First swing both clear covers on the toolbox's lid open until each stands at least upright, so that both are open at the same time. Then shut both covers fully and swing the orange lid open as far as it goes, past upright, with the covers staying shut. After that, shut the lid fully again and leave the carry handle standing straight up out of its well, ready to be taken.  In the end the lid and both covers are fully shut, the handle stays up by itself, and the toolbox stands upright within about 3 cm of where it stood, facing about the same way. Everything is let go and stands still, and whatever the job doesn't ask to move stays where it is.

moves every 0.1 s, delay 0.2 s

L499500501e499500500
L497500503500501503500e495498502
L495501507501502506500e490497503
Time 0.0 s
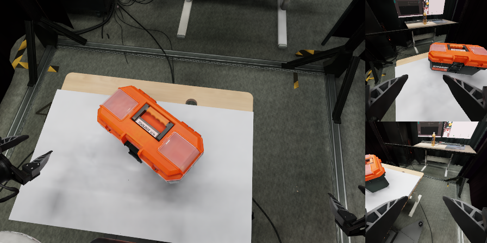C565 R601665279480557580597500524083e557643176 L402665308541558570586501449083e415643195

L493501510501504509500e485495505
L490501513501505511500e480493508
L489499517501506513500e476490510
L488499520502507516500e472487512
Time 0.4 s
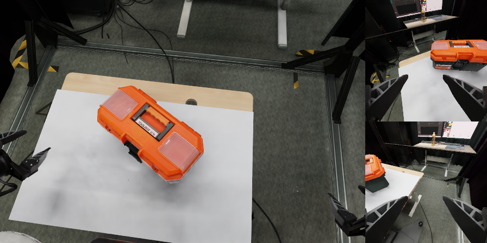C565 R601665279480557580597500524083e557643176 L399665311538561569583510446083e410641197

L488497524503509518500e470485515
L489496527503510519500e468482518
L490493531504512521500e467479521
L494492533505514522500e468476525
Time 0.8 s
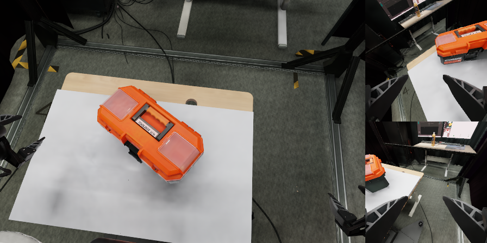C565 R601665279480557580597500524083e557643176 L394663321529567568571532437083e398635203

L497490536506515523500e468472527
L502488538506516524500e470469531
L508487539506518524500e472466535
L515487539506521523500e476463537
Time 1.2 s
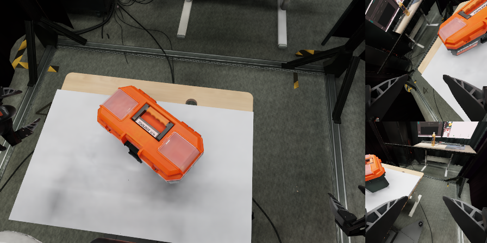C565 R601665279480557580597500524083e557643176 L392658336520570569541558429083e384624214

L521488538507523523500e480461540
L527489536507524524500e485459541
L534493532506525523500e491458544
L539495528505527522500e497457545
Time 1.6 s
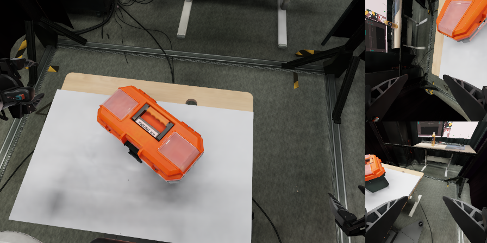C565 R601665279480557580597500524083e557643176 L399652354517569570494572431083e374608230

L543500523504528522500e503457546
L546504518503529521500e509458546
L548510511501530520500e515459546
L544510506500529519500e521460543
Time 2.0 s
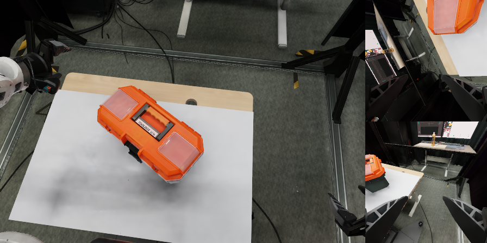C565 R601665279480557580597500524083e557643176 L417649365523571567444566450083e373590249

L544514500499529519500e526463542
L540519494497529519500e531466540
L535522489495528518500e535469537
L529523486495527517500e538472534
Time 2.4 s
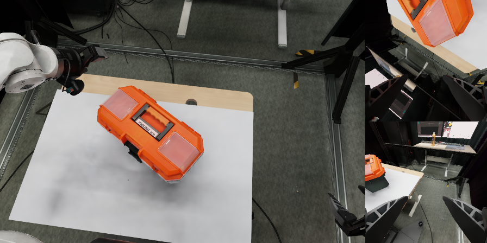C565 R601665279480557580597500524083e557643176 L438654367529579554412544483083e383573268

L524523484494525517500e540475530
L518522482493523517500e542479527
L514520482493522517500e542482523
L508519482492519516500e542486520
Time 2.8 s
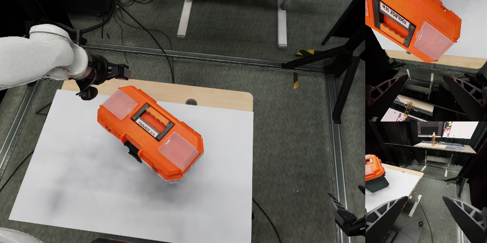C565 R601665279480557580597500524083e557643176 L451663361526590535404521518083e398561282

L505516483493517515500e541488516
L501513485494516515500e538491513
L500511486494514514500e535493510
L499508489494511512500e532495508
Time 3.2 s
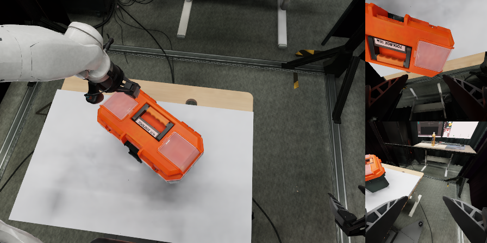C565 R601665279480557580597500524083e557643176 L455671353512597519410502544083e416555290

L498506491495509511500e529497506
L497504493496508509500e524498504
L497503494497506507500e518499503
L497502497498504505500e513499502
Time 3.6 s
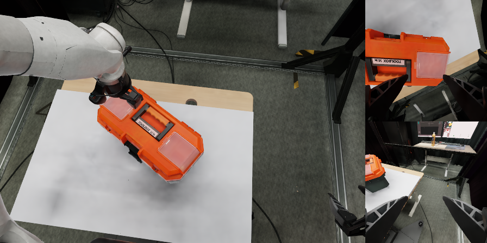C565 R601665279480557580597500524083e557643176 L455674348497599510419492558083e429553293

L498502498499502503500e508500501
Le503500501
hold
hold
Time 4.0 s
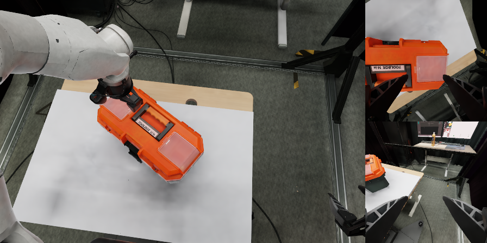C565 R601665279480557580597500524083e557643177 L454674347492599508423489563083e434552294

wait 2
R498500502e500501501
R494501507501498501500e501503504
R487501514502496502500e502506508
R480502522503494503500e503508511
R473501529503492503500e505510515
R467500534504490504500e505512520
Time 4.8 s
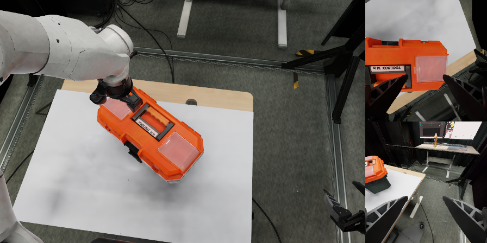C565 R597666282476555580596502528083e557645179 L454674347491599507423489563083e434552294

R460497538505488504500e505514524
R453494542505487504500e506514527
R446490544506485503500e507514530
R441487544507483502500e508513533
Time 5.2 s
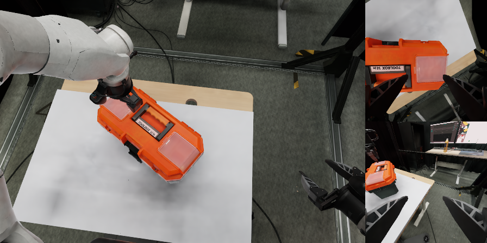C565 R582666296461549578591505542083e559650187 L454674347491599507423489563083e434552294

R436483542507481502500e509512537
R431480538506480500500e509511540
R428477534507479498500e509508542
R425475529508478497500e509506544
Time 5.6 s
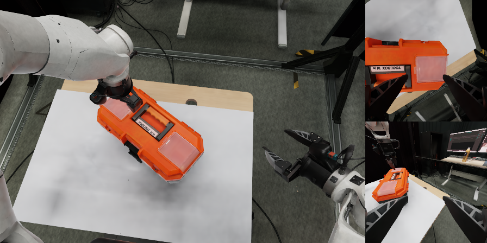C565 R557660313441541570577503563083e562655201 L454674347491599507423489563083e434552294

R425476522507478495500e509503546
R425477515507477493500e510499547
R427479508507477491500e510496547
R430484501507478488500e510492547
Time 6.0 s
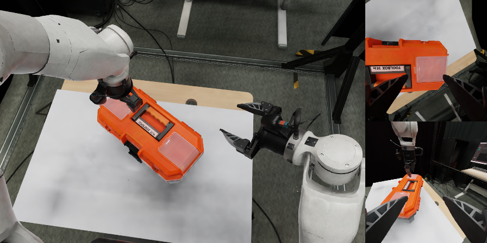C565 R526651323424539552554492584083e565657219 L454674347491599507423489563083e434552294

R435488495508478486500e510489545
R441493490508479485500e509486544
R449500487507480484500e509483542
R457507484507481482500e509480541
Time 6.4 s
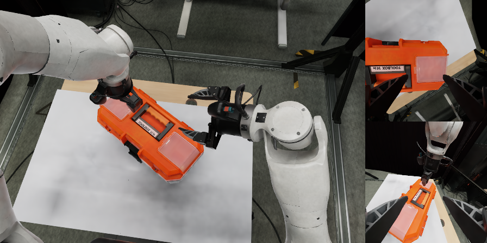C565 R497645322418548532522476594083e568653238 L454674347491599507423489563083e434552294

R466512485508483481500e509478538
R474516484508484480500e508476535
R484521486507486479500e508475533
R492523488507488480500e508474529
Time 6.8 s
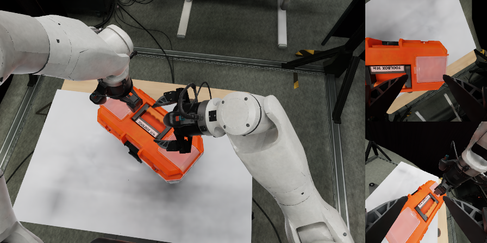C565 R481649316427566517489464593083e572645253 L454674347491599507423489563083e434552294

R499525491507489480500e508474526
R506525494507491480500e507474523
R512524497506492481500e506474520
R515523499506493482500e506475517
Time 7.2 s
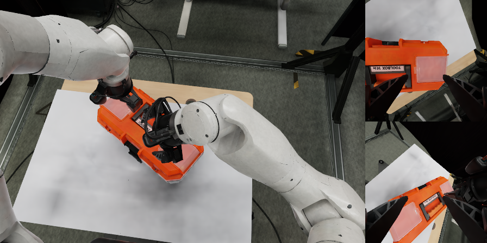C565 R478658311446583514463461584083e574635265 L454674347491599507423489563083e434552294

R518521502506495483500e505477515
R520518502505496485500e505479512
R520515504504497487500e505481509
R518512504503497489500e504484508
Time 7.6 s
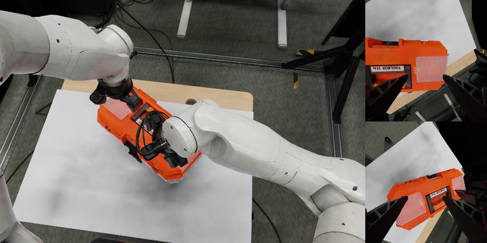C565 R484667310466592518446465577083e576626272 L454674347491599507423489563083e434552294

R516510504503498491500e503487506
R513507504503499494500e503491503
R508504502501500496500e501495502
R503501501e500498501
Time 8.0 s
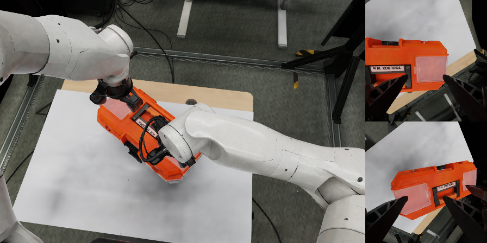C565 R490672312479595521439470573083e578620275 L454674347491599507423489563083e434552294

hold
hold
hold
hold
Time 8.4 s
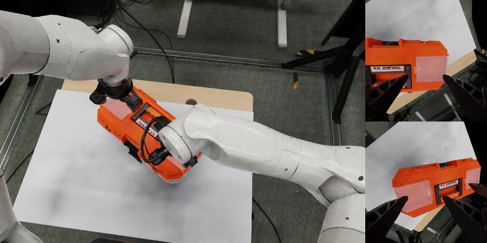C565 R492673312481596522438471573083e577619276 L454674347491599507423489563083e434552294

R500502501496500496500 L499504499500501500488
R500505502492499493500 L498508499500501500488
R498505503491499493500 L497509498500500500494
R499505503491500493492e483476519 L498508500
R499505503491500492492e482472520 L499508500
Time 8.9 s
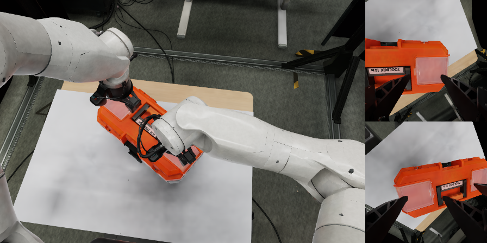C565 R492674312488598514436481574083e573617279 L454676346491599508424488563072e434553295

R503503507493500491495 L500507501
R501504503491499492495 L500505502
R500505502491500493495 L500505502
R500505503492500493500e479480512 L500504502
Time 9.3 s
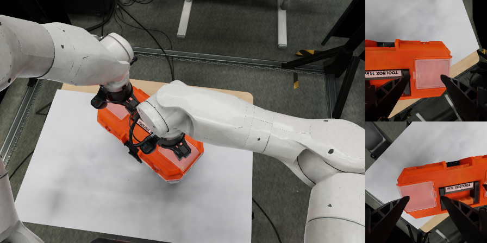C565 R491676313499600501434499575075e565609285 L453680346491599507423489563072e434555296

R501503503495500495500e485480509 L500503501
R502502504
R501503502
R500504500
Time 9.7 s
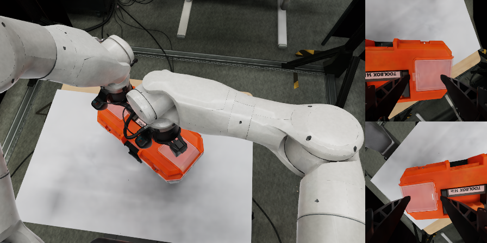C565 R491678313507599491435511575071e558604289 L453681346491599507423489563072e434556297

R500504499e498486503
R500505499e497482504
R503503503 L500501502
R501503501
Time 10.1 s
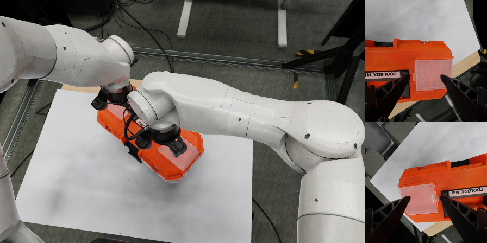C565 R491679313507599491435511575071e557601290 L453681346491599507423489563072e434556297

R499503499
R499504499e496486503
R500505499e495483503
R503503503
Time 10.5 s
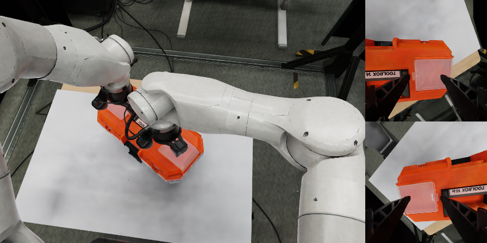C565 R491681313507599491435511575071e557599290 L453681346491599507423489563072e434556297

R501503500
R501503500
R501503500e497492501
R501503499e497492501
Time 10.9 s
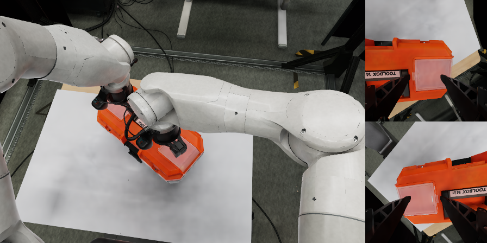C565 R491681314507599492435511575070e556595291 L453681346491599507423489563072e434556297

R502503500
R502503499
R502503499
R502503499
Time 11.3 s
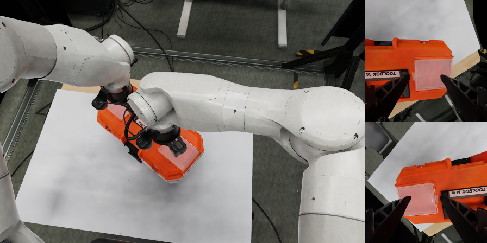C565 R491681314507599492435511575070e555593291 L453681346491599507423489563071e434556297

R502503499
R502503499
R502503499
R502503499
R502503499
R502503499
R502503499
R502503499 L500502500
R502503499 L500503501
R502503499 L500503501
R502503499 L500503500
R502503499 L500500500
R502503499 L500500500
R502503499 L500495499
R502503499 L500495499
R502503499 L500497500
R502503499
R502503499
R502503499
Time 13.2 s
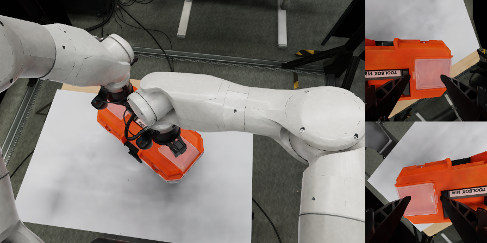C565 R491681314507599492435511575070e555593291 L453680346491599508423488563071e434556296

R502503499
R502503499 L499501500
R502503499 L499502501
R502503499 L499503501
R502503499 L500502501
R502503499
R502503499
R502503499
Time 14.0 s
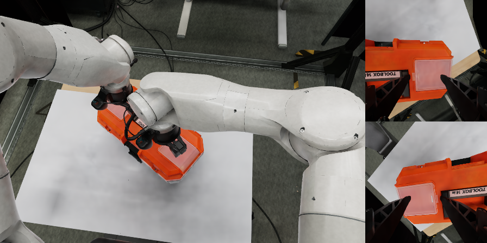C565 R491681314507599492435511575070e555593291 L453681346491599508423488563071e434556296

R502503499
R502503499
R502503499
R502503499
R502503499
R502503499
R502503499
R502503499
R502503499
R502503499 L500501500
R502503499 L500502500
R502503499
R502503499
R502503499
R502503499
R502503499
R502503499
R502503499
R502503499
R502503499
R502503499
R502503499
R502503499
R502503499
R504501497 L497501501
R506500496 L495500503
R508500495 L494500504
R507500494e504490499 L494500504
R505499495e501487500 L495498503
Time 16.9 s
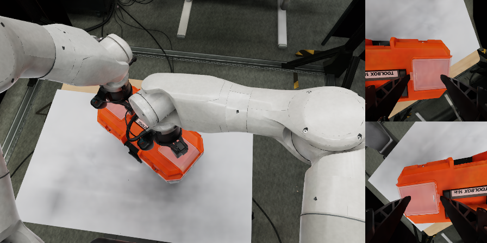C565 R492681313507599492434511575070e556592291 L452681347492599508423489563071e433557297

R506497496 L495496503
R506494495 L494490504
R506490494 L493486505
R507487494 L493485505
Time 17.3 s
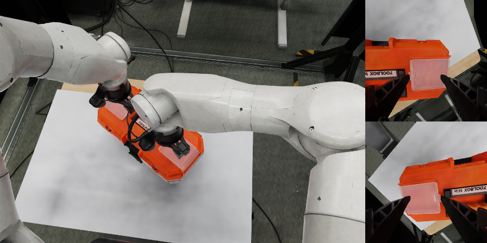C565 R493679312506600493434510575072e557588291 L452680348492599507423490563072e433556296

R505492495e501487499 L494490504
R506493494e501486499 L493490505
R507491494 L492488505
R508489493 L491486506e505491495
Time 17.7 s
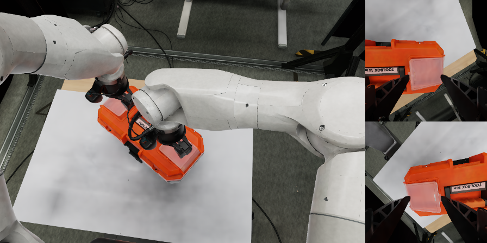C565 R494675311506599492435510575072e559584290 L451676349492599507423490563072e432554295

R506490494 L493488505e507492496
R498492500 L501491500
R491494506e488491502 L508494494
R492496506e488490502 L508497493
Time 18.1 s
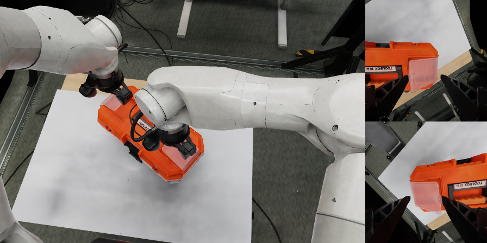C565 R497671310508599492435511575071e560580290 L448671350492599508423489563072e433551293

R498504504 L504505496
R499512502 L501512497
R498510500 L501510497
R503503495 L497501502e506501501
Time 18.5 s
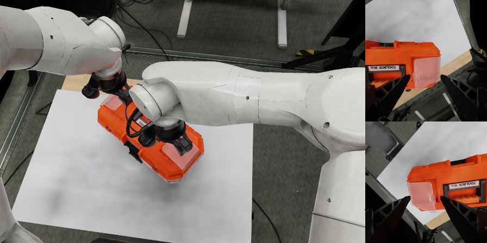C565 R494671312507599492435511575071e557578290 L450671349491599508423488563072e434550293

R508498492 L492497507e504500500
R509497493 L491496508
R508495494 L493494507
R508493493e507488496 L492492507
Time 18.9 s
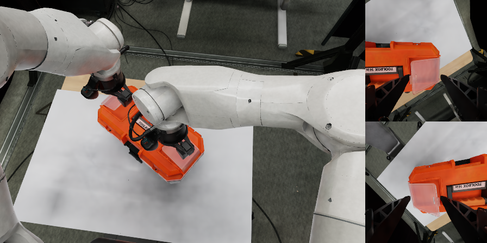C565 R496672310507599491435511575071e559579290 L449672350491599508423489563072e435551294

R509491492e508486495 L490490509
R510491493 L490490509
R508492493 L492491507
R509495492502500502478 L491494508498500498478
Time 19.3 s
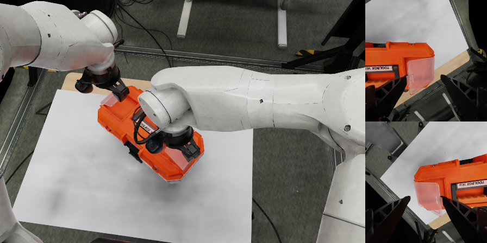C565 R499669307507599492434511575071e562575288 L445670353491599507423489563072e434551293

R510497491504500504478 L490496509496500496478e499506504
R511497491505500504488 L488497510496499495488e499508505
R511497491505499504500 L489496510496500495500
R507498494503499503500 L492498507498500497500
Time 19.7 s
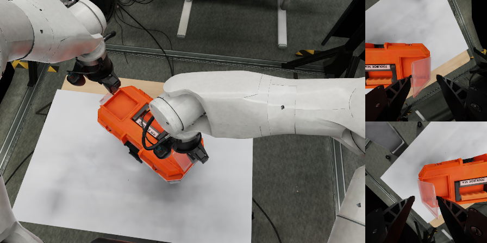C565 R503667305504600496435506575051e569573285 L442667355496600503423495564051e433552294

R507500493502500503483 L492500507498499498483
R508501493503500503483 L492501507497500497484
R510501491503500503491 L489501509497499497492
R509501492503500503500 L491501508498499497500
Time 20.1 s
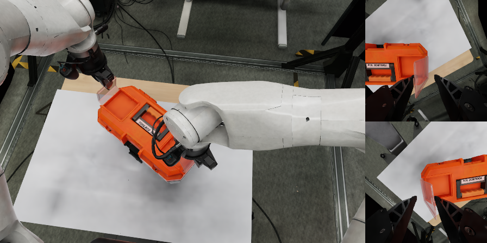C565 R507667302499600501434498575039e576573281 L439667358502600499423502564038e431556296

R508501493503500502500 L491501508498500498500
R507501493503500502500 L493500507498500498500e504511505
R506501494502500502500 L493500507498500498500
R505501495501500502500 L495500505
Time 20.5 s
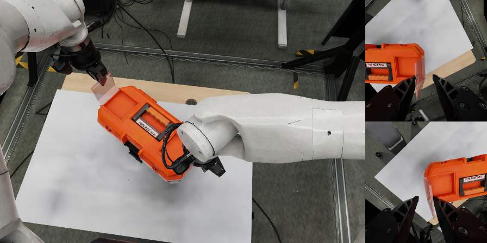C565 R510667300495600506434492575034e583573277 L435667361506600495423508563034e430561298

R506496494 L493497506
R508492492 L492492507
R509491492 L490491508
R509491492 L491491508
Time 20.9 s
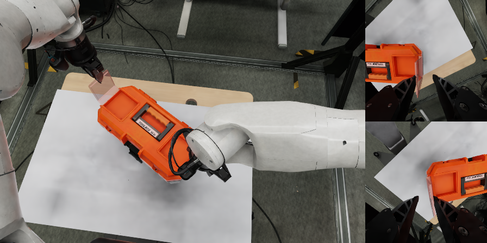C565 R513666297493599508435490575034e587573274 L433666363508599493423510564034e431564300

R506493494 L493494506
R502497497 L497497503
hold
hold
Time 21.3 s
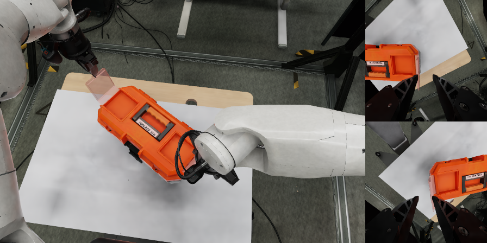C565 R516663295493599508435490575034e590571271 L430663366507599493423510564034e430565300

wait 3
R496501505 L504501496
R493503510 L508503492
R491503512 L512503490
R491503511 L513503490
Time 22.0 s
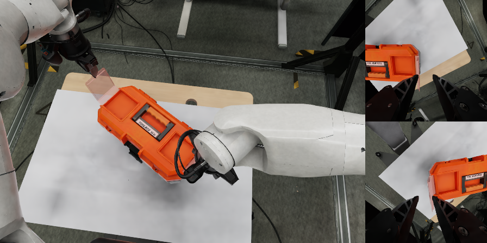C565 R515664296493599507434490575034e589571271 L430664365507600494423510563034e430564300

R490500511 L513500490
R489498510 L512497490
R488496510 L512495490
R488496509 L512496490
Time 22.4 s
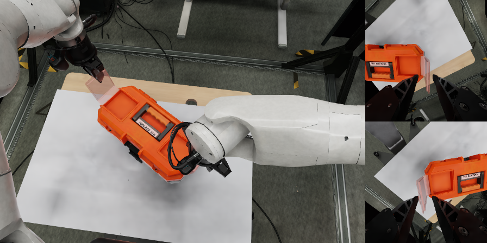C565 R512664300493599507434490575034e585572275 L435664361507600493423510563034e431560298

R488497509 L512497490
R488499509 L512499490
R488500510 L513500490
R488501510 L513500490
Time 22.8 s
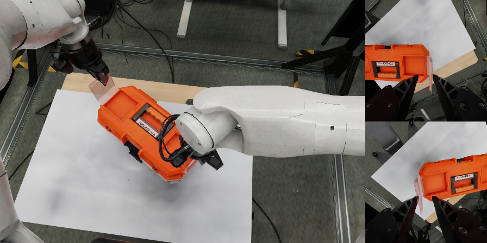C565 R507663304493599507434490575034e581571278 L439663358507600494423510563034e432556296

R488501510 L512500490e510492496
R487501509 L512501489e511492496
R490500507 L507501492
R491503506 L507503493
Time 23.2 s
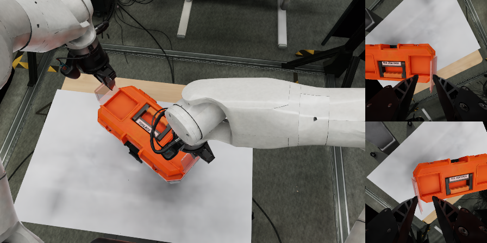C565 R503663308493599508434490575034e577572281 L444663354508599493423510563034e434553295

R490505507 L510504492
R488506508 L512505490
R488506509 L512506491
R488506509 L512506491
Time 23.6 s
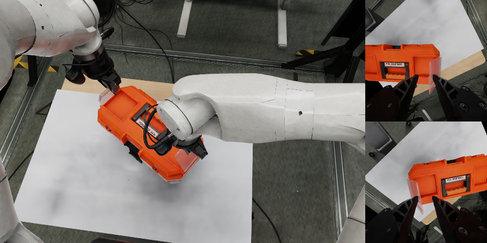C565 R499665311493600507434490575034e573573283 L447665351507600493423510563034e436552294

R491505507 L509504492
R492507507 L508506493
R491510507 L509509494
R491511507 L509511492
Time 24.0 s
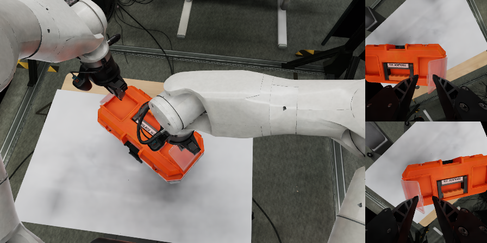C565 R495667314493600507434490575034e568575286 L451667348507600493423510563034e437551294

R492511506 L508511492
R492511507 L509511492
R493513506 L508512493
R494514505 L506513494
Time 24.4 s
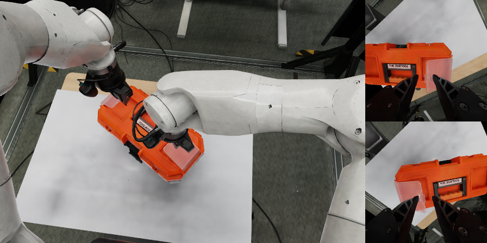C565 R492671316493599507435490575034e565578288 L454671345507600494423510563034e438552294

R495514504 L506514494
R495512503e495513503 L506512495
R496512503e497513502 L504511496
R495511502 L503511497
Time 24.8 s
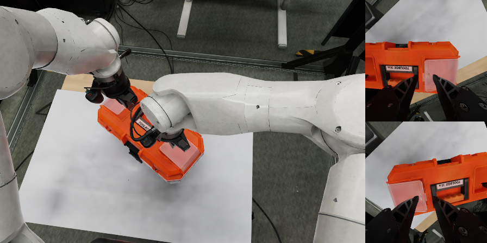C565 R490676318493599507434490575034e562581289 L457676343507600493423510563034e439554296

R497509501 L503509498
R499507500 L502507499
R499506500 L502505501
R499505500 L501503501
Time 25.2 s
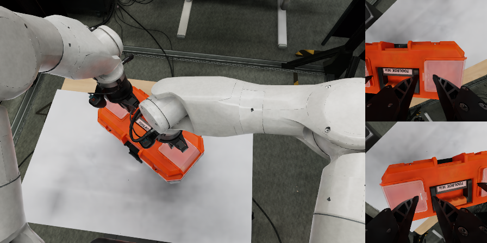C565 R489680319493599507435490575034e561585290 L457680342507599493423510563034e440556297

R499503500 L501502501
R499502500
R500496500 L501495501
R501490499 L500488502
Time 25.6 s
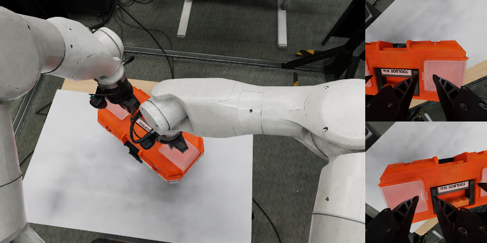C565 R489681319493599507435490575034e560585290 L457681342507599493423510563034e440556297

R500489500 L500489501
R501488500501500500511 L498490501500500499511
R502487498501500500511 L497488501500500499511
R502485498500500500507 L496486503500499500507
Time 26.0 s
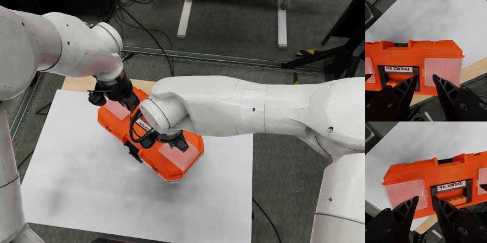C565 R489678318493600507434490575036e561583290 L457677343508599493423510564036e440555296

R501488499 L498489501
R500494501 L499495502
R499498500
hold
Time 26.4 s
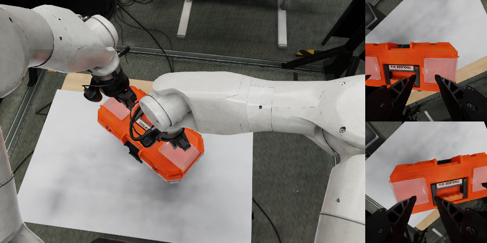C565 R490673318494600507434490575045e563581289 L456673343508599493423511563045e439552295

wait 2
R509499500501500499500e506495497
R535497500503499496500e519482490
R567496497504498493500e535467478
R585492486503498493500e546458465
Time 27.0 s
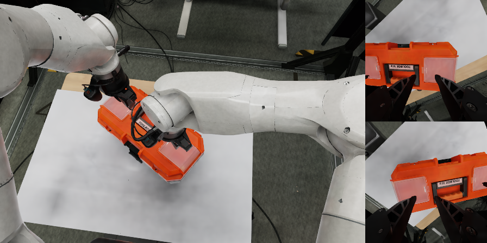C565 R493673318495599509434490574045e566578287 L456673344508599493423511563045e439552295

R586490470501500496500e549457453
R571490455498501500500e547463446
R549491448497502504500e540474446
R526493453497502506500e530484454
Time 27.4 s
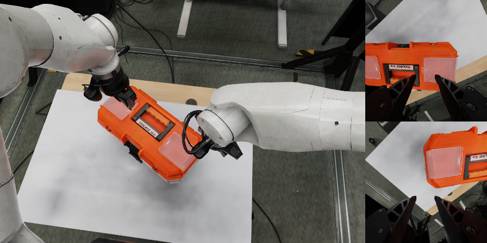C565 R526669310500599511432492573045e583564273 L456673344508599493423511563045e439552295

R510496468497501505500e517493471
R503498487e507498488
R501500498
hold
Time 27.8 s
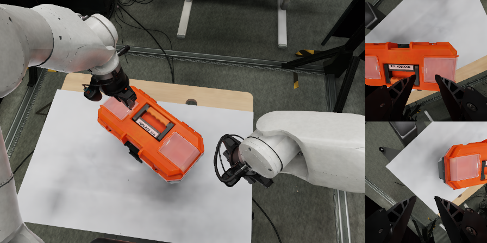C565 R536667294494600507434491575045e594557258 L456673344508599493423511563045e439552295

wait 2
L500501498e499499499
L502504492501501499500e496496498
L505507483503502499500e493493495
L508508474504501499500e491490493
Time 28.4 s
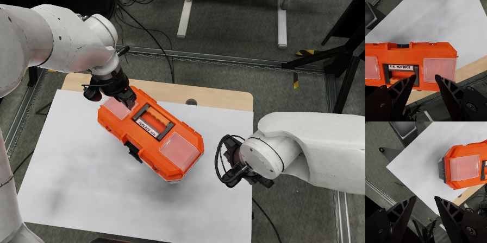C565 R536667294493600507434490575045e595557257 L456673343508599494423510563045e438552294

L511508467504501498500e489489491
L513508461504501498500e487488490
L514505458505501498500e486488489
L513502455505500498500e486488488
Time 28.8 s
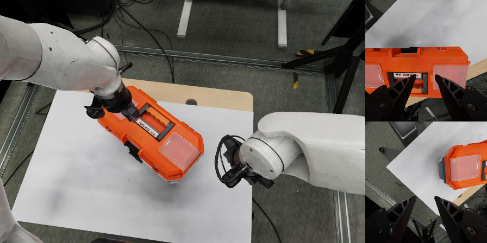C565 R536667294493600507434490575045e595557257 L459677334509600501424507565045e434548291

L512499455505499498500e486489488
L510497457504499499500e488491489
L507495463503499500500e490492490
L504495471503499500500e492494492
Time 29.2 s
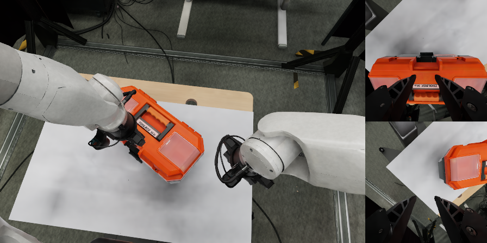C565 R536667294493600507434490575045e595557257 L464677317511599510424502564045e428544287

L502497482e495496495
L501499492e498499498
hold
hold
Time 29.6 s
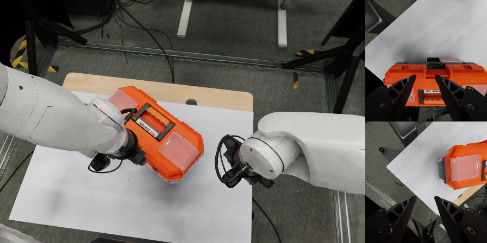C565 R536667294493600507434490575045e595557257 L466676308511599513423500564045e426542284

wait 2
L501504500500500500495
L501508500500500500495
L501509500500500500494
L501508501500500500494
L500508502500501501494
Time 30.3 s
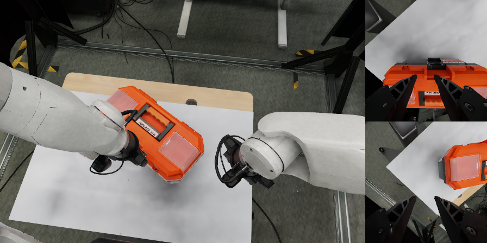C565 R536667294493600507434490575045e595557257 L466678307511598513423500563041e426543286

L500507502500501501494
L501506501500500500494
L501506501501500500494
L500506501501500500494
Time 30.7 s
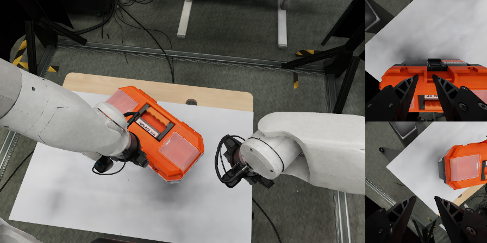C565 R536667294493600507434490575045e595557257 L467681307511599513423500564032e427545288

L500505501
L500504501
L500504501
L500503501
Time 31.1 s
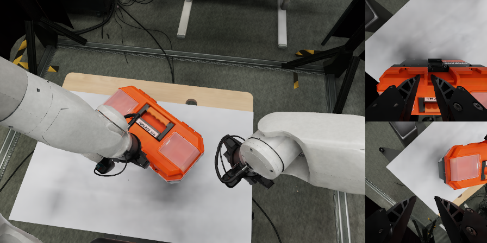C565 R536667294493600507434490575045e595557257 L467683308511598514423500563025e428547289

L500503501
L500503501
L500504501
L500504502
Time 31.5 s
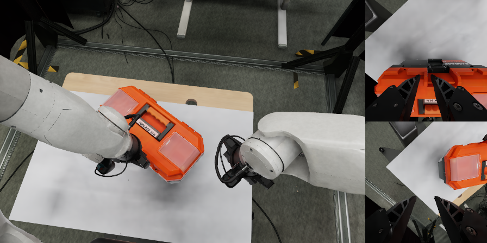C565 R536667294494600507434490575045e595557257 L467684308511598514423500563025e428548290

L500504501
L501504501
L501504501
L500504501
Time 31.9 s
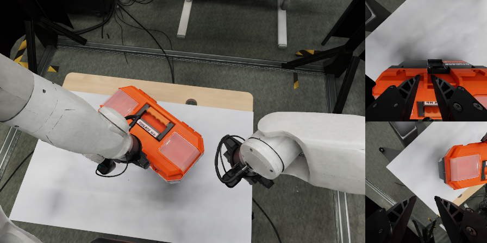C565 R536667294494600507434490575045e595557257 L467685308511598514423500563025e428549291

L500503501
L500501501500500500495
L500500501500500500495
L500500501500500500494
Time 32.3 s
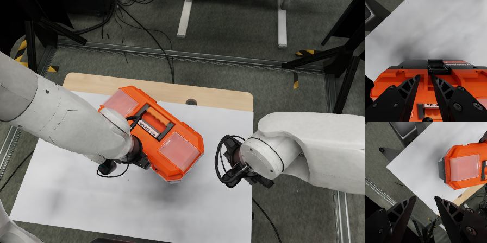C565 R536667294494600507434490575045e595557257 L467687308511598514423500563024e429550292

L500500501500500500494
L499501500500500500494
L499501500500500500494
L500500500500500500495
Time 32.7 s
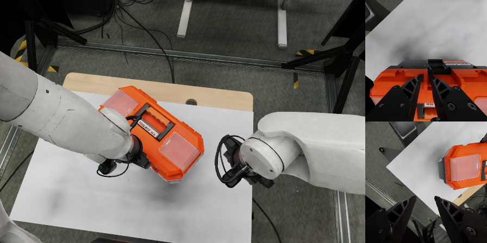C565 R536667294494600507434490575045e595557257 L467687308511598514423500563016e429550292

L500500500500500500495
L500500500500500500495
L500500500500500500495
L500500500500500500495
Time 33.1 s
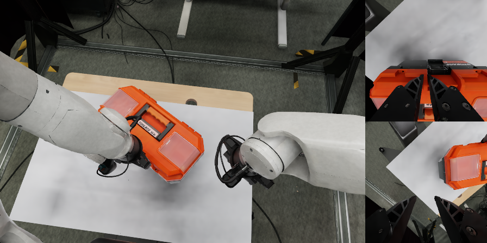C565 R536667294494600507434490575045e595557257 L467687308511598514423500563009e429550292

L500500500500500500495
L500500500500500500507
hold
hold
hold
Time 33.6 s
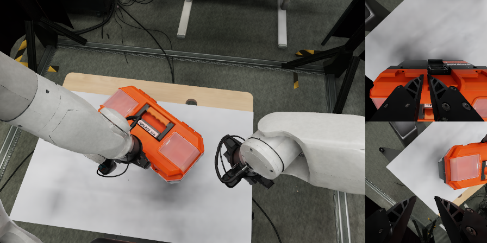C565 R536667294494600507434490575045e595557257 L467687308511598514423500563009e429550292

L501495501
L501491502
L502487503
L503486504
L504486504
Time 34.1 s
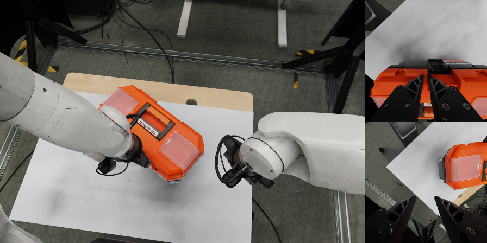C565 R536667294494600507434490575045e595557257 L467684308511598513423500564009e428548291

L504486504
L504487504
L504487504
L505487505
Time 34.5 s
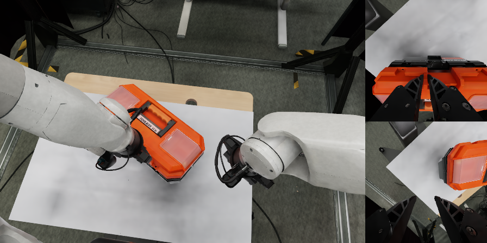C565 R536667294494600507434490575045e595557257 L468679310511598513423500563009e428545287

L505487506
L505487506
L506486506
L504491504
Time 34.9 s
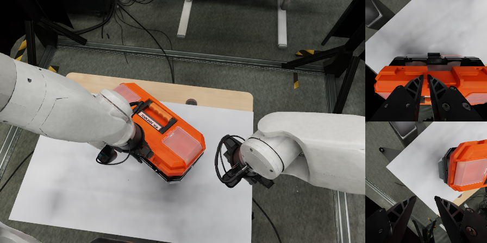C565 R536667294494600507434490575045e595557257 L470674312511599513423500563009e428542285

L504492505
L506490507
L507488508
L507487508
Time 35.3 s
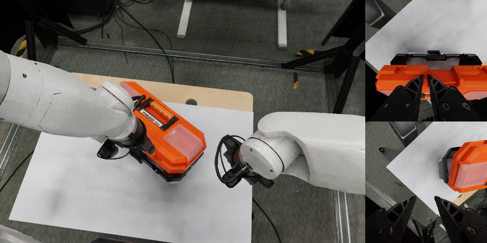C565 R536667294494600507434490575045e595557257 L471670314511599513423500563009e428540283

L508487509
L505492506
L505492506
L507490508
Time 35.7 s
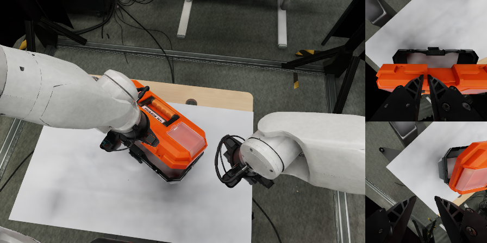C565 R536667294494600507434490575045e595557257 L474666316511599513423500563009e428538281

L508489510
L508489510
L509489510
L506493507
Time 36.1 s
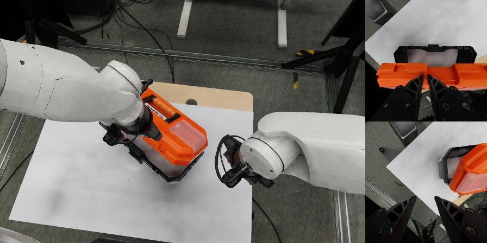C565 R536667294494600507434490575045e595557257 L476662319511599513423500563009e429537280

L506494507
L508492509
L509491510
L509491510
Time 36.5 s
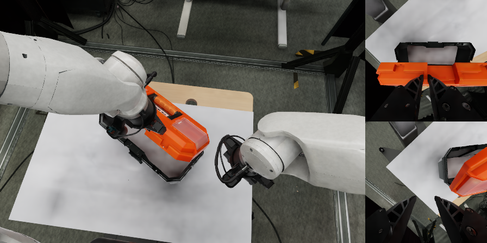C565 R536667294494600507434490575045e595557257 L478659322511599513423500563009e431536280

L509492510
L506495507
L507496507
L508495509
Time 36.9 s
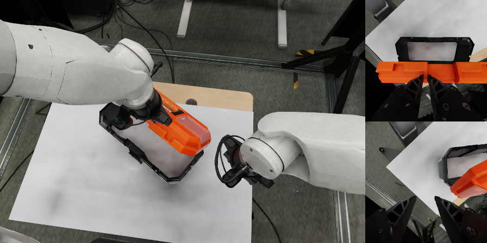C565 R536667294494600507434490575045e595557257 L482656326511598514423500563009e433536280

L510494511
L510494511
L510494511
L507496507
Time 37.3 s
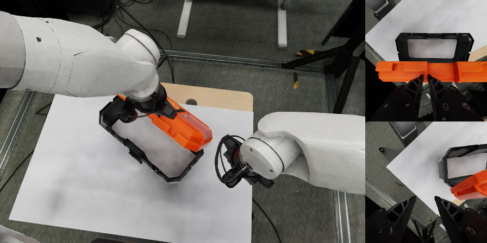C565 R536667294494600507434490575045e595557257 L484654329511598513423500563009e435536281

L507497508
L509497510
L510496511
L510497511
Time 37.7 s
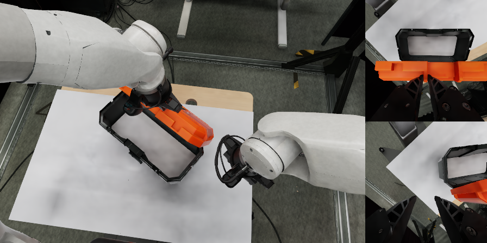C565 R536667294494600507434490575045e595557257 L487653333511598513423500563009e437537282

L510497511
L507498507
L507498508
L509498510
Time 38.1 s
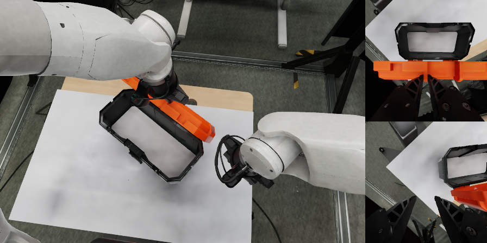C565 R536667294494600507434490575045e595557257 L491652337511598514423500563009e440539284

L511499512
L511499512
L510499511
L507499507e512501501
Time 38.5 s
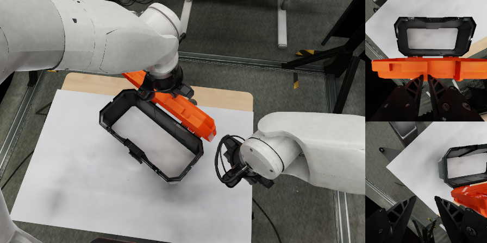C565 R536667294494600507434490575045e595557257 L494651341511598514423500563009e443541286

L507500508e513502501
L509501510
L510501511
L510501511
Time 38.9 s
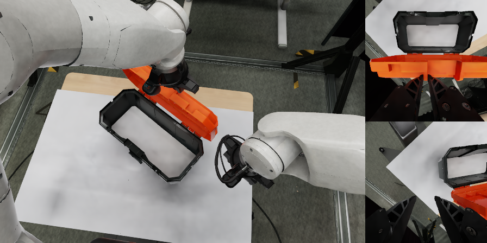C565 R536667294494600507434490575045e595557257 L497651345511598514423500564009e447542287

L510501511
L507501508
L507501508e513504501
L509502509e515506501
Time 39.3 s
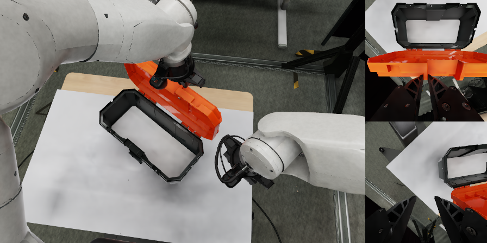C565 R536667294494600507434490575045e595557257 L500652349511598513423500563009e450545289

L509503510
L508503509
L507503508
L507502507
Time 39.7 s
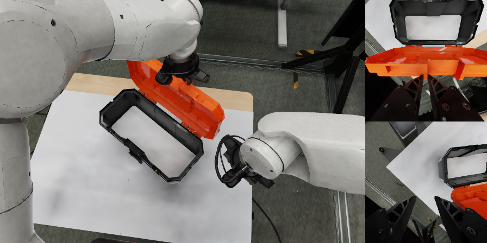C565 R536667294494600507434490575045e595557257 L504653352511598514423500563009e455548291

L505502506e511504500
L505502505e512504499
L505502505
L505502505
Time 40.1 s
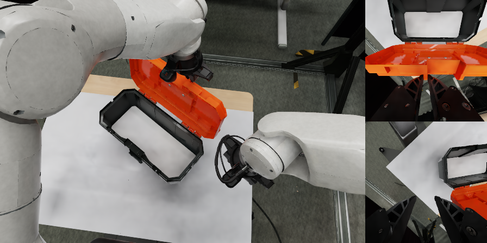C565 R536667294494600507434490575045e595557257 L506655355511598513423500563009e458550292

L504502505
L504502504
L504502503
L503501503e509503499
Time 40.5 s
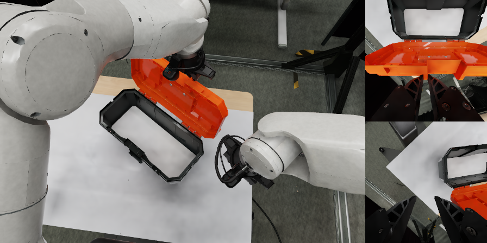C565 R536667294494600507434490575045e595557257 L507656357511598514423500563009e460552292

L503501503e509502498
L502501503
L503501503
L503501503
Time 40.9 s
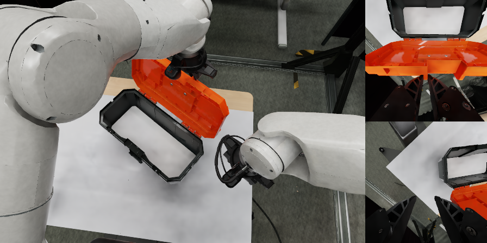C565 R536667294494600507434490575045e595557257 L508656358511598514423500563009e462553292

L503501503
L503501502
L503501502
L503501503
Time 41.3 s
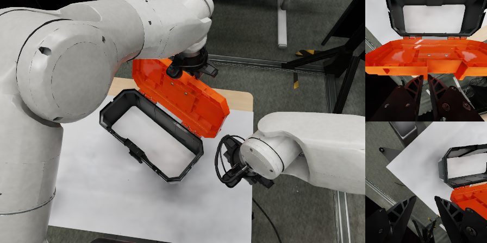C565 R536667294494600507434490575045e595557257 L509657359511598513423500563009e463555293

L503501503
L503501503
L502501502
hold
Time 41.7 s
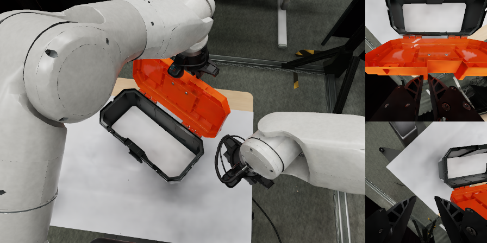C565 R536667294494600507434490575045e595557257 L510658360511598513423500563009e463556294

hold
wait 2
L497497496
L493494492
L491493490
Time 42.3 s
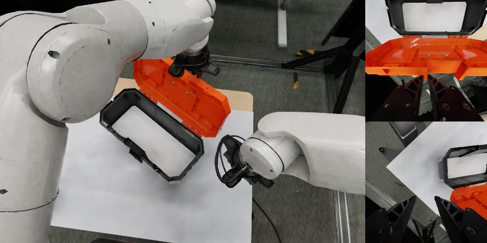C565 R536667294494600507434490575045e595557257 L510658360511598514423500563009e463556293

L491493490
L491493489
L491494489
L491495489
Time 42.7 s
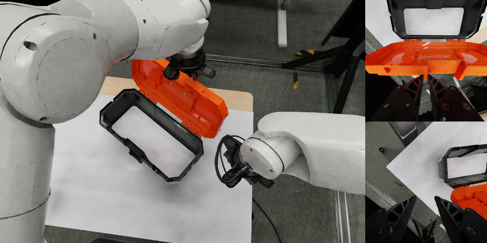C565 R536667294494600507434490575045e595557257 L507655356511598514423500564009e461551291

L491495489
L490496488e499488490
L490496488e500488490
L490497488
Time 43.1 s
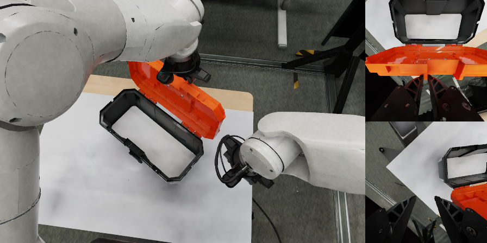C565 R536667294494600507434490575045e595557257 L503653352512598514423500564009e459546288

L490498488
L489498487
L489499487
L490499487
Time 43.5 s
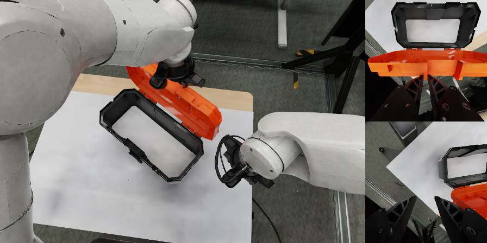C565 R536667294494600507434490575045e595557257 L500651348512598514423500564009e458542285

L489500487
L489501487
L489501487
L489502486
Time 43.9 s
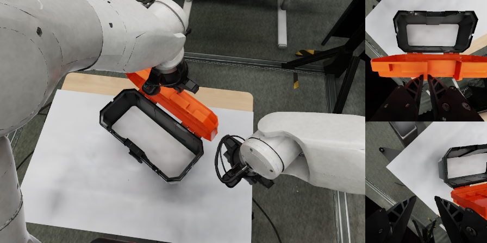C565 R536667294494600507434490575045e595557257 L496651344512598514423500564009e455538282

L489502486
L489503486
L489504486
L488504486
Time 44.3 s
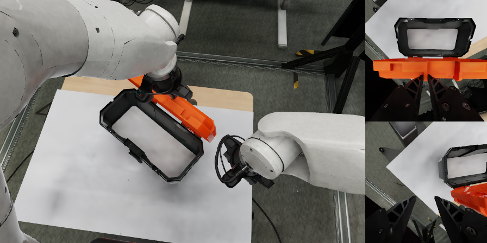C565 R536667294494600507434490575045e595557257 L493651339512598514423500564009e453535279

L488505486
L489505486
L489506486
L489507486
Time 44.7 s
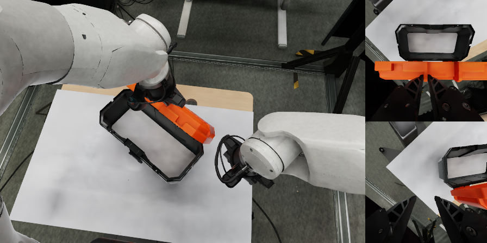C565 R536667294494600507434490575045e595557257 L489652335512598514423500564009e450533277

L489507486
L489506487
L490506487
L490507488
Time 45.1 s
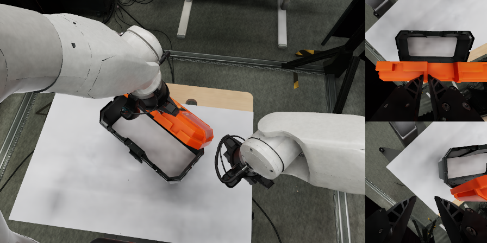C565 R536667294494600507434490575045e595557257 L485654330512598514423500564009e448532276

L490508488
L490508488
L490508488
L491508489
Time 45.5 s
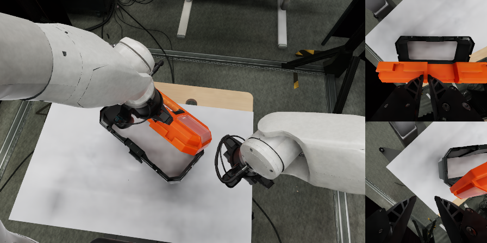C565 R536667294494600507434490575045e595557257 L482656326512598514423500564009e447531275

L492509490
L492509490
L491510489
L491510489
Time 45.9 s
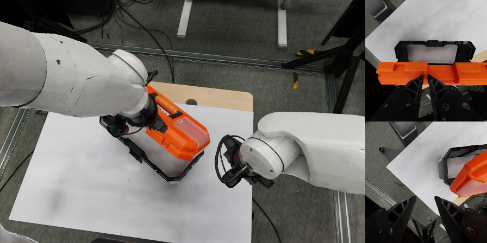C565 R536667294494600507434490575045e595557257 L479660322512598514423500564009e446531275

L492510490
L492511491
L493512491
L493512491
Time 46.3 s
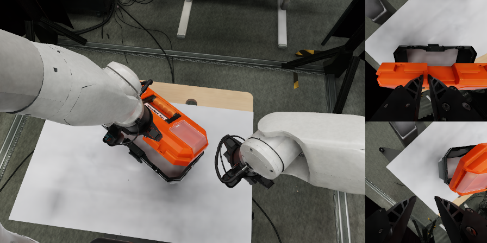C565 R536667294494600507434490575045e595557257 L476663318512598514423500564009e445532276

L493511491
L493511491
L493511492
L494512493
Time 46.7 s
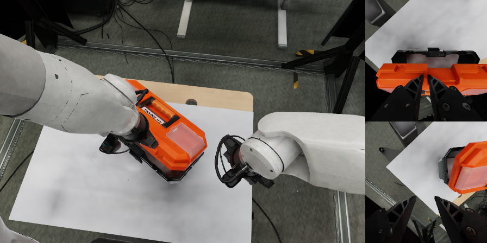C565 R536667294494600507434490575045e595557257 L473668315511598514423500564009e444534278

L495513493
L494513493
L494512493
L495512494
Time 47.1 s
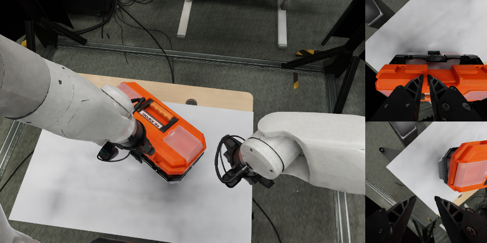C565 R536667294494600507434490575045e595557257 L471673313511598514423500564009e444536281

L496513495
L496513495
L496513495
L496513496
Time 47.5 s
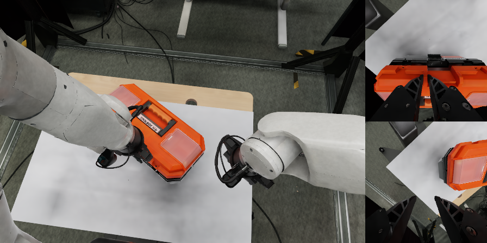C565 R536667294494600507434490575045e595557257 L469678310511598514423500564009e445539284

L498508497
L498507498
L498509497
L498506498
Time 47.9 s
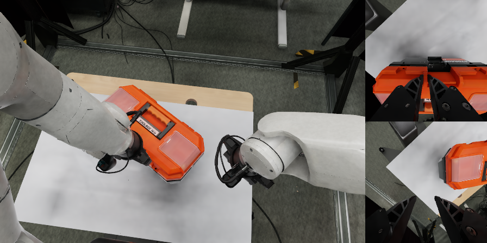C565 R536667294494600507434490575045e595557257 L468683309512598514423500564009e445542287

L499504499
L499505499
L499504499
L499503499
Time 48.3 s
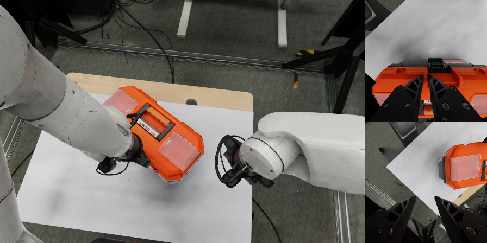C565 R536667294494600507434490575045e595557257 L467685309512598514423500563009e445544289

L499502499500500501516
L499501499499500501516
L500500499499500500510
hold
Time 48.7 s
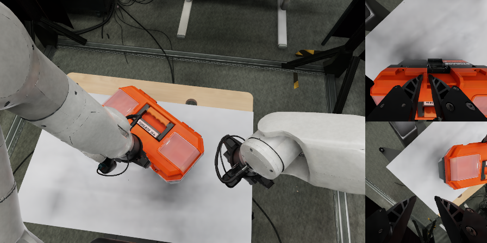C565 R536667294494600507434490575045e595557257 L467686308511598514423500564019e446545290

hold
hold
hold
L499496499500500500525
L498491498500500500525
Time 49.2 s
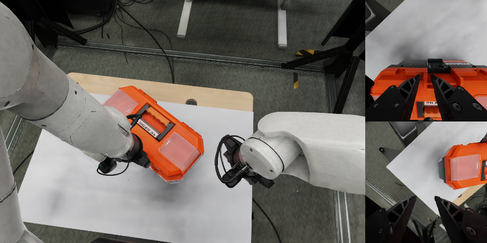C565 R536667294494600507434490575045e595557257 L467686309511598513423500564024e446545289

L498488498500500500513
L499486498
L499485499
L499486499
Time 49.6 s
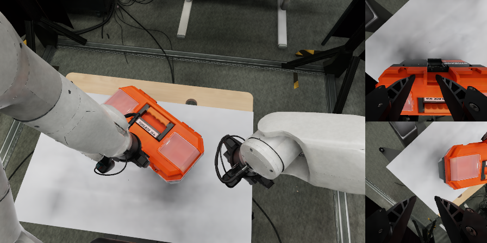C565 R536667294494600507434490575045e595557257 L467682308511598513423500564049e445542287

L500492499
L500497499
hold
hold
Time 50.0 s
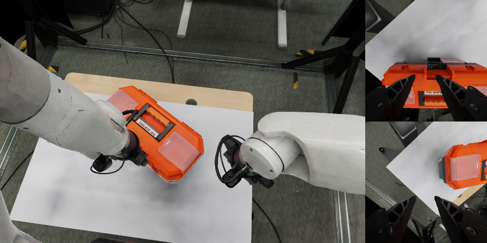C565 R536667294494600507434490575045e595557257 L466678308511598513423500564049e444538283

hold
L500500501500499500500e500500500
L500500503499495499500e498501501
L500500507498489498500e495502502
L500500511497484497500e492504504
L500500513496481496500e490505505
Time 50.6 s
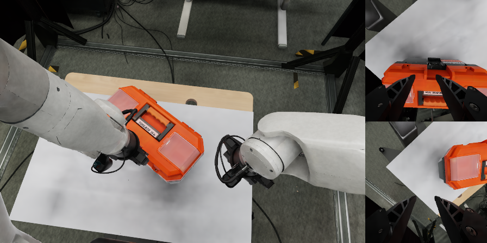C565 R536667294494600507434490575045e595557257 L467678308511599513419502559049e443538284

L502500515495478495500e489506505
L504499516493475494500e487507506
L506498517492473492500e486507506
L509497520492472490500e486508506
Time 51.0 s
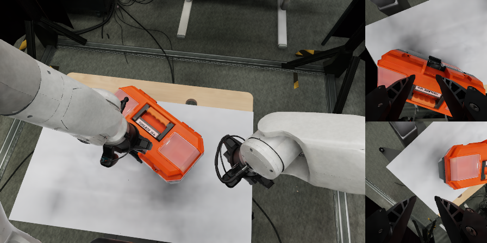C565 R536667294494600507434490575045e595557257 L467677313515599509405511531049e438540285

L511495521492471488500e485508505
L512493523492471487500e485508505
L512492524491473486500e485509504
L513490527492475486500e486509504
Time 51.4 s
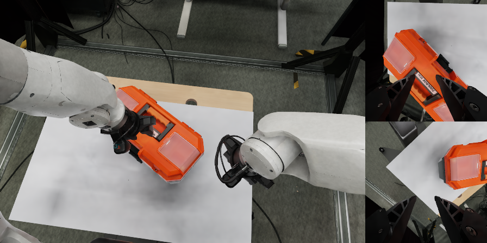C565 R536667294494600507434490575045e595557257 L471675320528596505405529486049e432543287

L511488528493476486500e487508503
L510487527494479486500e488507502
L507488526495482488500e490507502
L505490523496485490500e492506502
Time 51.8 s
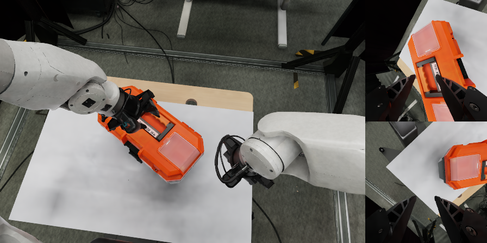C565 R536667294494600507434490575045e595557257 L477671331546588508426544449049e426546288

L503492517498489493500e494504501
L501496510499494496500e497502501
L500499504e499501501
L499500502
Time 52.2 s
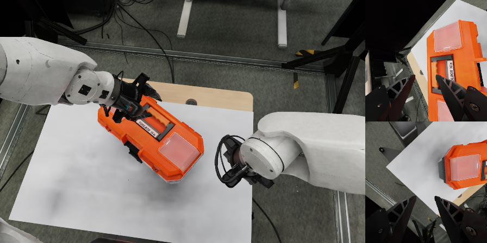C565 R536667294494600507434490575045e595557257 L479666338556582514444550434049e423548289

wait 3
L499507502
L500513501
L501515501
L502514502
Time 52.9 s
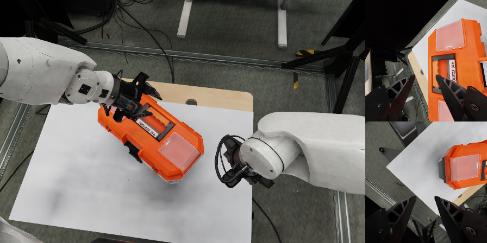C565 R536667294494600507434490575045e595557257 L479668339556581514445550433049e423550290

L501512501
L501513501
L501514502
L501514502
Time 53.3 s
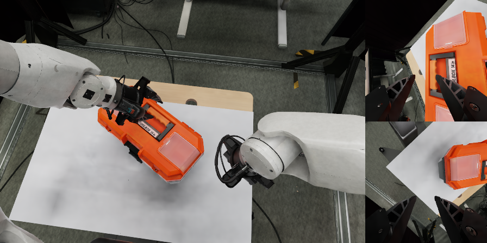C565 R536667294494600507434490575045e595557257 L479674340556581514445550433049e424554293

L502514502
L502513501
L502512501
L502511502
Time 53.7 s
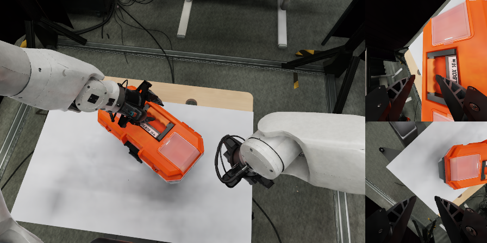C565 R536667294494600507434490575045e595557257 L480679340556581514445550433049e425558296

L501507502
L502504503
L504503504
L504502504
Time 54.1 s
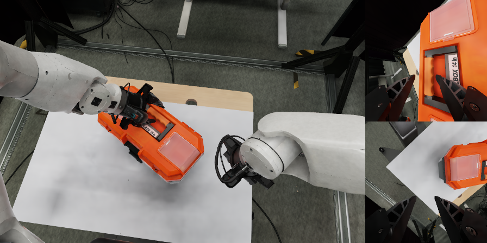C565 R536667294494600507434490575045e595557257 L480683341556581514445550433049e426561297

L504501504
L504496504
L504492504
L504489504
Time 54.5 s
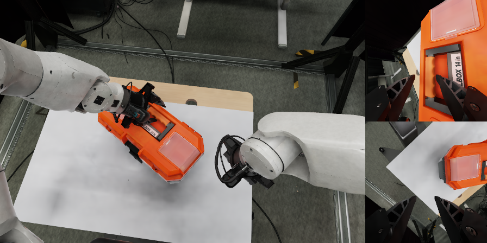C565 R536667294494600507434490575045e595557257 L481684342556582514445549433049e427562298

L504489503
L504489502
L503489502
L503488501
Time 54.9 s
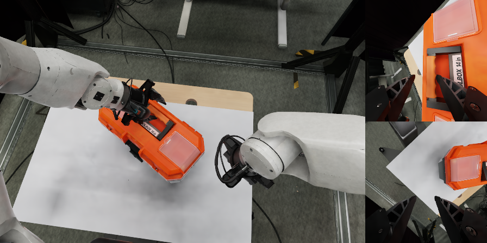C565 R536667294494600507434490575045e595557257 L481681343556582514445549433050e426560297

L502488500
L501492501
L501497501
L501498501
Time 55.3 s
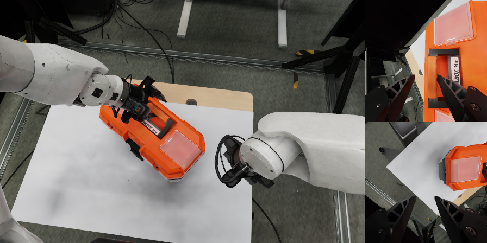C565 R536667294494600507434490575045e595557257 L482677343556582514444550433050e426557295

L501498501
L501498501
L501498501
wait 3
L499501499494501505500
L497503496487501511500
L498503498487501513500
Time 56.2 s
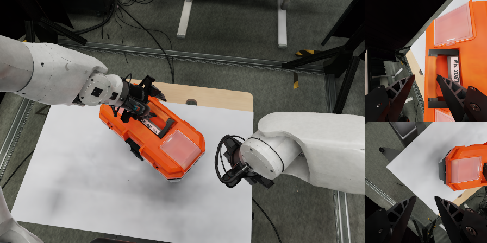C565 R536667294494600507434490575045e595557257 L481676342555583512444547432050e427557295

L496504498487501513500
L495505496486501513500
L496505497486501513500
L496505497486501513500
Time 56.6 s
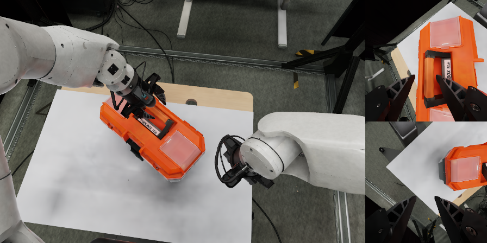C565 R536667294494600507434490575045e595557257 L480677340539592493437521425050e435557297

L495505498486500513500
L495505498486500513500
L496505498487501513500
L496503498487501513500
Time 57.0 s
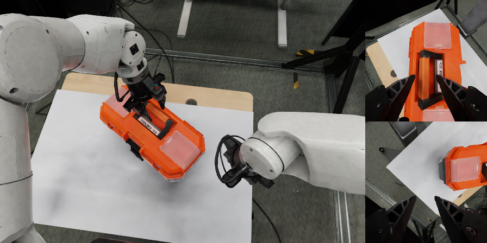C565 R536667294494600507434490575045e595557257 L478679338522593472436492424050e444565301

L496501497487500513500
L496499498493500507500
L496497498
L493493494
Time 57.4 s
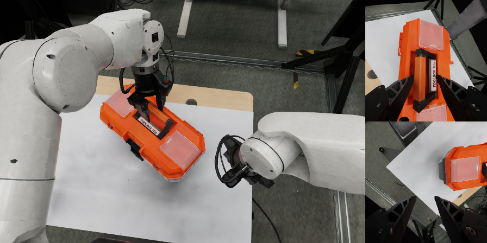C565 R536667294494600507434490575045e595557257 L477679336506589454439467428050e450576304

L492491492
L491491490
L490492489e500483495
L489493488e501483495
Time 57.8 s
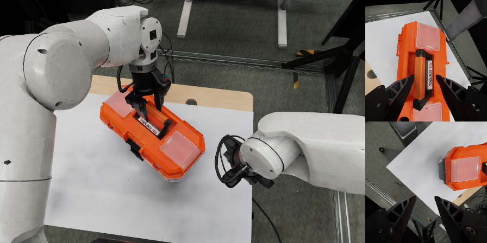C565 R536667294494600507434490575045e595557257 L475676335506589454439467428050e449572303

L489494488
L493497491
L492498491
L490497489
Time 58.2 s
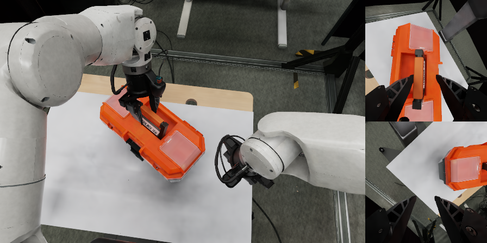C565 R536667294494600507434490575045e595557257 L472672331506589454439467428050e449566301

L490498490
L492499492
L494500494
L495501496
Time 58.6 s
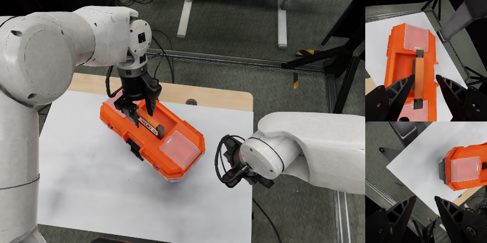C565 R536667294494600507434490575045e595557257 L470671328506589454439467428050e447562300

L499501500
L503500504
L504500505
L503495503
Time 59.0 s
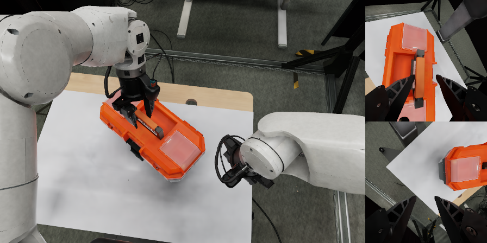C565 R536667294494600507434490575045e595557257 L470671328506588454439466428050e447562300

L502490502
L502487503
L502487503
L502487503
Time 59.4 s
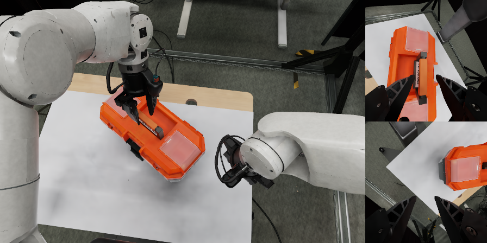C565 R536667294494600507434490575045e595557257 L471668330506588453439466428050e448562300

L502487503
L500493502
L499498500
hold
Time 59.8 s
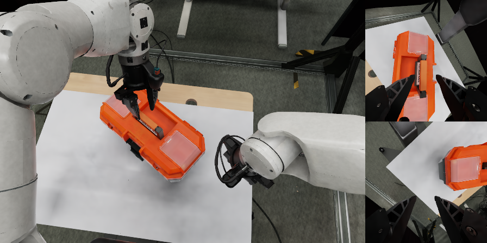C565 R536667294494600507434490575045e595557257 L472663331506588454439466428050e448560299

hold
L499501498
L499501498
L499501498
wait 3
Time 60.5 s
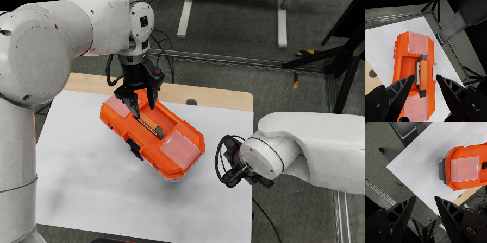C565 R536667294494600507434490575045e595557257 L472662331506588454439466428050e447560299

hold
L494499505e495503502
L478496517500501498500e483511506
L457493531500501496500e470519509
L435494537e462526509
L421496534502498500500e460527506
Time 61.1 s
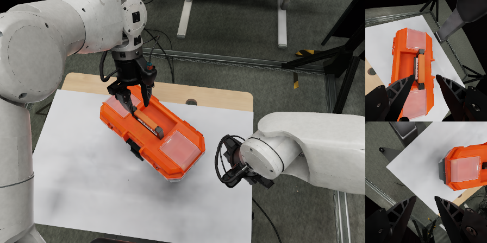C565 R536667294494600507434490575045e595557257 L465661335506588452437466430050e443563300

L423498525502497502500e465523502
L446498514501498502500e475519501
L477498506e480517501
L496499503e483516501
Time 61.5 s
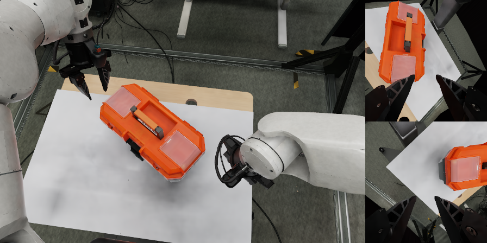C565 R536667294494600507434490575045e595557257 L435660345506589455439468428050e432569302

L500499502e485516501
L500499502e485516501
Le485516501
Le485516501
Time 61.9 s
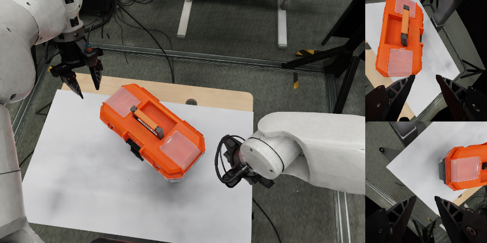C565 R536667294494600507434490575045e595557257 L432660346505589456439468428050e431570302

Le485516501
Le485516501
Le485516501
Le485516501
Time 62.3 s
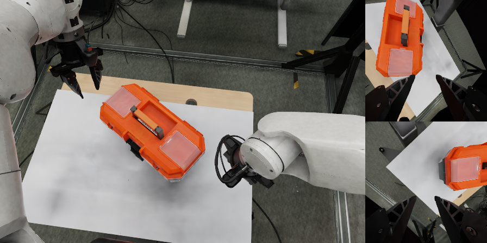C565 R536667294494600507434490575045e595557257 L432660346505589456439468428050e431570302

Le485516501
Le485516501
Le485516501
Le485516502
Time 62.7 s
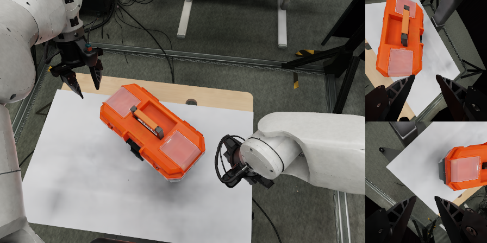C565 R536667294494600507434490575045e595557257 L432660346505589456439468428050e431570302

Le485516502
Le485516502
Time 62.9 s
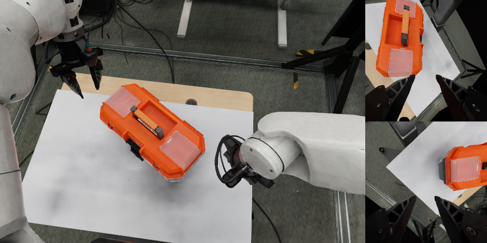C565 R536667294494600507434490575045e595557257 L432660346506589456439468428050e431570302

done
